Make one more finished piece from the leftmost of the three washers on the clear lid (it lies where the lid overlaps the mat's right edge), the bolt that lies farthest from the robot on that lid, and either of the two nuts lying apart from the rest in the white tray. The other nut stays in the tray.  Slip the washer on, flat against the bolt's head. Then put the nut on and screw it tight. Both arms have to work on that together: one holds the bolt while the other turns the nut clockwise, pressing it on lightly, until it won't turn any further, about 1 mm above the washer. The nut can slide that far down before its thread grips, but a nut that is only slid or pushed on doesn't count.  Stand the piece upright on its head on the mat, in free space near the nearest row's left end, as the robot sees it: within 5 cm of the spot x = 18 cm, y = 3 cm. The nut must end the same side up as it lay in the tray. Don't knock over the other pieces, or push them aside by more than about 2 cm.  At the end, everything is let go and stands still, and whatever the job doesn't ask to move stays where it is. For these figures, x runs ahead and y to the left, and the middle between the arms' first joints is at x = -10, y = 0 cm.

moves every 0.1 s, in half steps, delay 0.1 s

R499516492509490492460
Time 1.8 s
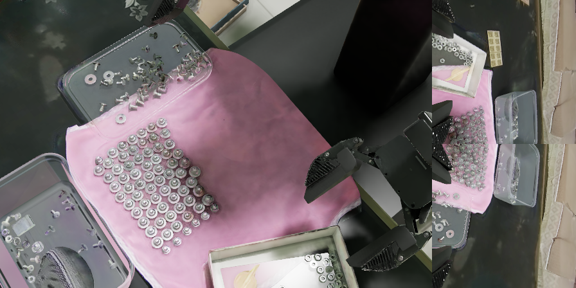C565 R460658377445558440426500568083e551591470 L530658291429558460450499587083e643588357

R499532482519480484460
R490524477521476486460e392550517
R490518477521476486460e383548510
R489516484524474488474
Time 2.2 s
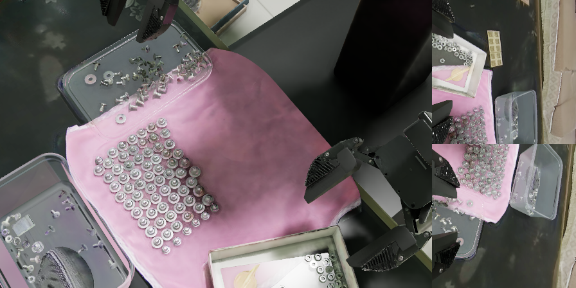C565 R461666375462573443417501556039e536598470 L530658291429558460450499587083e643588357

R490514480524474488484
R492514481524474491493
R492516481524476491500
R495520484526476489500
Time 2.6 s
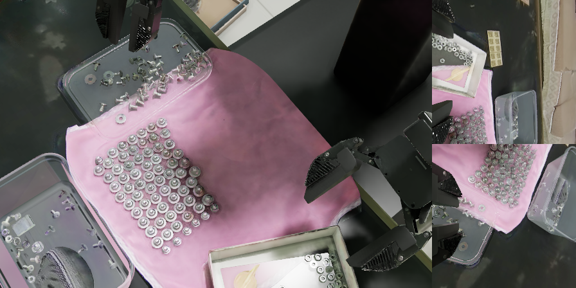C565 R460669372477584451409500542024e516605467 L530658291429558460450499587083e643588357

R493518482527474490500
R492518484528474493500
R494520485528476493500
R487522490530476497500
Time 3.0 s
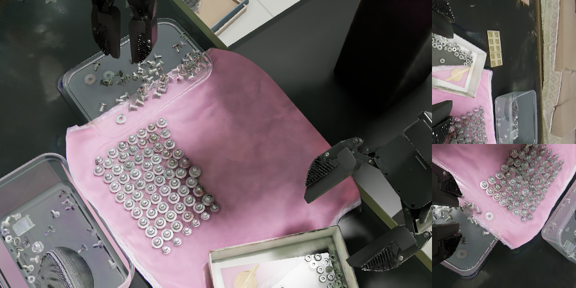C565 R462674368493594465403501523024e488605456 L530658291429558460450499587083e643588357

R482524494534474498500e338434429
R475526494536474499500e355434409
R472526494532478501500e395446409
R482518497522484501500
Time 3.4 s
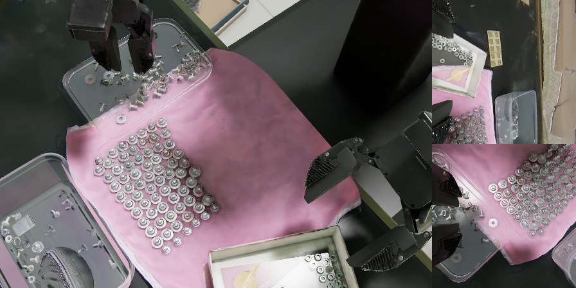C565 R460679367500599485400501506024e465597444 L530658291429558460450499587083e643588357

R491514496514490501500
R498512493512492501500
R495512494512490501500
R496514495512490501500
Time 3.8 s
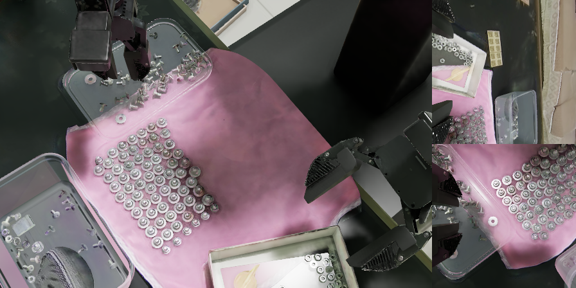C565 R459681365500600494400500499024e458593434 L530658291429558460450499587083e643588357

R496514495512492501500
R498512496510492500500
R496506499504496501500
hold
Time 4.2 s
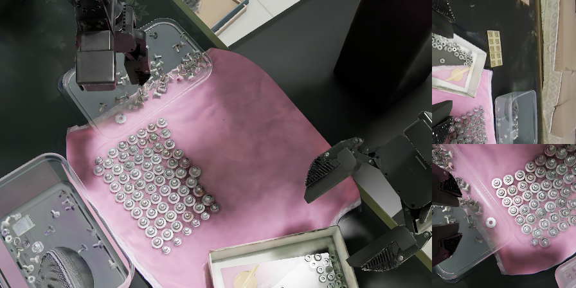C565 R459683364500600500400500494024e456591428 L530658291429558460450499587083e643588357

Re494492498
Re494492498
R493500502
hold
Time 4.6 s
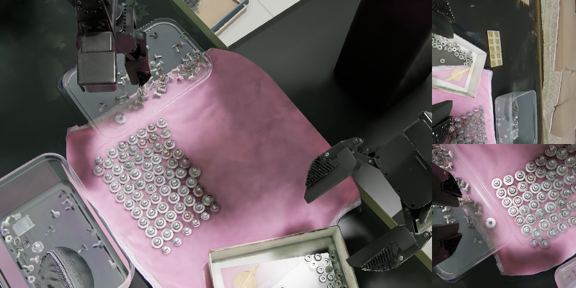C565 R459683364499600500400499494024e455590427 L530658291429558460450499587083e643588357

hold
hold
hold
hold
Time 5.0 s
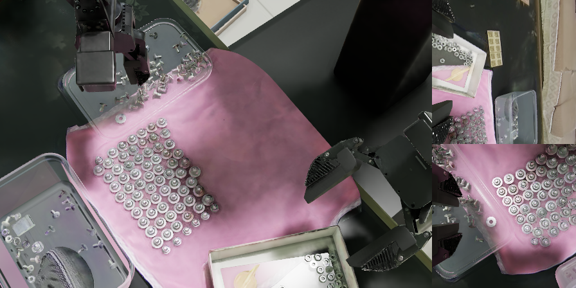C565 R459683365500600500400500495024e455590427 L530658291429558460450499587083e643588357

hold
R496514482
R493524470
R495524466
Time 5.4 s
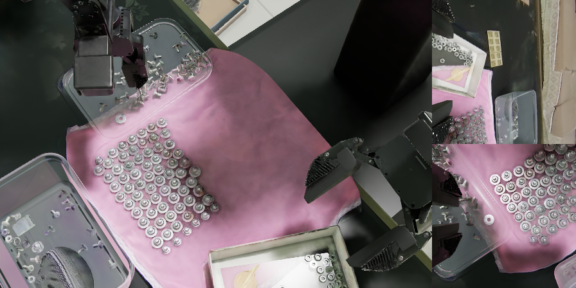C565 R458686362499600500400499495024e454589425 L530658291429558460450499587083e643588357

R496520475e487482468
R498512483e485476474
R491510488
R495510486
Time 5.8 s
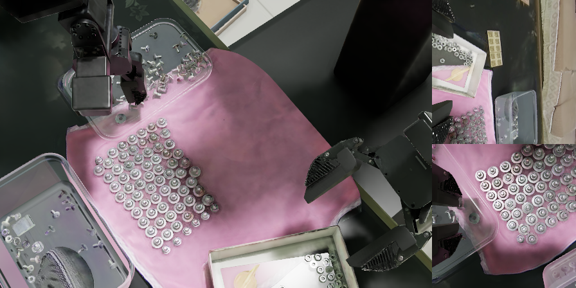C565 R457689358500600500400500495024e453588420 L530658291429558460450499587083e643588357

R499510484
R498510486e491484478
R500510487e488480479
R493508490
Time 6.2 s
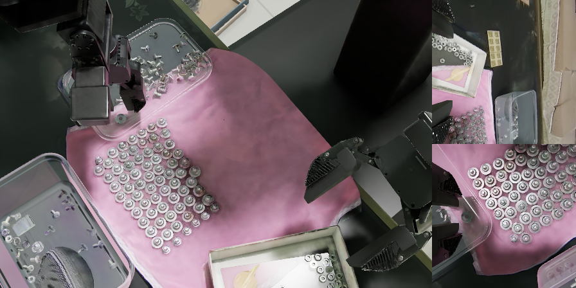C565 R456691355500600500400500495024e452586416 L530658291429558460450499587083e643588357

R496506492
R502502494
R502500497
R502500497
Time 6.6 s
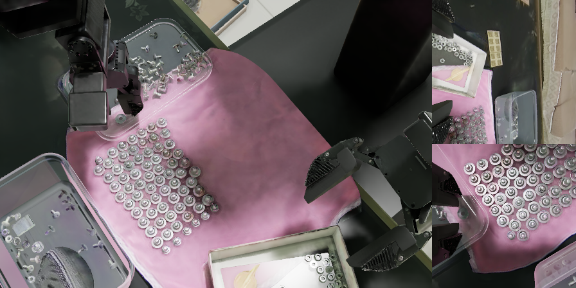C565 R456692354500600500400500495024e451585414 L530658291429558460450499587083e643588357

R502500497
R502500497
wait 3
R503500500
R504500498
R504508498
R503514500
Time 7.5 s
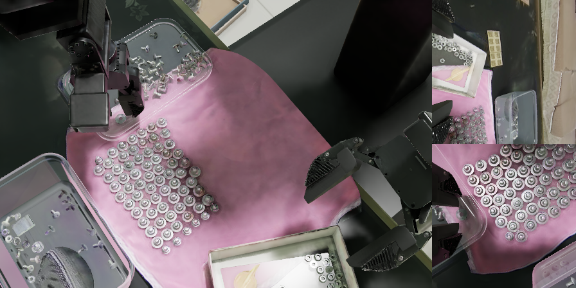C565 R456692354499600500400499494024e451585414 L530658291429558460450499587083e643588357

R502512504e495490494
R502512504e494488491
R493512502
R496512502
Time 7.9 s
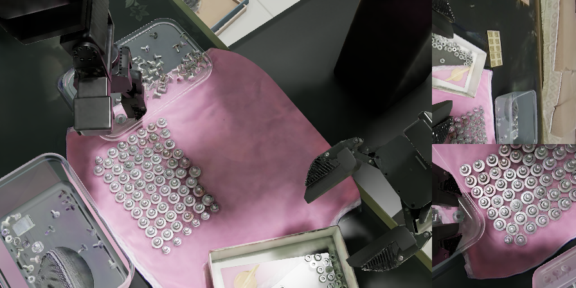C565 R457694354500600500400500495024e451584413 L530658291429558460450499587083e643588357

R502508501
R502506501
R502506501
R502508501
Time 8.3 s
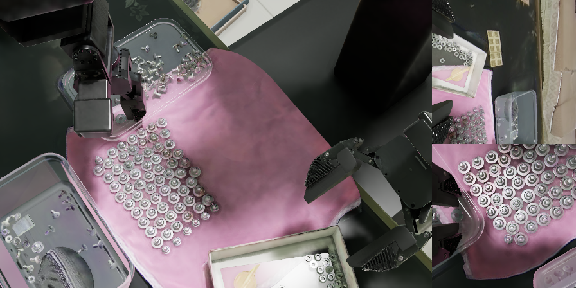C565 R456695354500600500400500495024e451584412 L530658291429558460450499587083e643588357

R502506501
R502506501e496494495
R502506501e496494495
R500506500
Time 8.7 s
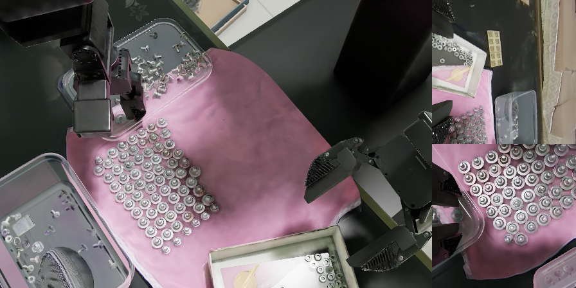C565 R456695354500600500400500495024e451584412 L530658291429558460450499587083e643588357

R502506501
R502506501
R502506501
R502506501
R502506501
R502506501
R502506501
R502506501
R502506501
R502504501500500500490
R502502501500500500490
R502502501500500500492
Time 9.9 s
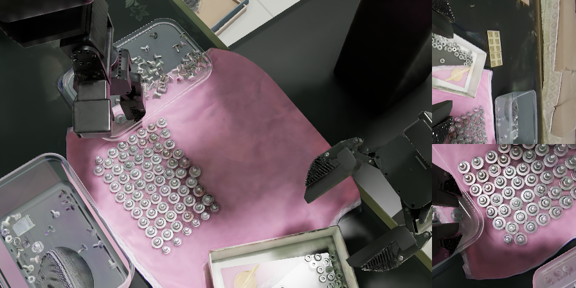C565 R456695354500600500400500495021e451583412 L530658291429558460450499587083e643588357

R500502503
R500502503
R500502503
R500502503500500500506
R500502503
R500502503
R500502503
R500502503
R500502503
R500502503
R500502503
R500502503
R500502503
R500502503
R502482504 L500506497497514490460
R503464502 L502514494493528482460
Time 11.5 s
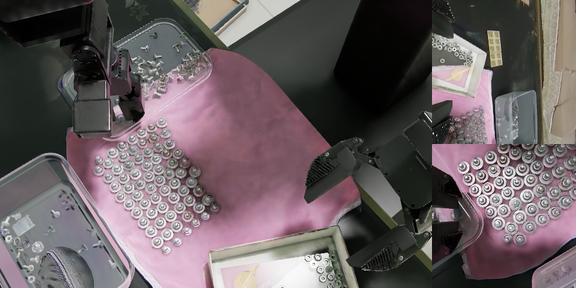C565 R457695354500600500400500495018e451583412 L530659291429559461451499587081e644588355

R523450490 L500506487490530483460e523506410
R541448478 L498504489492526484460e518504416
R546456479 L498502493494522485474
R552472477e501496478 L496502495494520488484
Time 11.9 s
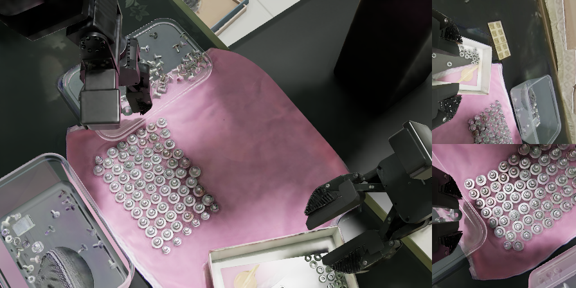C565 R463685352500600500400500495018e450582411 L531662290431567473471509595030e647589340

R562482474e504498471 L498502493494522488493
R568486473 L498502493494522485500
R539492484 L498498493496514492500
R544498485 L495498496495514494500
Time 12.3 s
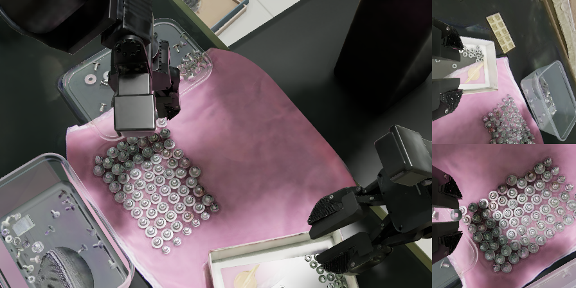C565 R473682348500600500400500495018e451583407 L531663289434572479484513598024e647589330

R554498481 L500504497496518489500
R575500474 L498504496495522486500
R542502487 L495500496496514492500
R542504487e511504476 L497500498496514492500
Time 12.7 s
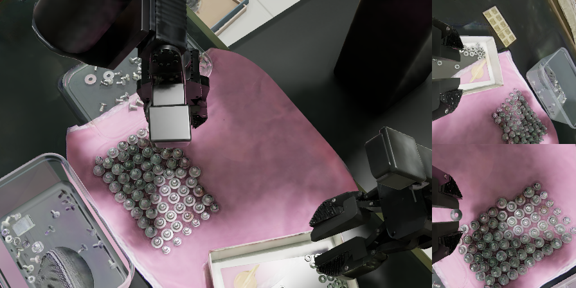C565 R485682343500600500400500494018e455586402 L531663288437576485497517598024e646589319

R554506481e518510469 L500504500496520489500
R571508476 L498502496492524487500
R541508488 L498502496496514492500
R538516489 L497502498496514492500
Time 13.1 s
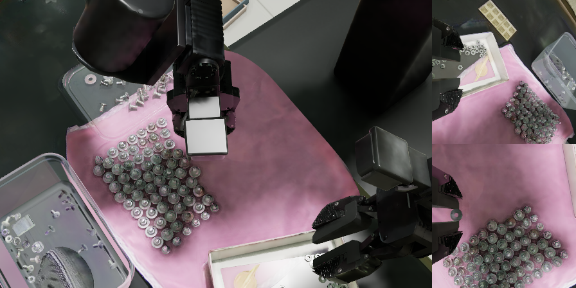C565 R495683340500600500400500494018e458588397 L531664288441580490510520598024e645588311

R547526480 L500504500495520486500
R559528482 L501504496494522485500
R539536492 L496504495494526485500
R522542494 L499506494493530482500
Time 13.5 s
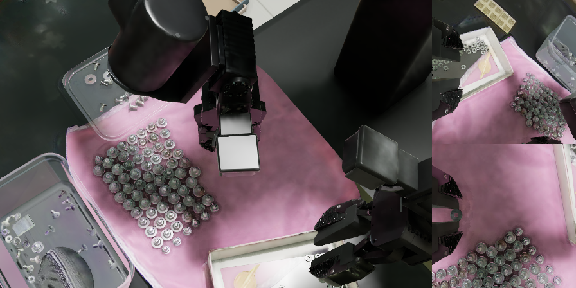C565 R504688336500600499400500494018e463592392 L531665288449586496528521594024e640586299

R514528498 L500504493494520488500
R507522500 L500504493494520485500
R500524500 L502510497493528480500
R502520504 L498508489490534480500
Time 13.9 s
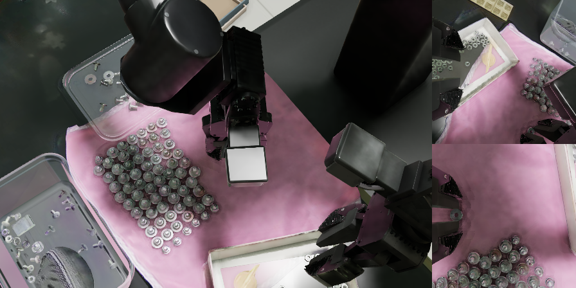C565 R506693335500600500400500494018e466594391 L532667288457590500543520588024e635583288

R500510503 L500508490491534478500
R500504500 L500508490491534478500
Re508508503 L497506488490532480500
R503500500500500500514e508510503 L498508489490532480500
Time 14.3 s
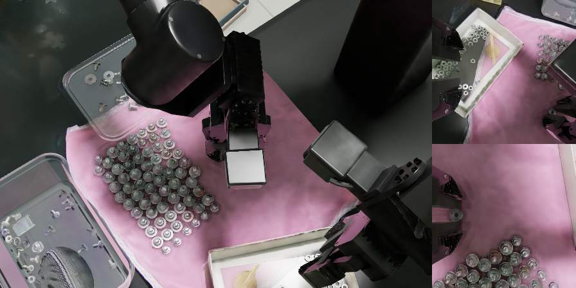C565 R506696336499600500400499494018e467595391 L533668286474597504568515571024e623580276

R503500500500500500508 L497510490491534478500
R501500498500500500506 L499510492493534480500
L497510490492532481500
L498512489492530481500
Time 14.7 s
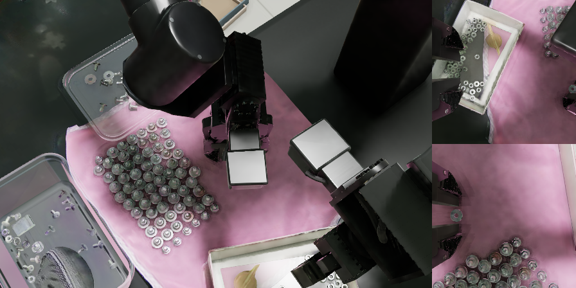C565 R506696336500600500400500494026e468596391 L533670285490600503585507552024e615582272

L497514490493528482500
L497510490494520488500
L499504494496510495500
hold
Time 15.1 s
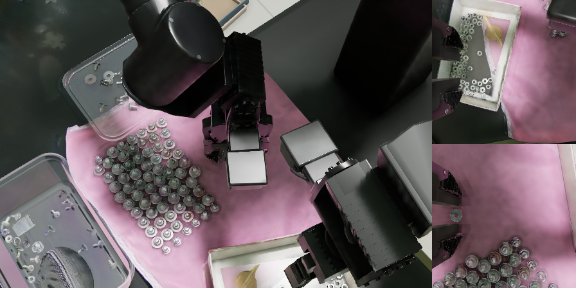C565 R506696336500600500400500495026e468596391 L533672283499600500592501540024e610583271

hold
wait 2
R499476502
R499452502
R478440506501504498493 L493502512
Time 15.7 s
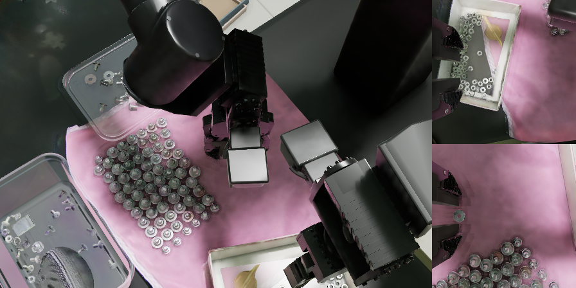C565 R506693336500600501400500495026e467595392 L533672283499600500592501539024e609584271

R460442513501508498493 L488504523
R452448514503510500494 L483504532
R450460517504512498500 L478504543
R437472520504514498500 L470506557
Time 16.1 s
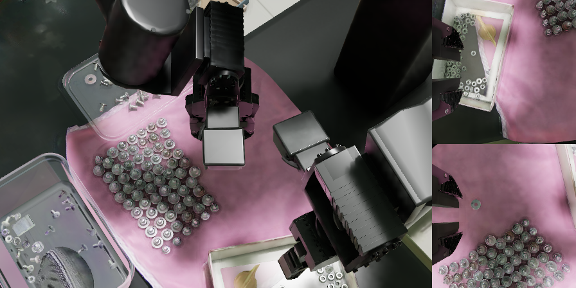C565 R499681339502600503400502502020e460591397 L530673288500600499592501539024e605588272

R430478527504514501500 L465508566
R432484527504514498500 L466510565
R432488527505516496500 L465510566
R428492529507520498500 L466510569
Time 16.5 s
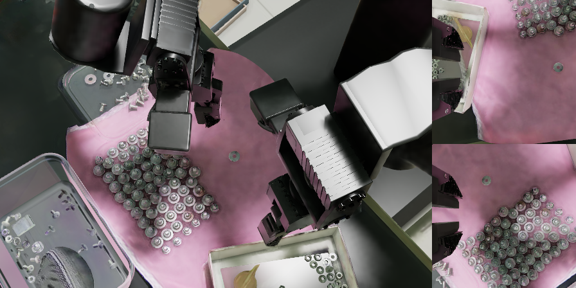C565 R487678345503600506401503510019e455587402 L525674299500600499592501539024e598595276

R455496516503512500500 L479506544
R455498516504510498500 L478508543
R448498523505514496500 L472512551e445520516
R423500530507520498500 L464514571e432524524
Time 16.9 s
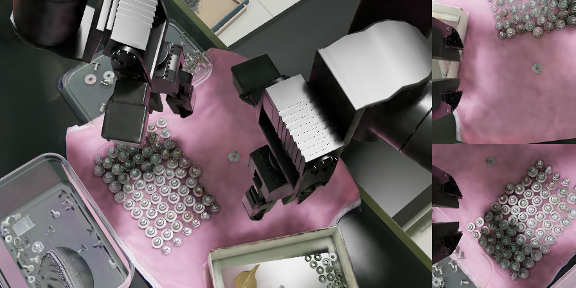C565 R475678350506599510402504521019e452584406 L519677311500600499592500540024e589601280

R455500516504512498500 L479508542
R455502516503510500500 L479510542
R445506524502512497500 L473516550
R424508531504516498500 L466518569
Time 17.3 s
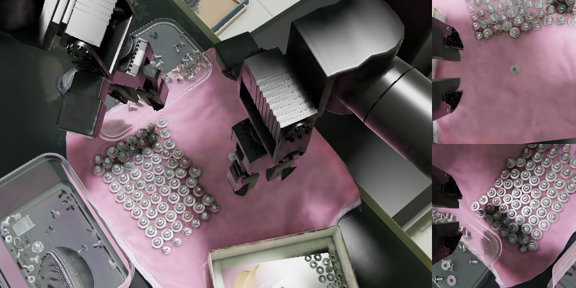C565 R465679354509599512405506529019e450582409 L514679321500600499592501539024e579605285

R454502518503510500500 L480512540
R461510516501506498500 L482518537
R457518518501506498500 L480528537
R453520520503508500500e492484494 L478528549
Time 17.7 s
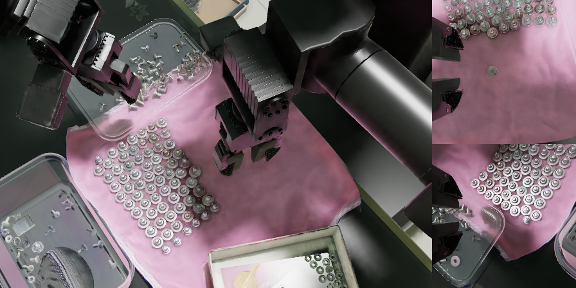C565 R457681357511599513406506534019e449580410 L510682328499600499592501539024e573608291

R465516516501506498500e492480491 L485522536
R472510511 L492514524
R484514508 L496518515
R492518504 L498522509
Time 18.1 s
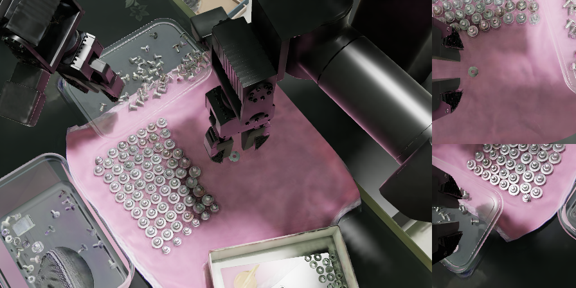C565 R450684360512598513407506537019e449578409 L507687334499600499592501539024e570611297

R497520500 L500520507
R499518502 L498516506
R499516502e498492489 L498514506
R499516502e497490488 L498514506
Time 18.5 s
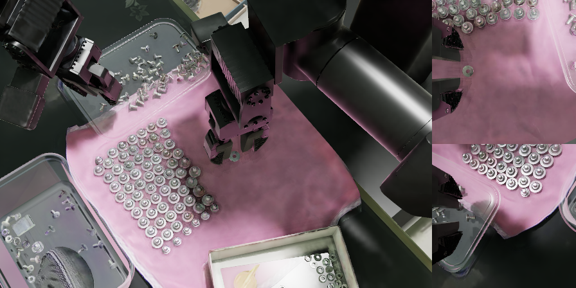C565 R450687360512598513407506537019e449579408 L507690335500600499592501539024e570612299

R493514502 L498514506
R493512502 L498512506
R497506500 L498506503
L498502503e506506509
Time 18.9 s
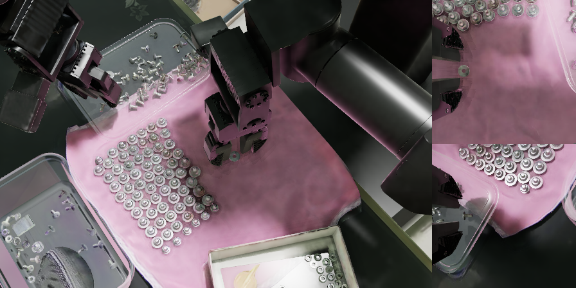C565 R449690361512598513407506537019e449578407 L507693335500600499592501539024e571613300

Le506506509
L499500504
hold
hold
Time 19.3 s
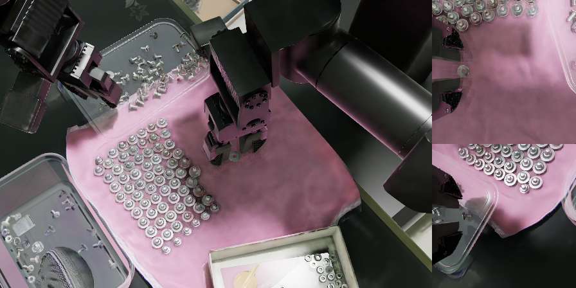C565 R449690361512598513407506537019e449578406 L506693335500600499592501539024e572614301

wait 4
R500502500499492494500 L503506502
R499506502497484488500 L506510505
R497506500498488493500 L505512504
R497508500 L503512502
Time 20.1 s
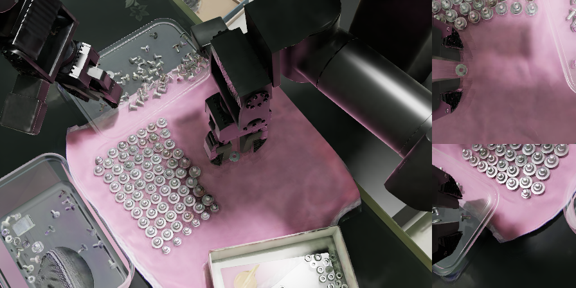C565 R449691361516598512406512531019e449578405 L507694336500600499592501539024e572614302

R498512499 L500508500
R500512500 L500506500
R499510502 L499504502
R500506500 L500504500
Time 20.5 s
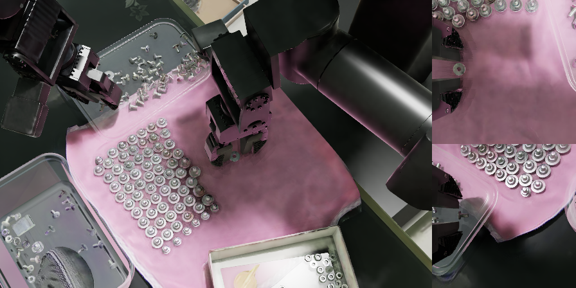C565 R449693361516598512405511530019e449578404 L507695336500600499592501539024e572614302

Re499492492 L500504500
Re497490490 L500504500
R496500499
Le507504508
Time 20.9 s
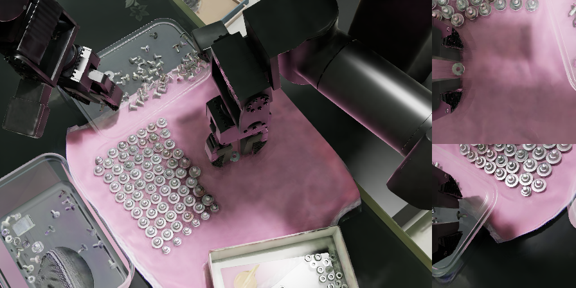C565 R449694361516598513405511530019e449577403 L507696336500600499592501539024e573615303

Le507504508
hold
hold
hold
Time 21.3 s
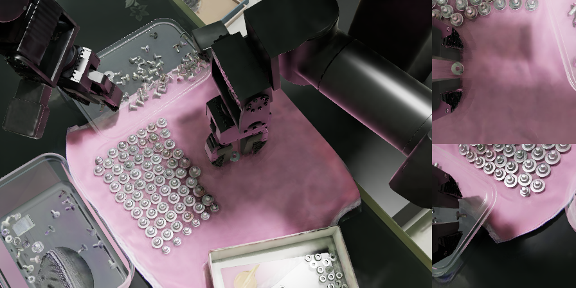C565 R449694361516598513405511530019e449577403 L507696336499600499592501539024e573615304

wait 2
L500504500
L500506500
L500504500
L503504500
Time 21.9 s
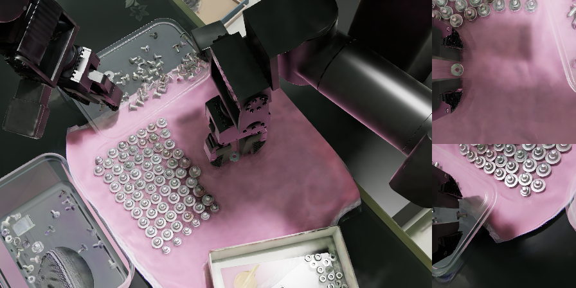C565 R449694361516598513405511530019e449577403 L506696336499600500592501539024e573615304

L503504500
L503504500
L503504500
L503504500
L503504500
L503504500
L503504500
L503504500
L503504500
L503504500
L503504500
L503504500
L503504500
L503504500
L503504500
L503504500
L503504500
L503504500
L503504500
L503504500
L503504500
L503504500
L503504500
L503504500
L503504500
L503504500
R500500500500500500489 L503504500500500500490
R500500500500500500489 L503502500500500500490
R500500500500500500492 L503502500500500500492
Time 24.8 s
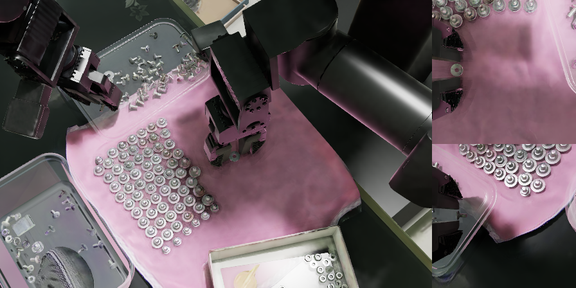C565 R449694361516598512405511530015e449577403 L506696336499600500592501539021e573615304

L504498498
L504498498
hold
R500500500500500500505 L500498500500500500506
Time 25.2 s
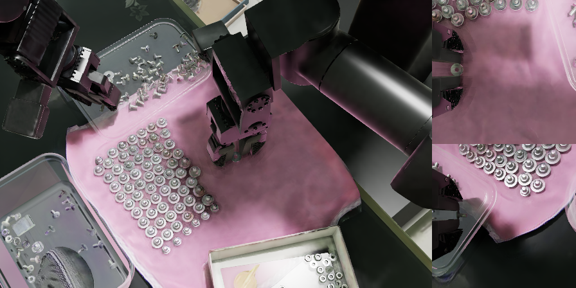C565 R449694361516598512405511530012e449577403 L507696336499600500592501539018e574615303

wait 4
R500484500 L500488500
R500468500 L500476500
R505450496486496505500 L498466499503500502500
R514440495476490509500 L497464498508500503500
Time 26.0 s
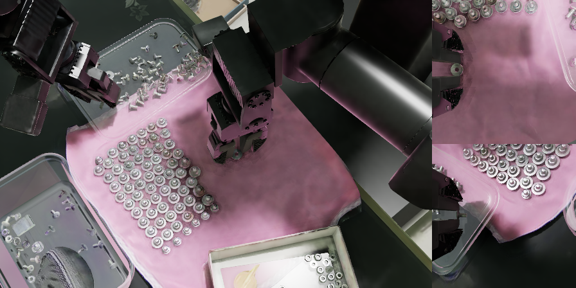C565 R449689360514599509405510529012e447575409 L507692336499600501592500539018e574614301

R533448492468484509500 L498462496509500504500
R548458483464482508500 L496460495511500506500
R553474490464484508500 L496462492514500505500
R555482494464484508500 L497464488515500506500
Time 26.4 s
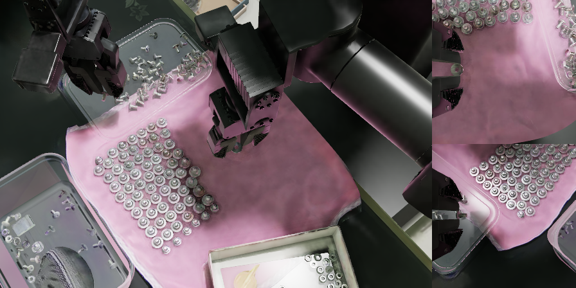C565 R454680358506599487402508518012e445571428 L507684336496600509592500539018e577612297

R558488493465484506500 L496464485515498506500
R558490493465484504500 L498466483515498506500
R555496496466484502500 L494466481512500507500
R553500500466484502500 L497468478511500506500
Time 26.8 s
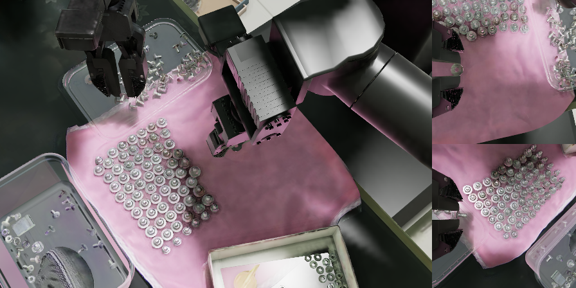C565 R463678355503592462400505504012e449570444 L507677332492598519592500539018e583610292

R551502498467486500500 L492476484509500504500
R550504503466486499500 L490484490508498503500
R549504502466486499500 L490496503
R548508506467486498500 L492508511
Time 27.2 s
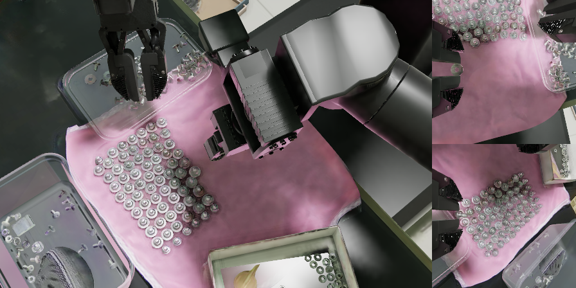C565 R471678353507579439400503492012e453571455 L505674330490597523592500540018e586609290

R543508502467486498500 L496510512
R538512503468488496500 L501506506
R539512502468488496500
R538512499468488496500e524546501
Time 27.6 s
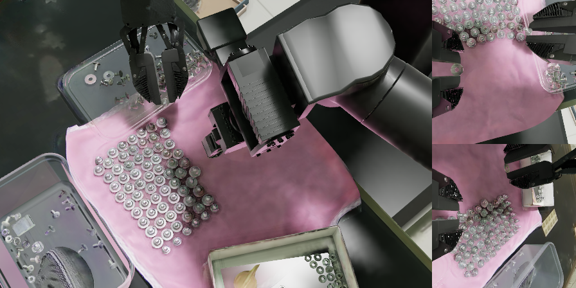C565 R480678351516561422402501481012e458576458 L505675332490597524592500539018e586610291

R540512497468486493500e528554493
R536512495468488493500
R536512492466488495500
R537514490468488493500
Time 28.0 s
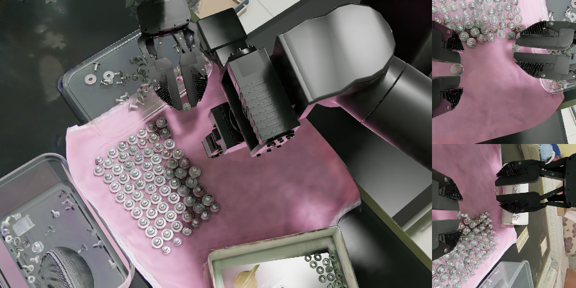C565 R488678349525541412404500472012e462586455 L505675332490597524592500539018e586610291

R539514484469488492500
R541516478470486493500
R523514490482492497500
R511514486491498498500
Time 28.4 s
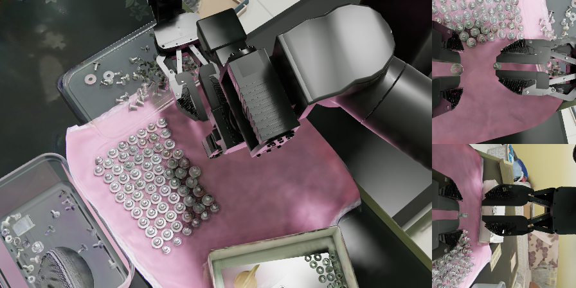C565 R497679344537517409407498462012e471602444 L505675332490597524592500540018e586610291

R513510480493498500500
R523504472491498498500
R515506484494498498500
R508504489
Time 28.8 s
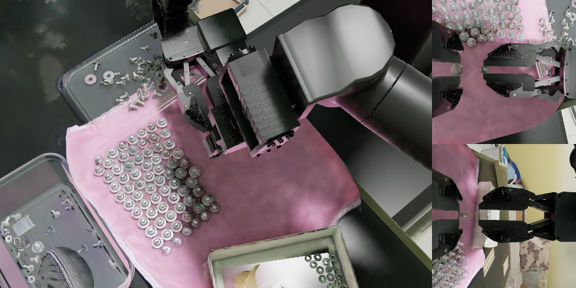C565 R501680340539512409408497461012e475607438 L505675332490597524592500540018e586610291

R504504491
R504504488
R506502485
R504502485
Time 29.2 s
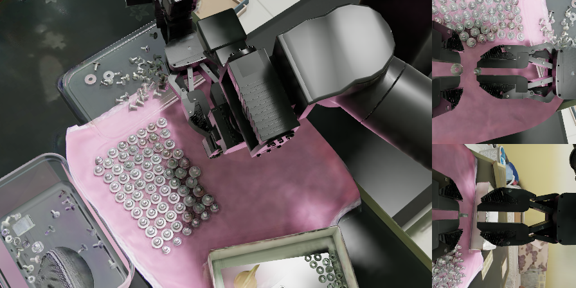C565 R502681338539512409408497461012e477609436 L505675332490597524592500540018e586610291

R504500485
R504500488
R499500494
hold
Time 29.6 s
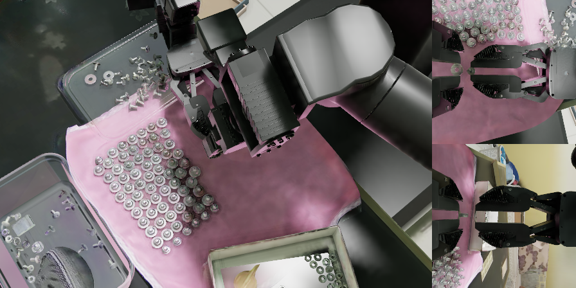C565 R503681336539512409408497461012e477609435 L505675332490597524592500540018e585610291

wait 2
L497500510
L496500519
L496500522
L498502513
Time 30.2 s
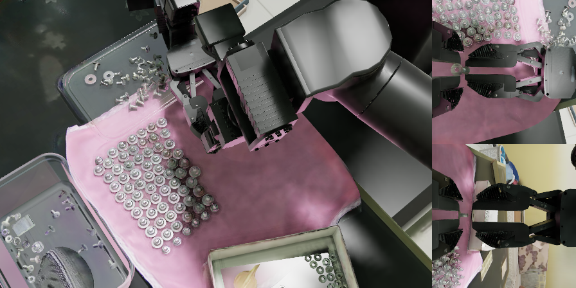C565 R502681336538512408408497461012e477609435 L504675335489597524592501540018e584611292

L498502509
L499502504
L500502503
L503504500
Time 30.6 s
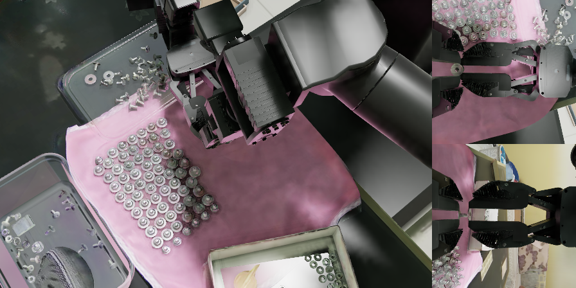C565 R502681336538512408408497461012e477609435 L504675336489597524592500540018e583611293

L504504501
L504502501
L501502498
hold
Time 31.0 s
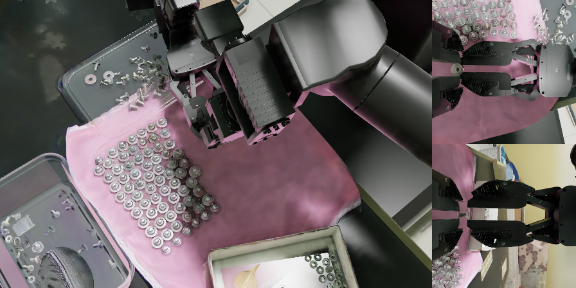C565 R502681336538512408408497461012e477609435 L504676336490597524592500540018e584611293

hold
L498500499
hold
L497500500
L499500502
L500500503
hold
L503500502
hold
L502502501
L499504502
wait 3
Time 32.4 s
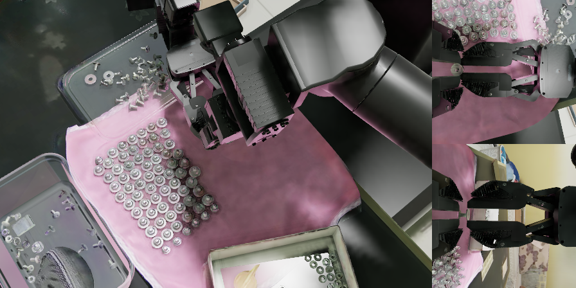C565 R502681336538512408408497461011e477609435 L504676336489597523592500540018e584611293

hold
L500498500
L498496499
hold
L500500500
L500502500
L500502497
L498502499
L497498500
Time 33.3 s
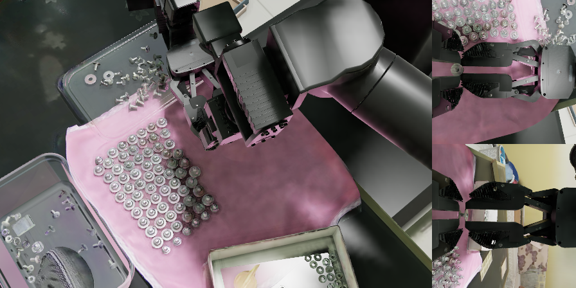C565 R502680336539512408408497461011e477609435 L503676336490597524592500539018e583611294

L498498503
L498498503
L500498503
L502498504
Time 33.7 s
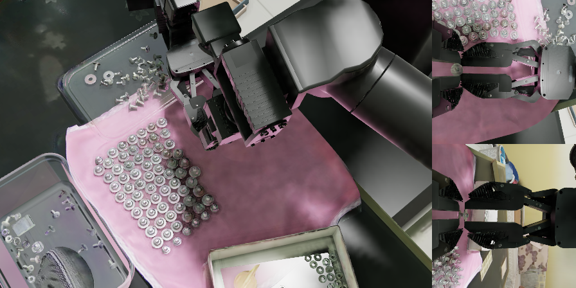C565 R502681336539512408408497461011e477609435 L503677336490597523592500540018e583611294

L503498502
L503498502
L503498500
hold
L500498500
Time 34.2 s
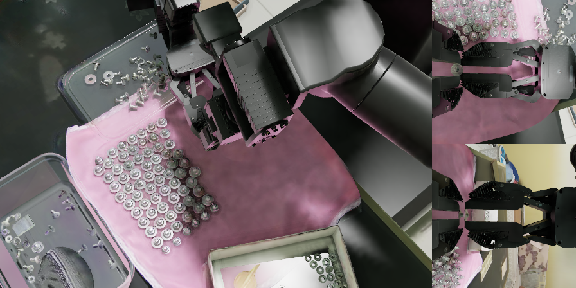C565 R502681336538512408408497461009e477609435 L504677336490597523592500540018e584611294

L496498499
L497500500
R500500500498500499514 L496500502
hold
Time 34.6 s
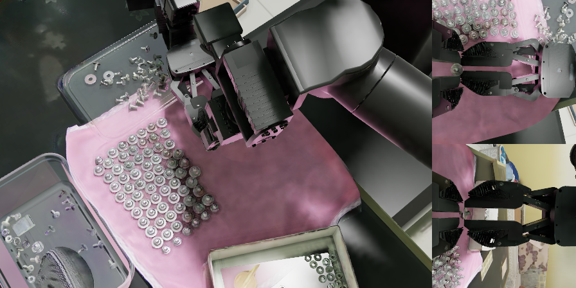C565 R502681336538512408408497461009e477609435 L504677336490597524592500540018e584611294

R503500502500500500496
R503500502500500500492
R502500501500500500493
hold
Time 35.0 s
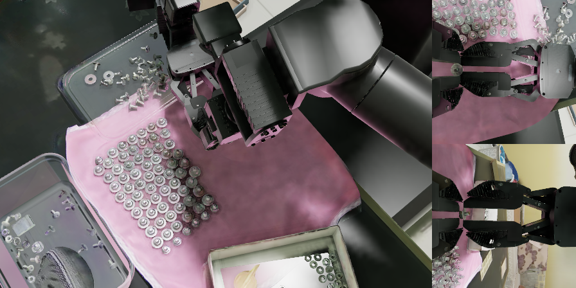C565 R502681336538511408408497461009e477609435 L504677336490597524592500540018e583611294

hold
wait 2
L498498499
L500498497
L500496497
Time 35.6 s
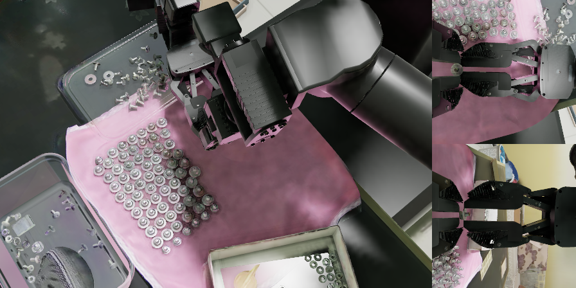C565 R502681336538511408408497461008e477609435 L503677336490597524592500539018e583611294

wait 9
L499504502
L500506503
L500508503
L500508503
L500508503
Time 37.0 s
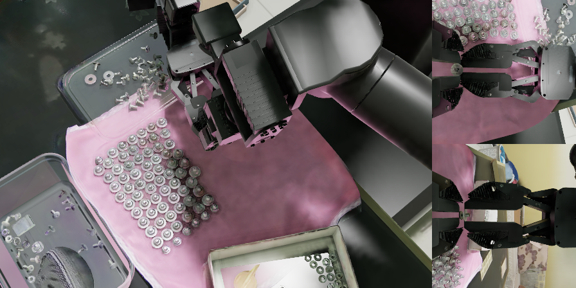C565 R502681336538511408408497461008e478609435 L503677336490597524592500540018e583611294

L498506503
R500496500497500498500 L499502504497500498500
R500492497494500498500 L500498503494500498500
R498490496490500497500 L500494503492502497500
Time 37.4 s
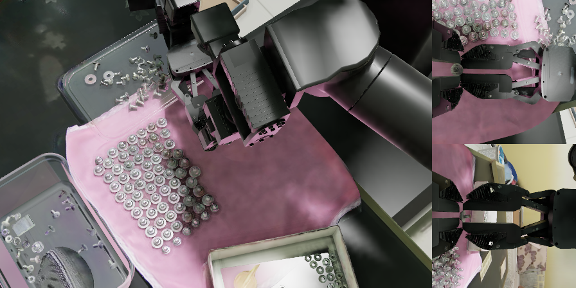C565 R503680336539509408408497461008e479611434 L503677336490597521592500540018e581611294

R498488496490500497500 L499490504491502496500
R495490496490502497500 L499490504488502496500
R497490498489500494500 L498490506488502496500
R497490498489500494500 L501490506488502493500
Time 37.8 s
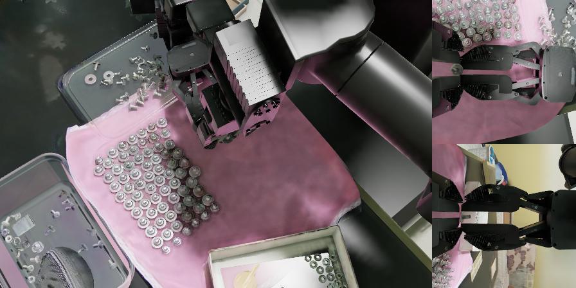C565 R503677336540501408408498460008e486614429 L503675335493599514592501540018e575610294

R497488498488502496500 L500488507488502493500e444484491
R497490498488502496500 L500490507488502496500e446480489
R496490495488502496500 L501490506488502496500
R498492496491502498500 L501492506491504496500
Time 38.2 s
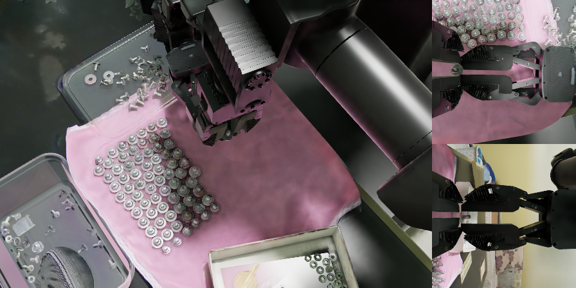C565 R503675335540491409408498460008e496619422 L503672335497600505591501541018e566608292

R495492496494504498500e541508466 L498494506492504497500
R497496498 L500498507
R507504498e514502488 L508504506
R502504497e513502492 L508504506
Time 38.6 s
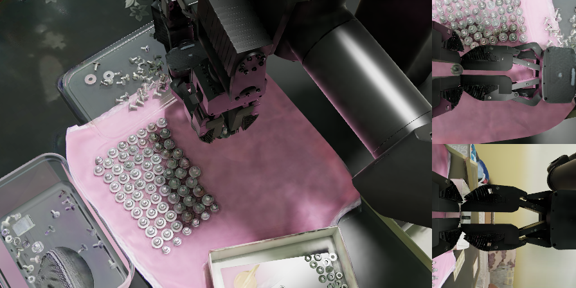C565 R502673335539488408408496462008e501620418 L502671335497600502592502540018e562606292

R502504497 L506504505
R502504497 L506504505
R501504496 L505502504
R501502496 L504502505
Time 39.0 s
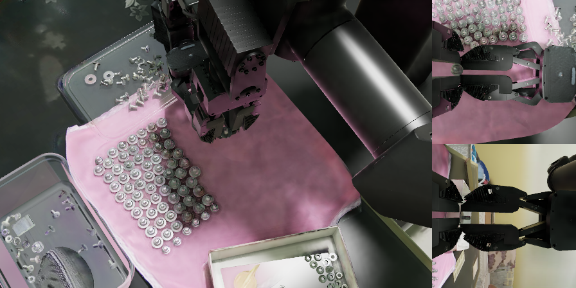C565 R503674336539488409408496461008e501620417 L502671336498600502592502540018e562606292

R501502496 L504502505
R501502496e510502497 L504502505
R501502496e511502496 L502500504
R501500496 L502500504
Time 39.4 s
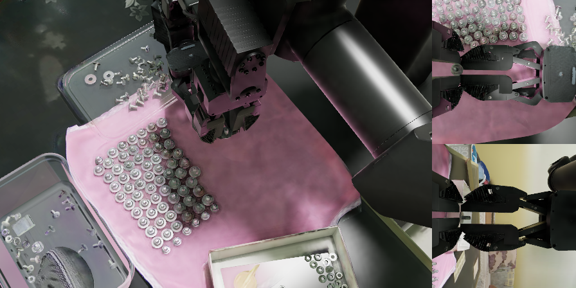C565 R503674336539489409408496461008e501620417 L503671336498600501592501539018e561606292

R501502496 L502500504
R501500496e511502496 L502500504
R499500494 L502500504
R499500494e511502496 L502500504
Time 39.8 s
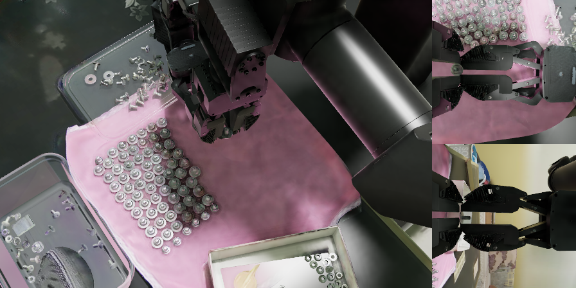C565 R503674335539489409408496461008e501620417 L503671335498600501592501540018e561606292

R499500494e512502494 L502500504
R499500494e512502494 L502500504
R499500494e514502495 L502500504
R498500496e514502495 L502500504
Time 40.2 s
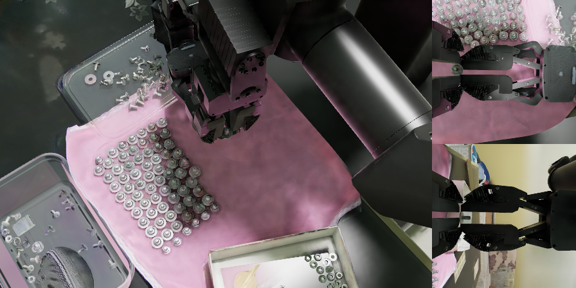C565 R503674335539489409408496461008e501620417 L503671335498600501592501540018e561606292

R498500496e514502495 L502500504
R499500494e514502495 L502500504
R499500494e514502495 L502500504
R499500494e514502495 L502500504
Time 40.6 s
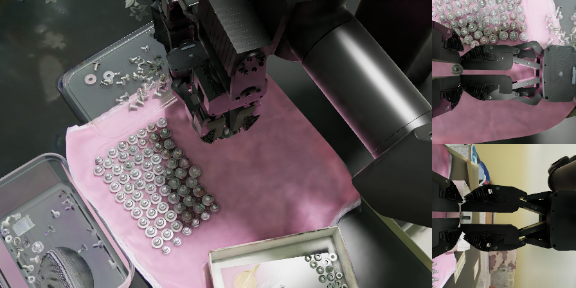C565 R503674335539489409408496461008e501620417 L503671335498600501592501540018e561606292

R499500494e515502486 L502500507
R499500494e516502485 L504500508
R502502497e516502485 L506500509
R501502496e515502486 L506500509
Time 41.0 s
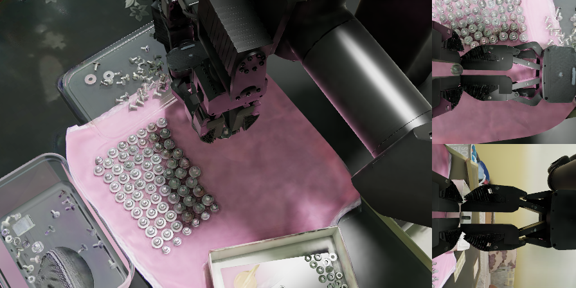C565 R503674336539488409408496461008e501620417 L503671336498600501592502540018e561606292

R501502496e515502486 L507500510
R499502494e514502488 L507500510
R499500494e513502490 L506500509e490494497
R498500493e513502490 L504500511e490494497
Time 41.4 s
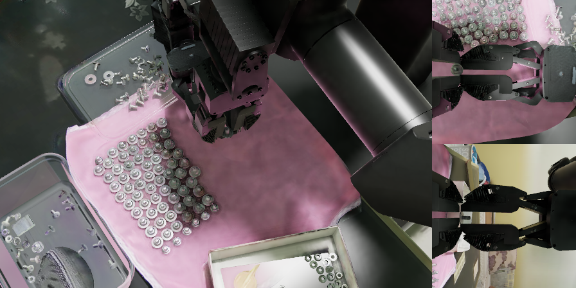C565 R503674336540489409408496461008e501620417 L503672336498600501592502540018e561606292

R496500495e514502488 L504498511
R496500495e514502488 L503498510
R498500493e514502488 L503498510
R498500493e514502488 L503500510
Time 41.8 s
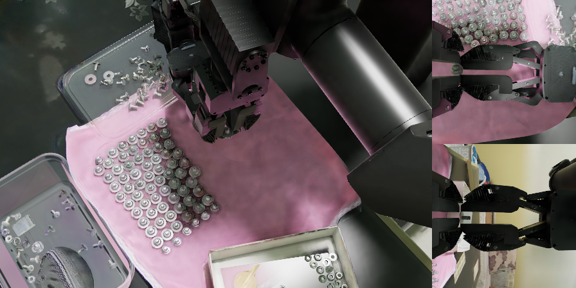C565 R503674336540489409408496460008e501620417 L503671336498600501592502540018e560605292

R498500493e514502488 L503500510
R498500493e514502488 L503500510
R498500493e514502488 L504498511
R498500493e514502488 L504498511
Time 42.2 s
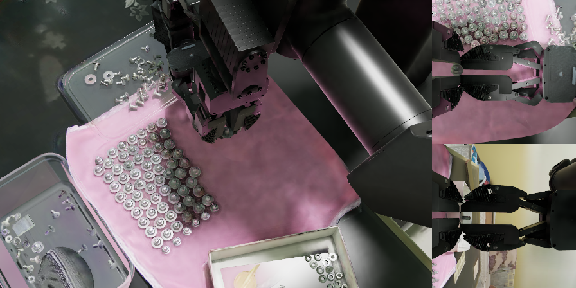C565 R503674336540489409408496461008e501620417 L503672336498600501592502540018e560605292

R498500493e514502488 L504500511
R498500493e514502488 L504500511
R498500493e514502488 L504498511
R500500497e512502491 L504498505
R500500500e513502492 L502500501
Re513502492 L502498501
Re514502491 L502496501
Re514502491 L502494501
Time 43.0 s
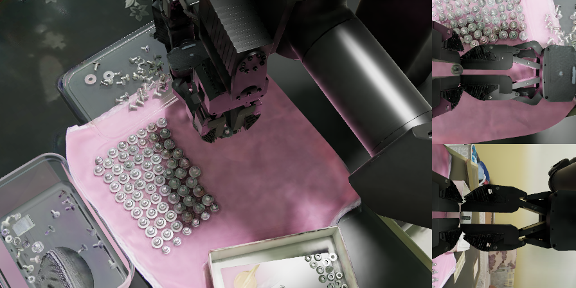C565 R503674336539488409408496461008e501620417 L503671336498600502592501539018e560605291

Re516502489 L502490501
Re516502489 L500492500e487488490
Re516502489 L498496499e490490493
R497502498e516502489 L497496498
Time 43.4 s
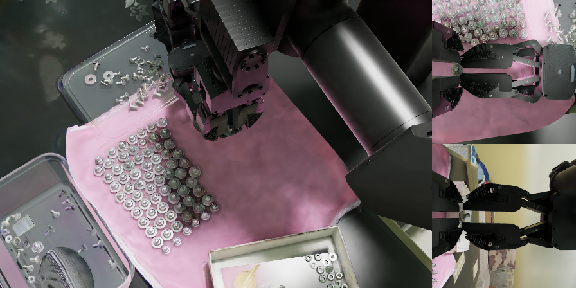C565 R503674336539488409408496461008e501620417 L504670336499600502592500539018e559604291

R497502498e516502489 L496498499
Re516502489 L496498499
Re516502489 L497498498
Re516502489 L497498498
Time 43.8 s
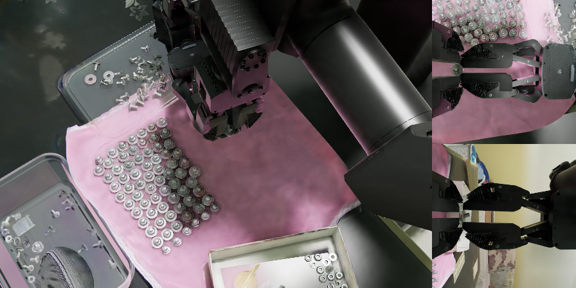C565 R503673336539488409408496461008e501620417 L504670336499600502592500539018e559603290

Re516502489
Re516502489
Re516502489
Re516502489
Re516502489
Re516502489
Re514502491 L500496500
Re514502491 L500494500
Re514502491 L502496501
Re514502491 L502500501
R500504500e514502491 L502500504
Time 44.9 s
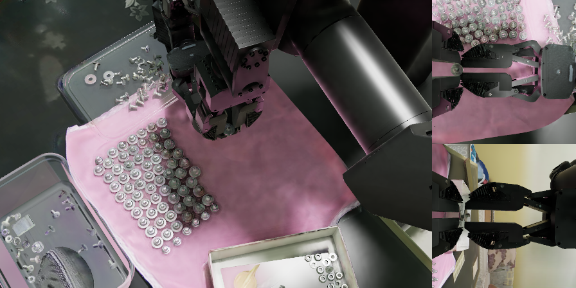C565 R503673335539488409408496461008e501620417 L503669336498600502592501539018e558603290

Re514502491 L502500504e488492496
Re514502491 L502500504e486490495
R500504500e514502491 L503500502
R500504500e514502491 L502502501
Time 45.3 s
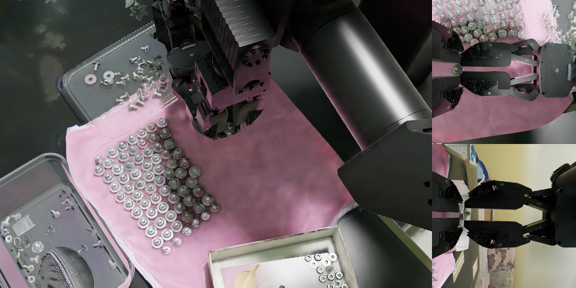C565 R503673335538488408408496462008e501620417 L504669337498600502592501539018e557602289

R502504501e514502491
R502504501e514502491 L498502499
R502504501e516502489 L497502498
R500504500e514502491 L498500496
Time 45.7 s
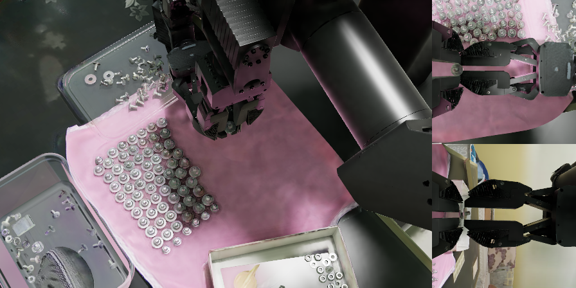C565 R503673335539488409408496461008e501620417 L504669337498600502592501539018e557602289

R500504500e514502491 Le494494495
R502504501e514502491
R502504501e514502491
R502504501e514502491
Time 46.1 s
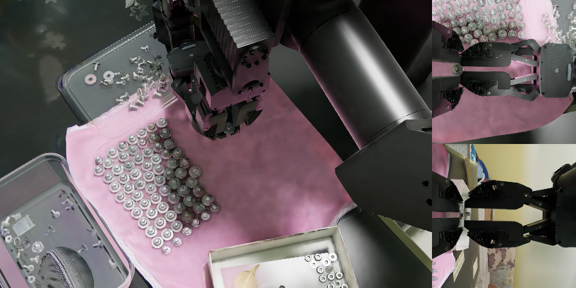C565 R503673335538488408408496462008e501620417 L503669336498600502592501539018e556601289

R502504501e516502489
R499504502e516502489
R499504502e514502491
R499504502e514502491
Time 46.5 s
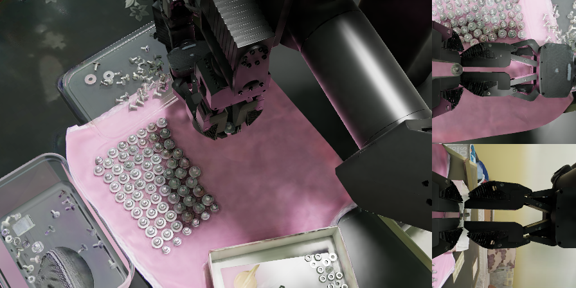C565 R503673335539488409408496461008e501620417 L504669337499600502592501539018e556601289

R500504500e514502491
R502504501e514502491
R502504501e516502489
R502504501e516502489
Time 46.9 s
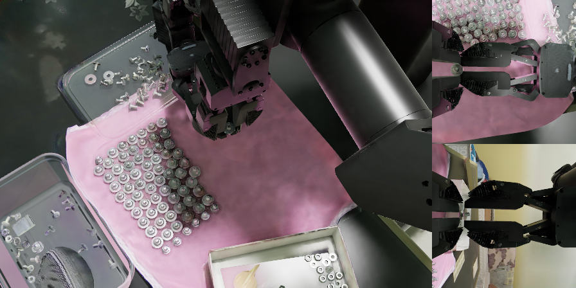C565 R503673335539488408408497462008e500620417 L504669336498600502592501539018e556601289

R502504501e516502489
R500504500e516502489
R499504502e514502491
R500504500e514502491
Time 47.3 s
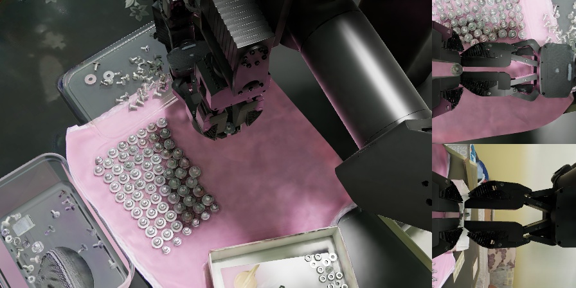C565 R503673335539488409408496461008e501620417 L504669336498600502592501539018e556601289

R500504500e514502491
R499504502e513502492 L499500502500500500514
R500504503e514502491 L499500502500500500506
R500504503e516502489
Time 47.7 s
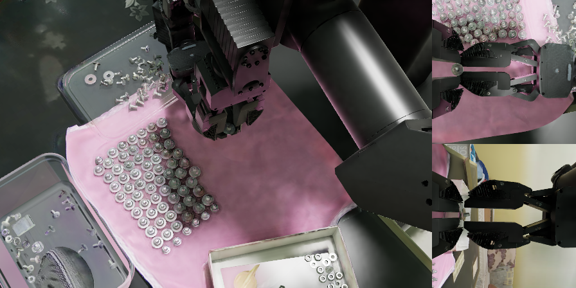C565 R503673335539488409408497462008e501620417 L504669337498600502592501539025e556601289

R502504501e516502489
R502504501e516502489
R499504502e516502489
R499504502e516502489 L500500497
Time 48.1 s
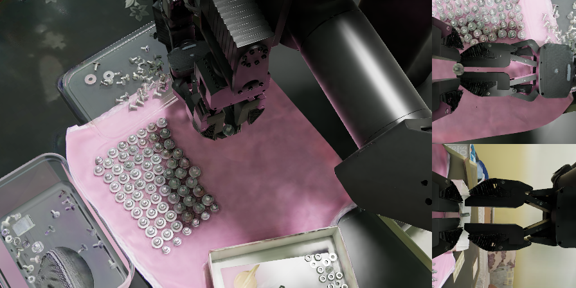C565 R503673335539488409408497461008e500620418 L503669337498600502592501539025e556601289

R499504502e516502489 L501500496
R499504502e516502489
R499504502e516502489
R499504502e516502489
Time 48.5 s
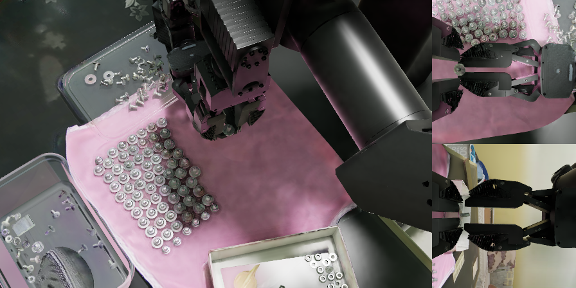C565 R503673335539488409408497461008e500620417 L504669336498600502592501539025e556601289

R499504502e516502489
R500504500e516502489
R500504500e516502489
R499504502e516502489
R500504503e516502489
R502504501e516502489
R500504500e516502489
R499504502e516502489
R499504502e516502489
R499504502e516502489
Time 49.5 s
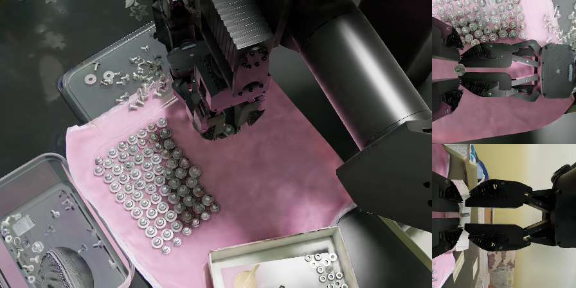C565 R503673335539488409408497461008e500620417 L504669336498600502592501539025e556601289

R500504500e516502489
R500504500e514502491
R499504502e516502489 L503500500
R499504502e516502489 L503500500500500500481
R499504502e516502489 L501500498500500500481
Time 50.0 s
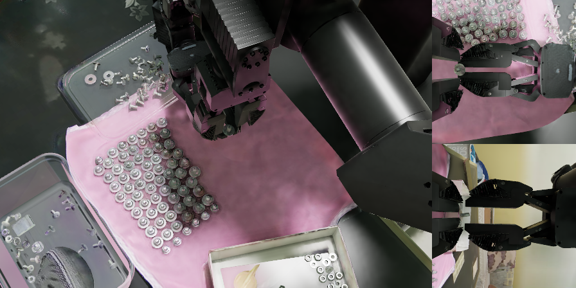C565 R503673335539488409408497461008e500620417 L504669336498600502592501539020e556601289

R499504502e516502489 L500500500500500500486
R499504502e516502489
R499504502e516502489
R499504502e516502489
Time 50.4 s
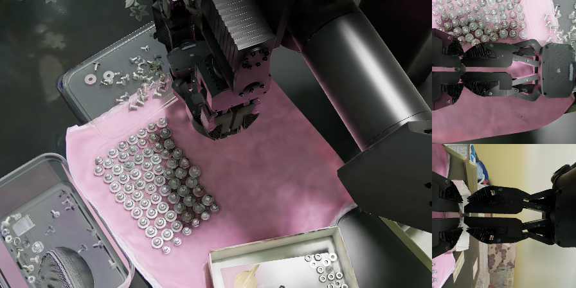C565 R503673335539488409408497461008e500620417 L504669336499600502592501539006e557601288

R499504502e516502489
R500504500e516502489 L500500500500500500505
R500504500e516502489
R499504502e516502489
R499504502e516502489
R499504502e516502489
R499504502e516502489
R499504502e516502489
R499504502e516502489
R499504502e516502489
R499504502e516502489
R499504502e516502489
R500504500e516502489
R500504500e516502489
R499504502e516502489
R499504502e516502489
R499504502e514502491 L500500500500500500490
R499504502e516502489
R500504500e516502489
R500504500e516502489
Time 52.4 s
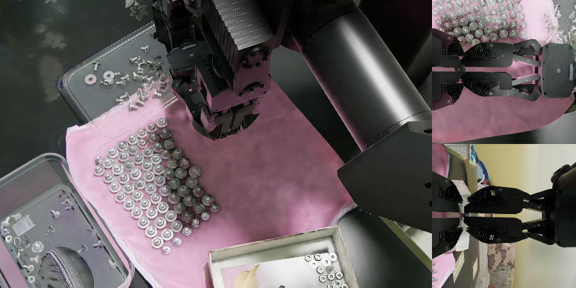C565 R503673335539488409408497461008e501620417 L504669336499600502592501539005e557601288

R499504502e516502489
R500504503500500500509e516502489
R502504501500500500509e516502489
R498506499501502498507
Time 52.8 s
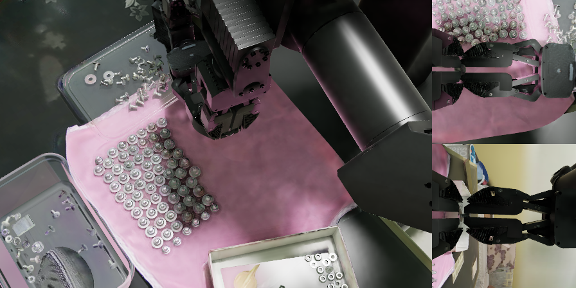C565 R503673335539487409408496461013e501620417 L504669336498600502592501539005e557601288

R500506500
R502506501
R503508502
R506508502
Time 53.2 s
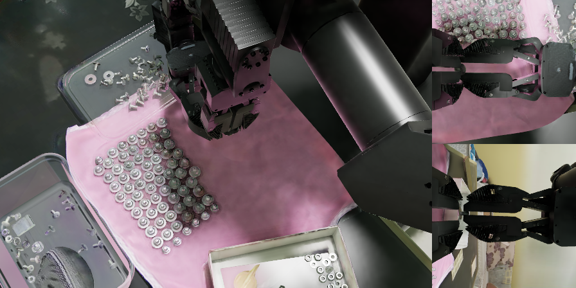C565 R503673335538487409408495462016e502620416 L504669336498600502592501539005e557601288

R502508501
R502508501
R503508502
R502508501
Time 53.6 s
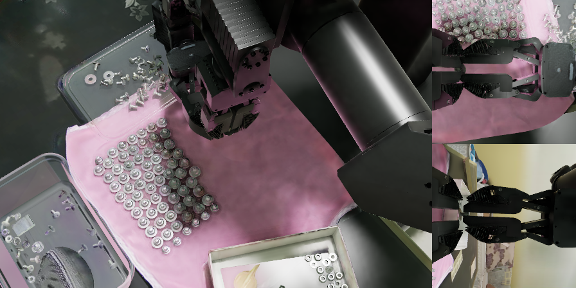C565 R503673335539487409408495462016e503620416 L504669336498600502592501539005e557601288

R502508501
R502508501
R503508502
R503508502
R504508501
R504508501
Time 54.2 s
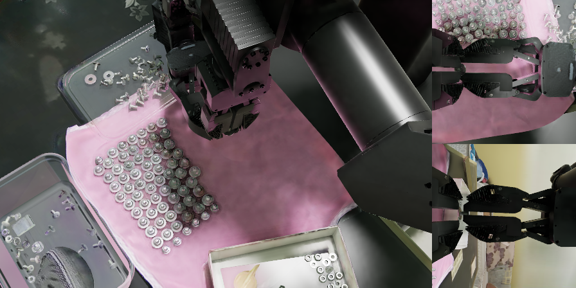C565 R503673335538487408408495462016e503620416 L504669336498600502592501539005e557601288

R503508502
R502508501
R503508502
R503508502
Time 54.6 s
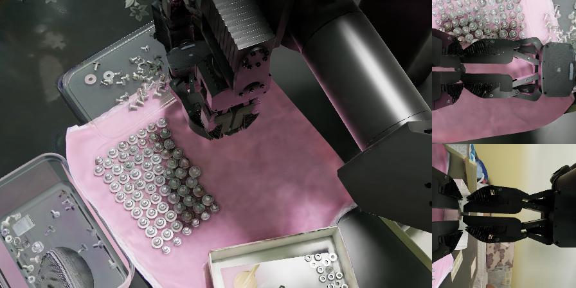C565 R503673335539487409408495462016e503620415 L504669336498600502592501539005e557601288

R503508502
R503508502
R503508502
R504506501
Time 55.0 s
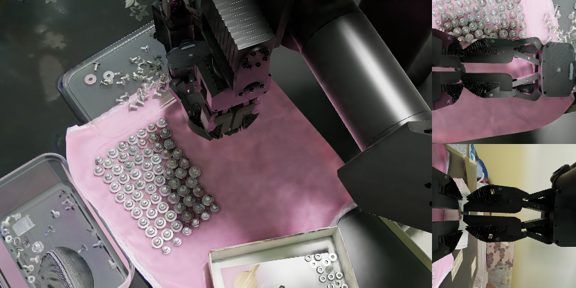C565 R503673335538487409408495462016e503620416 L504669336498600502592501539005e557601288

R503508502
R505506504
R503506502
R506506502
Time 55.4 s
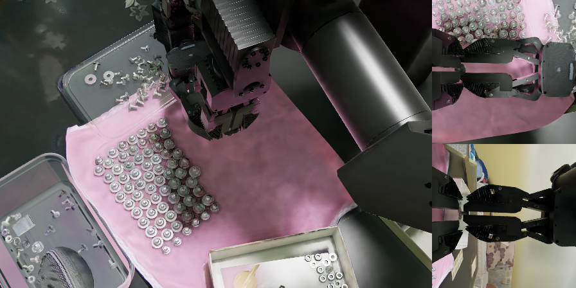C565 R502673335538487408408496462016e502620416 L504669336498600502592501539005e557601288

R503508502
R505506504
R502508501
R503508502
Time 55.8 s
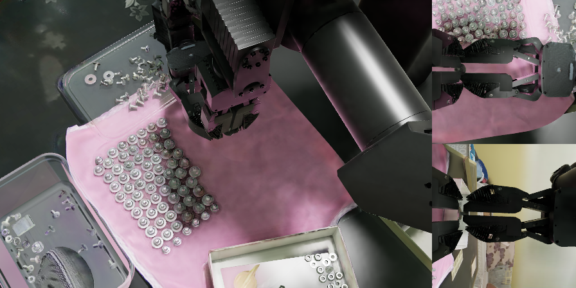C565 R503673335539487409408495462016e502620416 L504669336498600502592501539005e557601288

R502508501
R502508501
R502508501
R502508501
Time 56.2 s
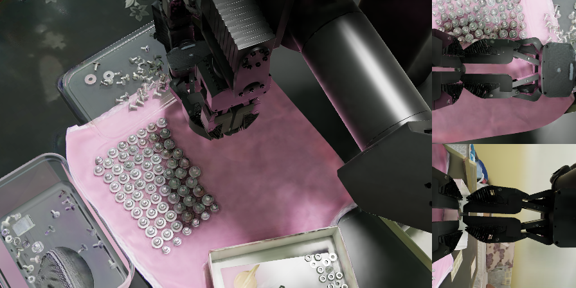C565 R503673335538487409408495462016e503620416 L504669336498600502592501539005e557601288

R503508502
R503508502
R503508502 L500498500
R503508502 L498494499
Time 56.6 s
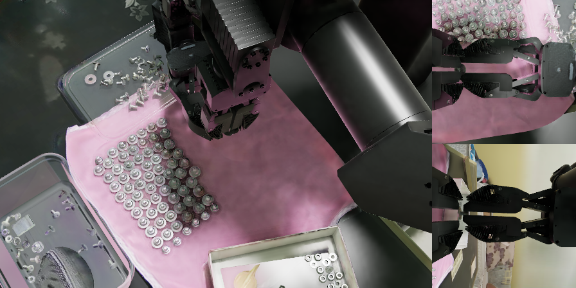C565 R503673335538487409408495462016e502620416 L504669336498600502592501539005e557601288

R503510502507500498500 L498498499503500502496
R502514501510500500500 L497504500506500502496
R506516505513496502500 L502512501510498503496
R502514504515496504500 L500514500514498505496
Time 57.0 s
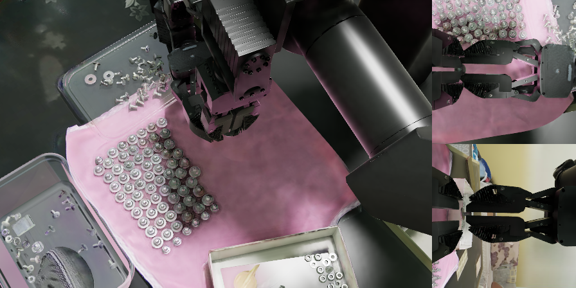C565 R503675335537492408407497463016e495618420 L503670336497600505592501539005e562603288

R499514504515496504500 L503518500515498506496
R500514503515498504500e432470524 L500516500515500506496
R500508500510498503500e456478522 L502510501512500504496
R483498490506504502500 L500508500509498504496
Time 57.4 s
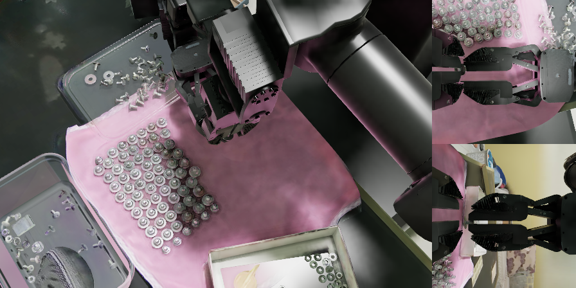C565 R504679337540503408408499460016e481613424 L504674336494599515592500539005e572607288

R492504491508502503500 L500510500511498506496
R496508499509500502500 L501510498510500503496
R496504499509500502500 L500508497509500504496
R496506499508500503500 L497508498509498504496
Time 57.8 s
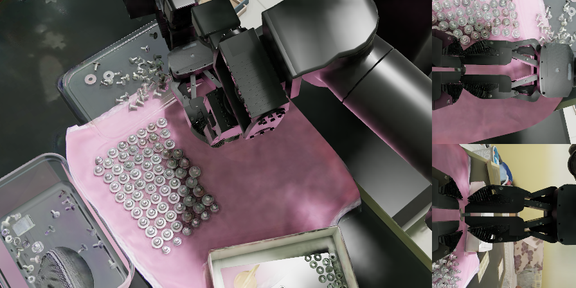C565 R503680336539508408408500461016e476610426 L504676336491597521592500539005e578608289

R496502499 L501506498
hold
hold
hold
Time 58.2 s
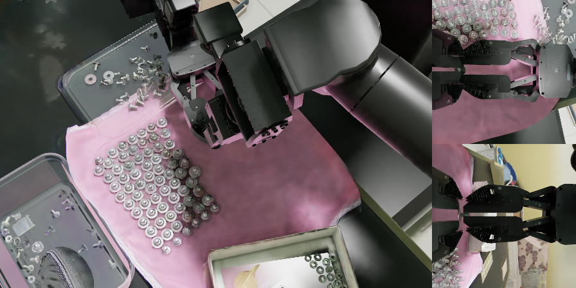C565 R503681335539511408408500461016e473608426 L504677336490597524592500540005e581608289

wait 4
L500502500
L500504500
L500504500
L498504499
hold
hold
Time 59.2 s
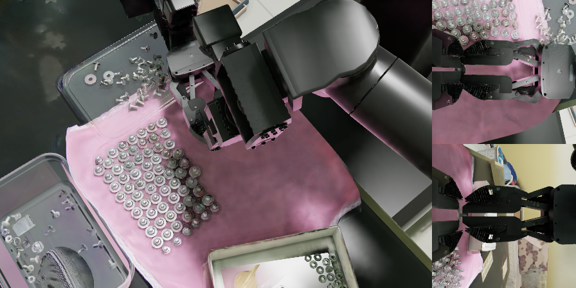C565 R503681335539511408408500461016e473608427 L503677335490597524592500540005e581608289

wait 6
L500500503
L499502504
hold
hold
hold
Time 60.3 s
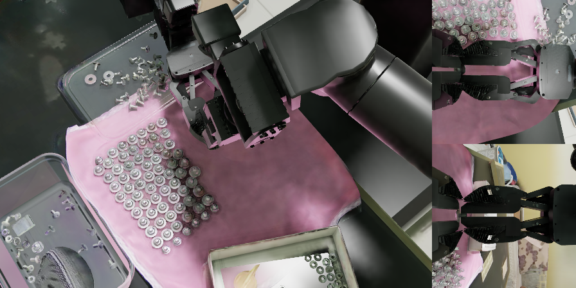C565 R503681335539511408408500461016e473608427 L503678336490597524592500540005e581609290

hold
hold
hold
hold
L501498498
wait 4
R500500500500500500492
R500500500500500500492
R500500500500500500494
hold
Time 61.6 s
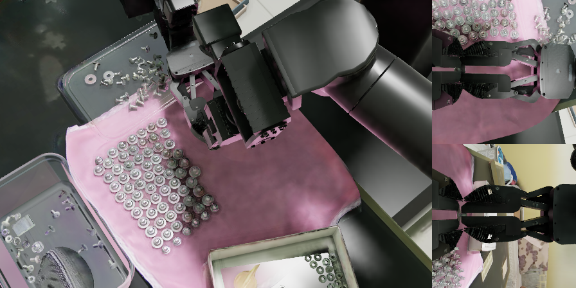C565 R503681335539511408408500461013e473608427 L503678336490597524592500540005e581609289

hold
hold
R500500500500500500505
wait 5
L499500502500500500514
L499500502500500500506
hold
hold
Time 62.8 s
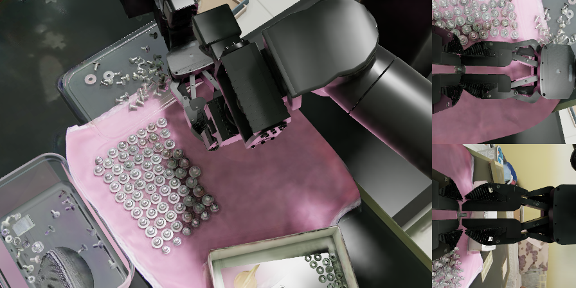C565 R503681335539511408408500461013e473608427 L503677336490597524592500540011e581608289

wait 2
L502484494
L506468489
L512466464497500500500
L520472443496500499500
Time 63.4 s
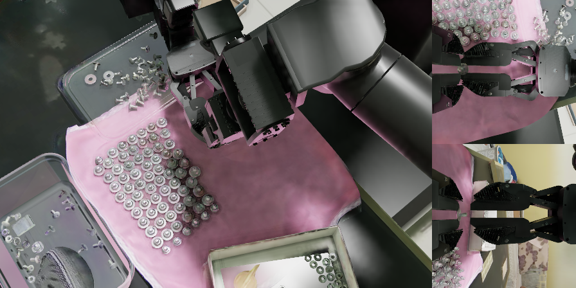C565 R503681335539511408408500461013e473608427 L504674334490597524592500540011e581607287

L518480446
L516488445494500498505
L522496437492500497505
L524500431490498497500
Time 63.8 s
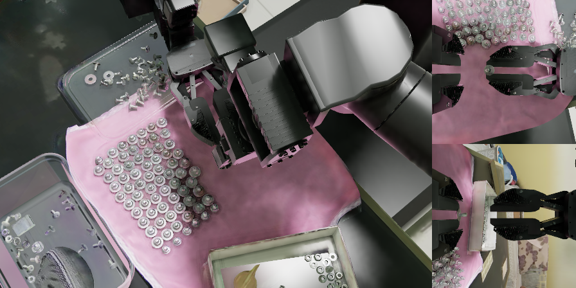C565 R503681335539511408408500461013e473608427 L509670322492598519592500540014e587602281

L525502434490498497500
L524504431491498496500
L523506432491498496500
L523510430488498496500
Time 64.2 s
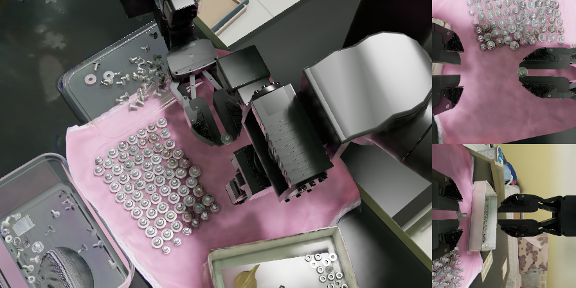C565 R503681335539511408408500461013e473608427 L514671309494599513591500540015e592597277

L526514429488498496500
L524514431489496494500
L525520434489496494500
L525526434491498496500
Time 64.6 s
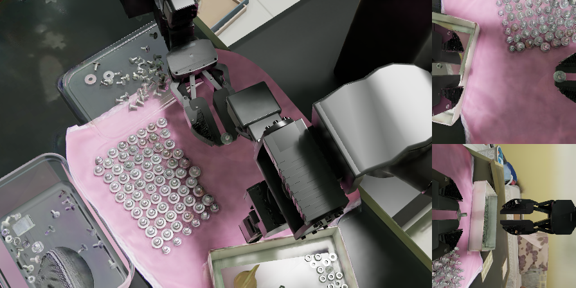C565 R503681335539511408408500461013e473608427 L519674296497600505591500542015e596594274

L525530436491498496500
L521538448492498497500
L515544464
L514542471
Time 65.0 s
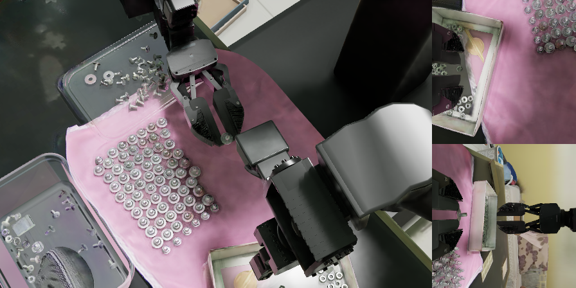C565 R503681335539511408408500461013e473608427 L522681286499600500591501542015e599592273

L512534474
L509522482498498499500
L507520490
L502520497
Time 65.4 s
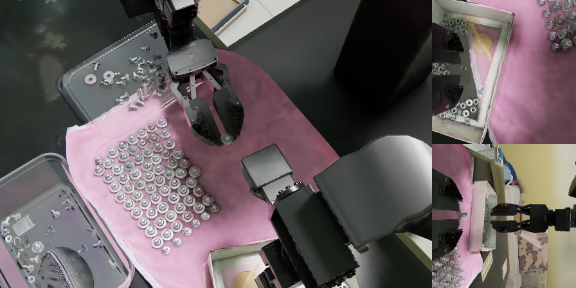C565 R503681335539511408408500461013e473608427 L524686282499600500590501543015e599592273

L503522500
L503518500
L503518500
L502518501
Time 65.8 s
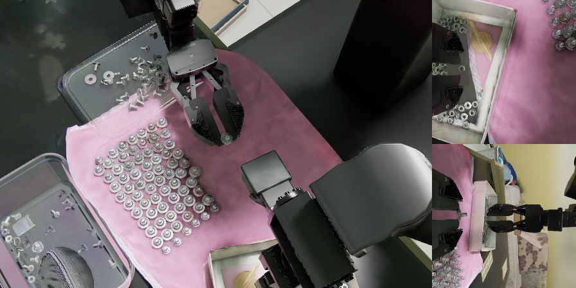C565 R503681335539511408408500461013e473608427 L524689282499600499590501543015e599593274

L502518501
L503514500
L503508500
hold
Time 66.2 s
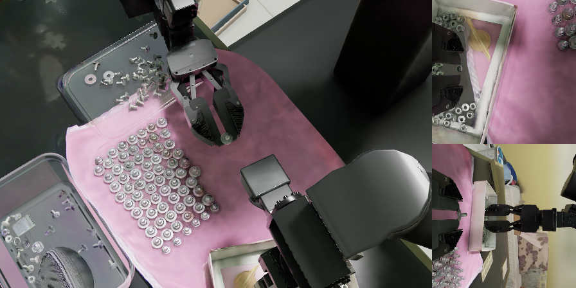C565 R503681335539511408408500461013e473608427 L524692282499600499590501543015e599594275

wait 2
L500506497500514500500
L499510494500528500500
L501508488498520499500
L501506488
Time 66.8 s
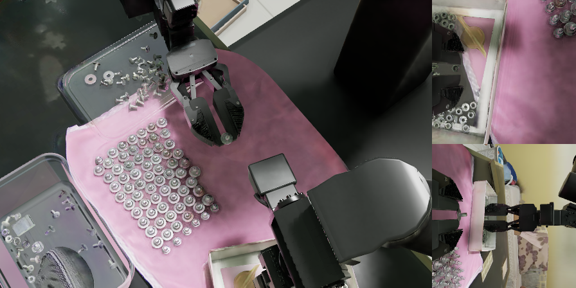C565 R503681335539511408408500461013e473608427 L524694282500600500595500531015e599593274

L499506494
L498506499
hold
hold
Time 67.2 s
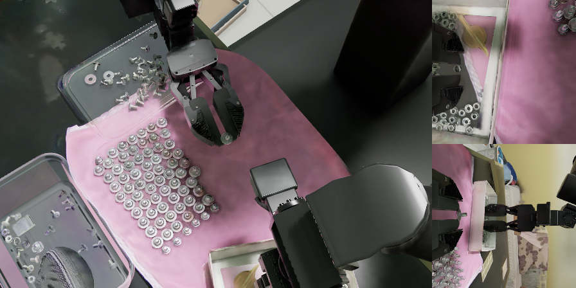C565 R503681335539511408408500461013e473608427 L524695281500600500595500531015e598593274

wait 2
L500500497
L498500496
L498500496500500500491
L500500497500500500491
L498500499500500500494
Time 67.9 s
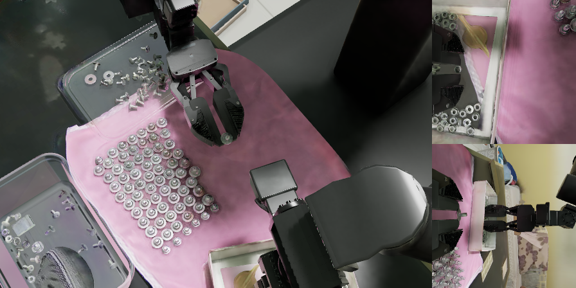C565 R503681335539511408408500461013e473608427 L524695281500600500595500531010e598593274

hold
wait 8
R500500500501500498500 L500482500
R500500500504500495500 L500466500
R503498500502500494500 L495442506
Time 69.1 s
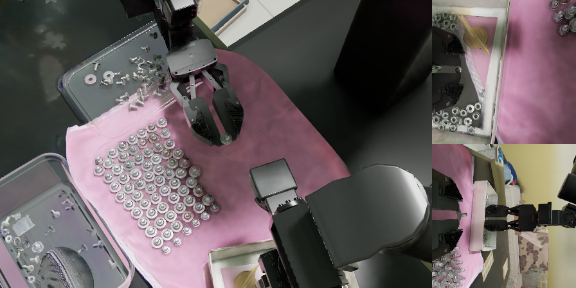C565 R502681336539512409408501461013e473608427 L524692281500600500595500531010e599592273

R503498500501502496500 L494430511500498503500
L490442510
R503498500501500496500 L489450522505498504500
L486448539508498503500
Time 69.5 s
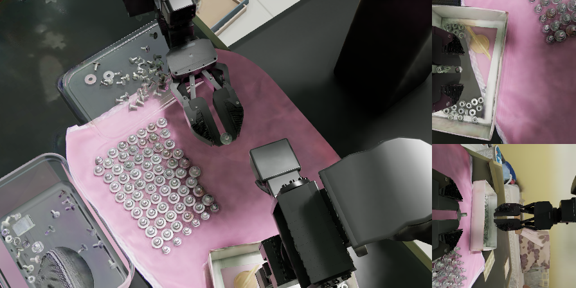C565 R502681335538511408408504462013e473608427 L523681284499600501595500532010e600589271

R503500500501500496500 L483448542508498503500
L479462552509498504500
L473472562512496507500
L476478565512496507500
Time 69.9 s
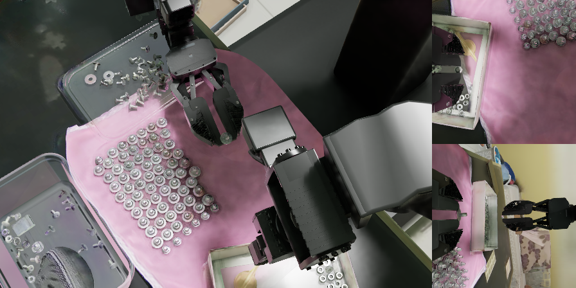C565 R503681336538511408408505462013e473608427 L520674292497600507594501534010e599590271

L478488566512496504500
L476494572512496504500
L477496570512498504500e485534526
L478498569512498504500e486536529
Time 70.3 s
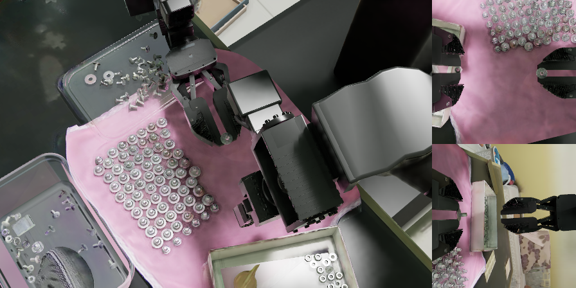C565 R503681336539511408408506462013e473608427 L514671307493598516593501537010e595595275

L476500569512496504500
L478500566509496504500
L480504560506498502500
L484506555
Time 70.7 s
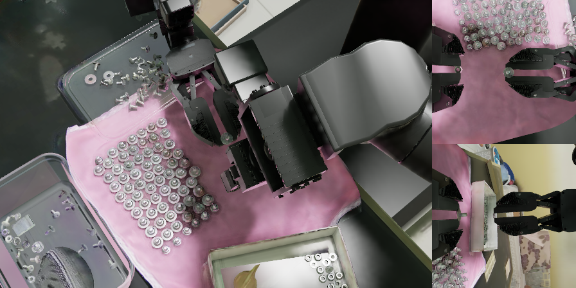C565 R503681335539511408408506462013e473608427 L509672320490597522592500539010e591601280

L485506546503500502500
L489504532
L492508524
L493510522
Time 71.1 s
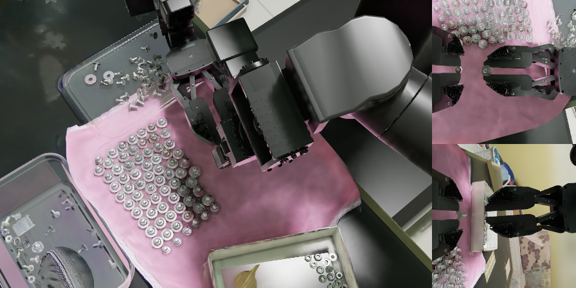C565 R503681335539511408408506462013e473608427 L507673327489597524592501539010e587605284

L494508518
L495506514
L496504509
L496506509
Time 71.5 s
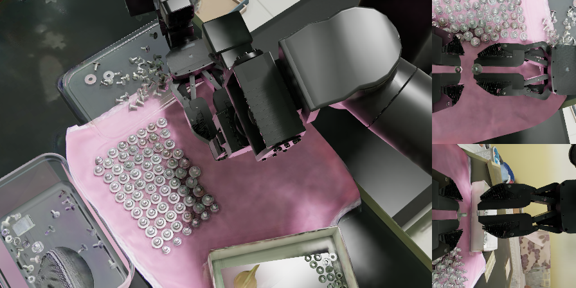C565 R503681335539511408408506462013e473608427 L506674330489597524592501539010e585606286

L493508510
L494508511
L497504508
hold
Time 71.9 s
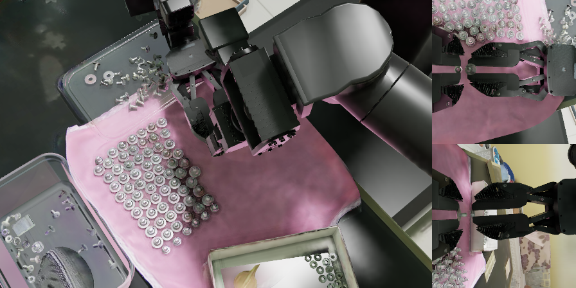C565 R503681335539511408408506462013e473608427 L505675332489597524592501539010e583607287

hold
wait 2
L498500506
L496500512
L495498516
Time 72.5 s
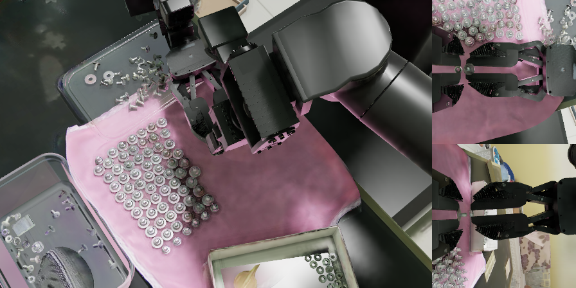C565 R503681335539511408408506462013e473608427 L505675333489597523592501539010e583607288

L496498512
L498500506
L502502501
L502504501
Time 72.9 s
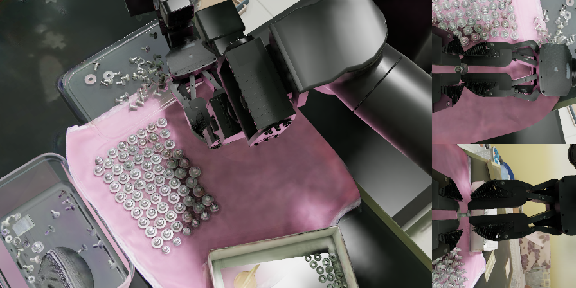C565 R503681335539511408408506462013e473608427 L504675335489597523592501539010e581608289

L502504501
L500504503
L499502504
L499502504
L499502504
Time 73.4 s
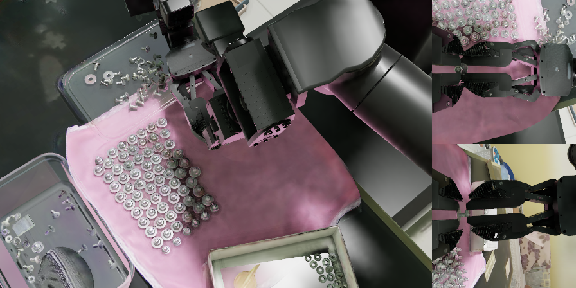C565 R503681335539511408408506462013e473608427 L504676336489597523592501539010e581608289

L499504502
L500506500
L502504501
hold
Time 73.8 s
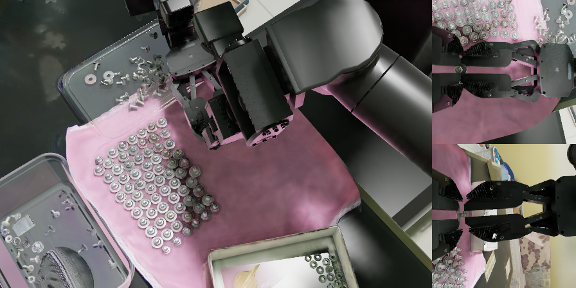C565 R503681336539511408408506462013e473608427 L504677336489597523592501539010e581608289

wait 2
L500504500
L502506501
L502508501
L500508503
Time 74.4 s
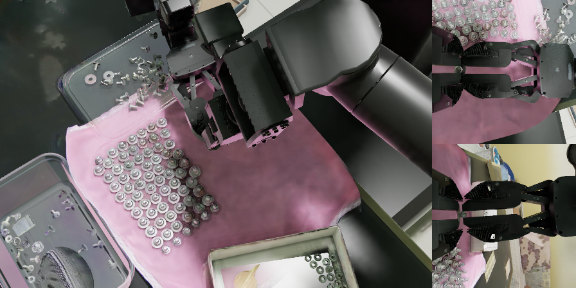C565 R503681335539511408408506462013e473608427 L503677336489597523592501539010e581609290

L500508503
L500508503
L502506501496546509500
R501496498 L503504500490590520500
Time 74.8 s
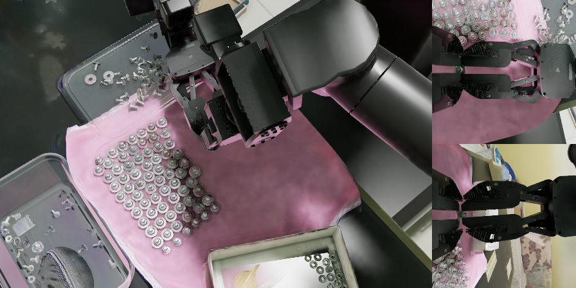C565 R502682336538512408408506462013e473608427 L503678336489597524596504528010e581606287

R504494498 L505502496488606526500
R502496497 L505504496488608526500
R502496497 L504502495486608525500
R501498498 L502502494486608525500
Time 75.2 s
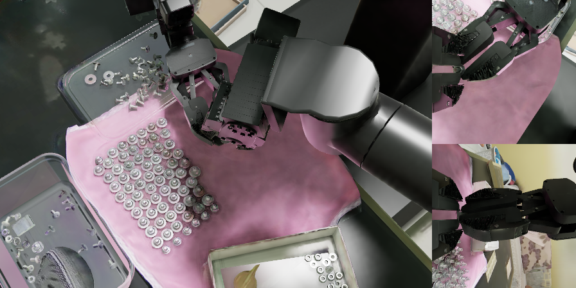C565 R503681336539512408408506462013e473608427 L503678336489596524585522452010e579597276

R500498497 L501502496488608526500
L498502496488608526500e441466486
L500502497486608525500e434470495
L500502497486606525500
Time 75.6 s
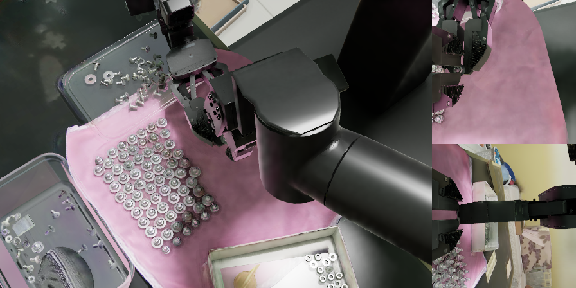C565 R503681336539512408408506462013e473608427 L503678336489596525530527408010e570589272

L500502497487608528500
L500500497487608528500
L501500498485608526500
L500500500485602526500
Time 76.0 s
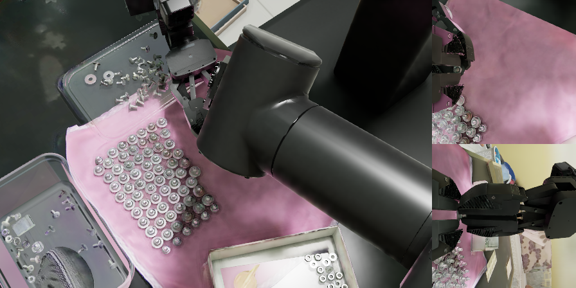C565 R502681336538512408408506462013e473608427 L502679336490596526443516419010e557580271

L500500500491564516500
L503500500491570518500
L502500501489596524500e467434490
L504500501487610528490
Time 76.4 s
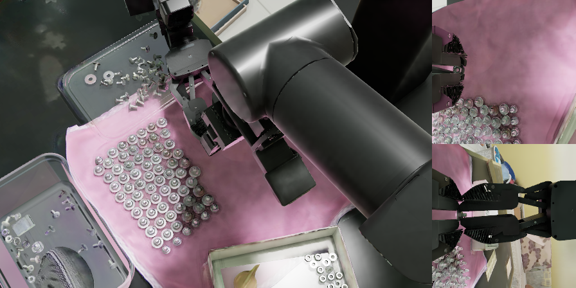C565 R502681336538512408408506462013e473608427 L502679336490596525407500464011e549570270

L504500501487610528490
L506500499487610528490
L506500499487612528504
L504500498492566514490
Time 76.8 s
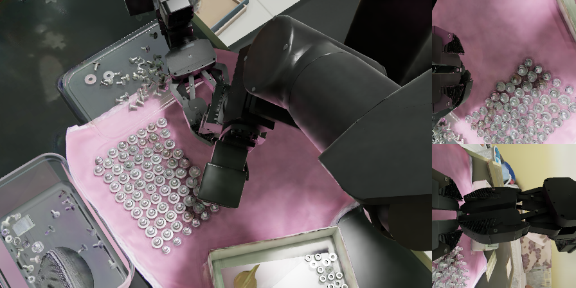C565 R502681336538512408408506462013e473608427 L502678337490597524407482532010e542557271

L505502496498520503500e478474516
L504502498e488488509
L502502497
hold
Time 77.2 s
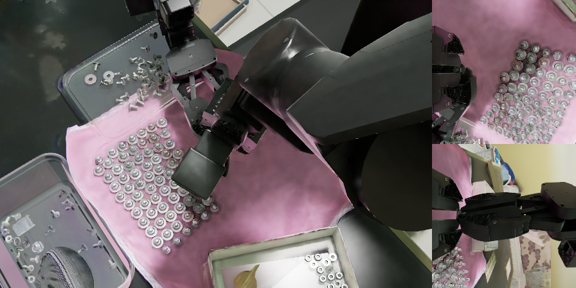C565 R503681336539511408408506462012e473608427 L503678337490597524415479549010e537551273

hold
L501502498500500500504
hold
L501502498500500500490
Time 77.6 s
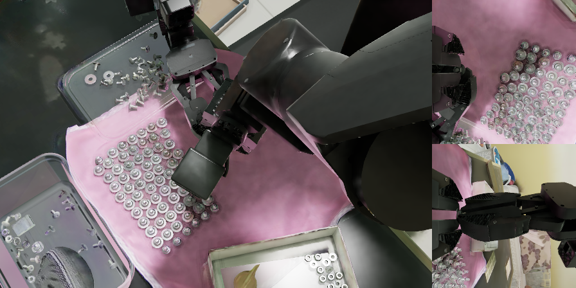C565 R503681336539511408408506462012e473608427 L503678337490597524415479549010e537550273

hold
L501502498500500500504
hold
L501502498500500500490
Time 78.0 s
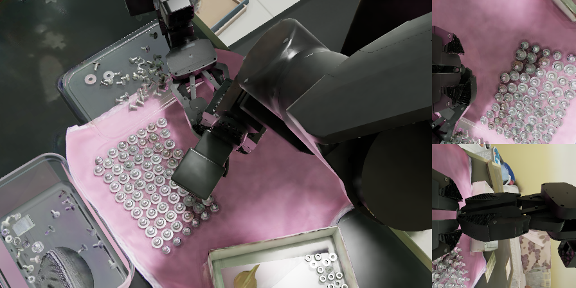C565 R503681336539511408408506462012e473608427 L503678337490597524415479549010e537550273

L502498497
L502494497
L504496498500500500504e491486506
R500504503 L503500500e490490507
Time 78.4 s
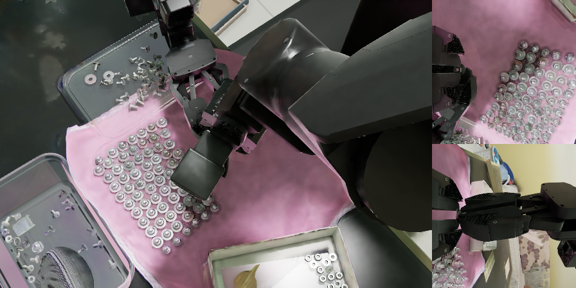C565 R503680335538510408408506462012e473608427 L502677336490596524415479549010e537550274

R500504503 L503500500498500499490
R500504503
R499504504 L503500500500500500504
R499504504
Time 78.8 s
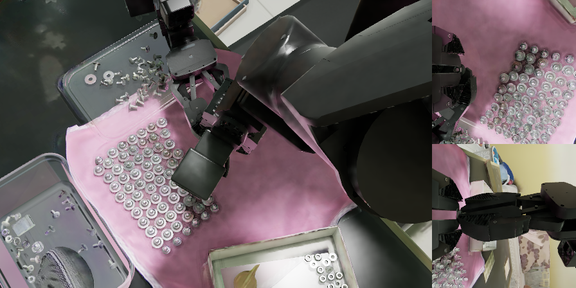C565 R503680335538511408408506462012e473608427 L503677336490597524415479549010e536548274

R499504504 L502500501500500500490
R500504503
R499504502 L502500501500500500504
R499504502
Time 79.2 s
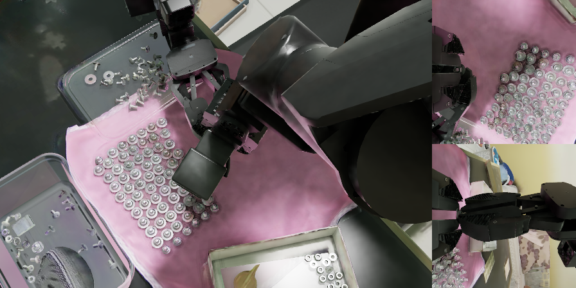C565 R503680335539511408408506462012e473608427 L503677336490597524415479549010e536548274

R499504502 L500500500500500500490
hold
L501500498500500500504
hold
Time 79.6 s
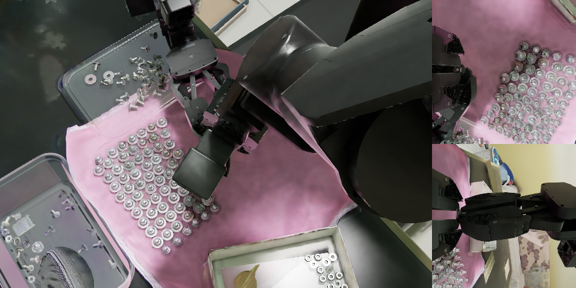C565 R503680335539510408408506462012e473608427 L503677337490597524415479549010e536548274

R499502502503500500515 L501500498500500500490
R499502502503500500515
R499500502500500500512 L500500500500500500504
R501498498500500500506
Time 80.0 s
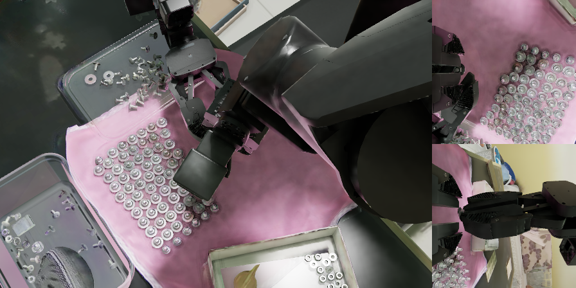C565 R502681336538512408408506462025e472607427 L503678336490597524415479549010e536548274

L499500502500500500490
hold
L499500502500500500504
hold
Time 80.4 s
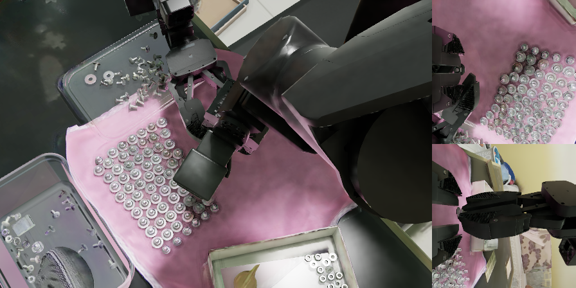C565 R503681335538512408408506462027e472607428 L503678336490597524415479549010e536548274

R492496521 L499500502500500500490
R483494542
R474494561 L500500500500500500504
R476492565
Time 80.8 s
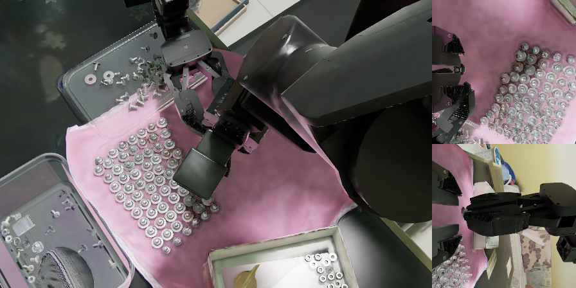C565 R500680341538512408408506462027e471606431 L503678337490597524415479549010e536548274

R480496550 L498500499500500500490e488490509
R477496550e508496539 L497502488496500499490e485488514
R474494561e511496546 L494506475490500497504
R473496552 L495506476491498496500
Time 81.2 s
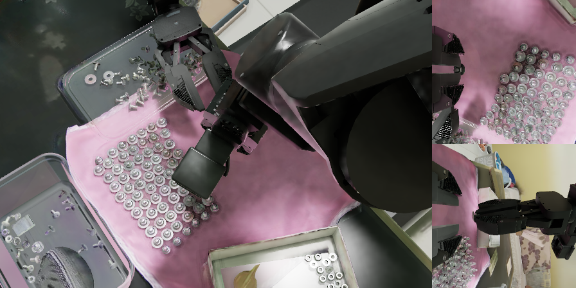C565 R495678354539512409408506461027e471604438 L503678335492597521415482549010e534547276

R476494549 L495512474486498495490
R474492558 L492520464479498492490
R475498554 L493518472480500493490
R491502526e515502524 L495528486483500492490
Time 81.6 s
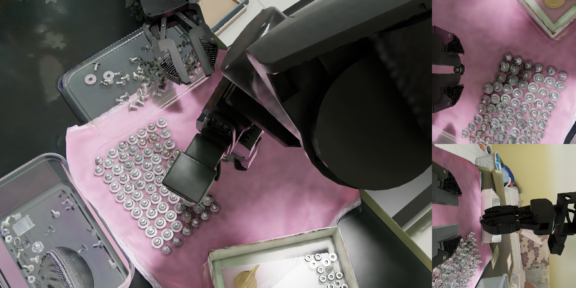C565 R490677365538512408408506462027e472603444 L502681329496600509414492550010e530549280

R499500504e515504516 L497538490483498492490e482542524
R495498496 L498536496486498495490e490546517
R497498498 L500530503
L499526504
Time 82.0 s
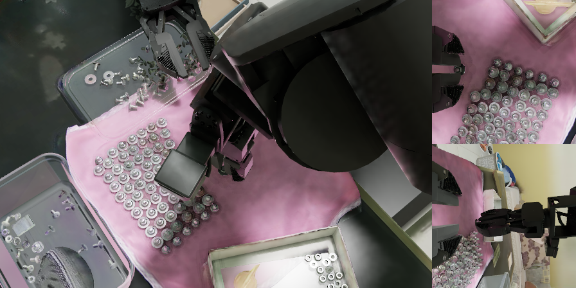C565 R490677365539512409408506462027e473602447 L502688327500600500413500550010e528554284

L500524500
L500516500
L500514500
Re511504508 L498514499e504516498
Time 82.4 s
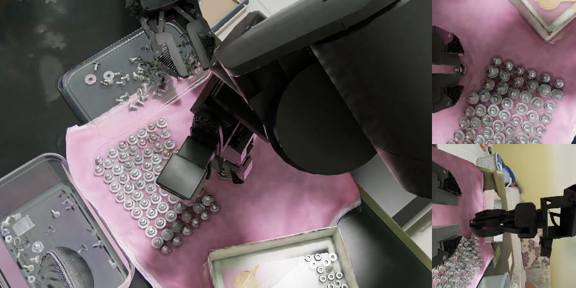C565 R490677365539512408408506462027e473603447 L501691327500600500413500549010e527558285

Re512504511 L500516500e507518498
L502512501
L499508502
L498506499
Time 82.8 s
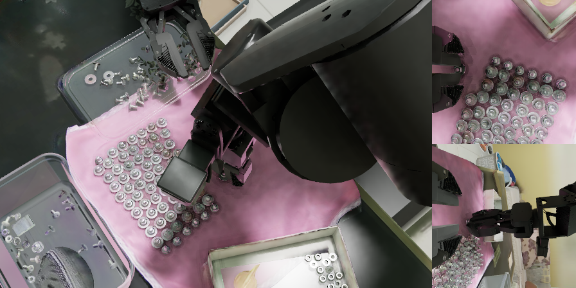C565 R490677365538512408408506462027e474603448 L502693327500600500413501550010e528560284

L498506499
L499504502
hold
hold
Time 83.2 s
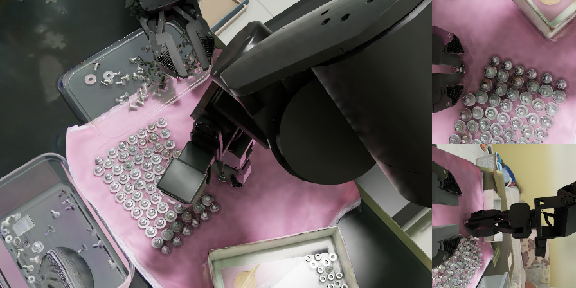C565 R490677365538512408408506462027e474603448 L502694327500600500413501550010e528561285

hold
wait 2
L501500498500500500514
L501500498500500500512
L501500498500500500510
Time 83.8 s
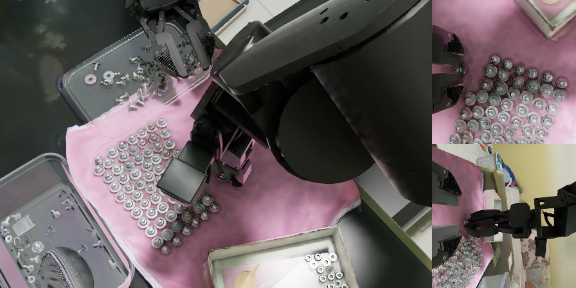C565 R490677365538512408408506462027e474603449 L502694327500600500413500550017e528561285

L500500500500500500505
hold
hold
hold
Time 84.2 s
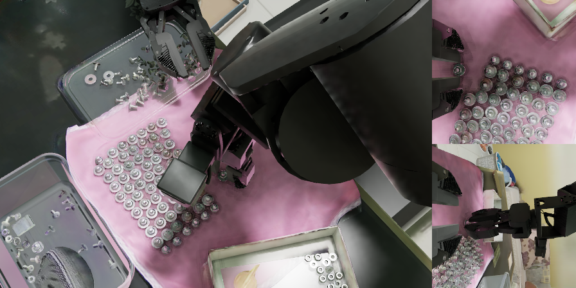C565 R490677365538512408408506462027e474603449 L501694327500600500413500550022e528560284

hold
L500484500
L500468500
L499440502
L497422500
L494406501
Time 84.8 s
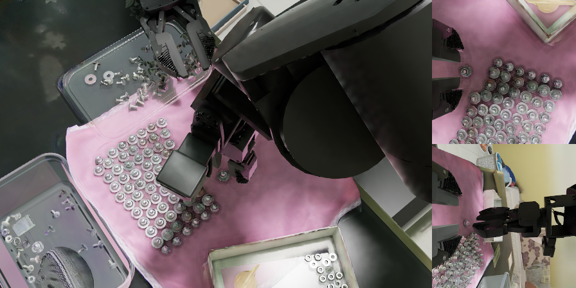C565 R490677365538512408408506462027e474603449 L502684327501600500413501550022e529553282

L496400499
L494438501
L496478499
hold
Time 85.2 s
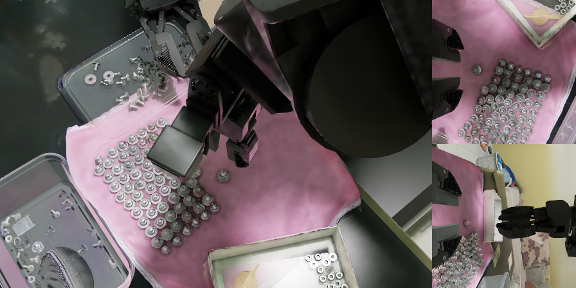C565 R490677365538512408408506462027e474603449 L501672327500600500413500550022e530543280

hold
hold
hold
hold
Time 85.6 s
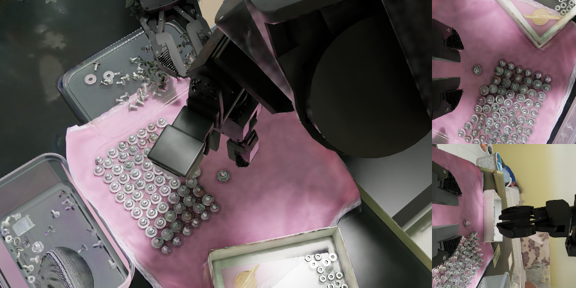C565 R490677365538512408408506462027e474603449 L501672327500600500413500550022e530543280

hold
hold
hold
hold
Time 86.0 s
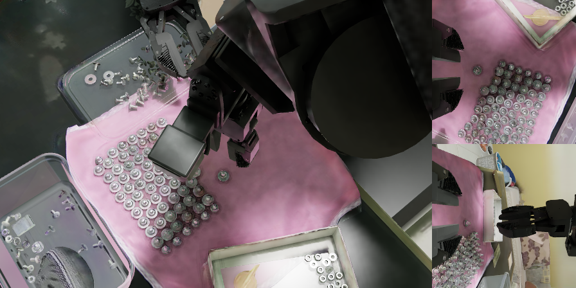C565 R490677365538512408408506462027e474603449 L502672327500600500413500550022e531543280

hold
hold
hold
hold
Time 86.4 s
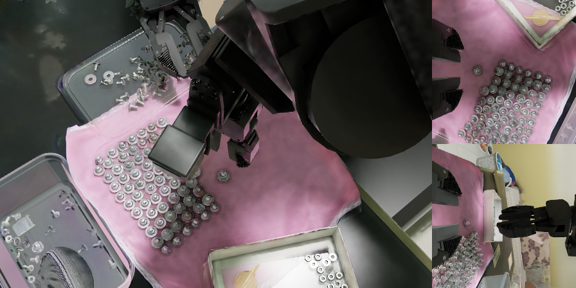C565 R490677365538512408408506462027e474603449 L502672327500600500413500550022e531543280

done
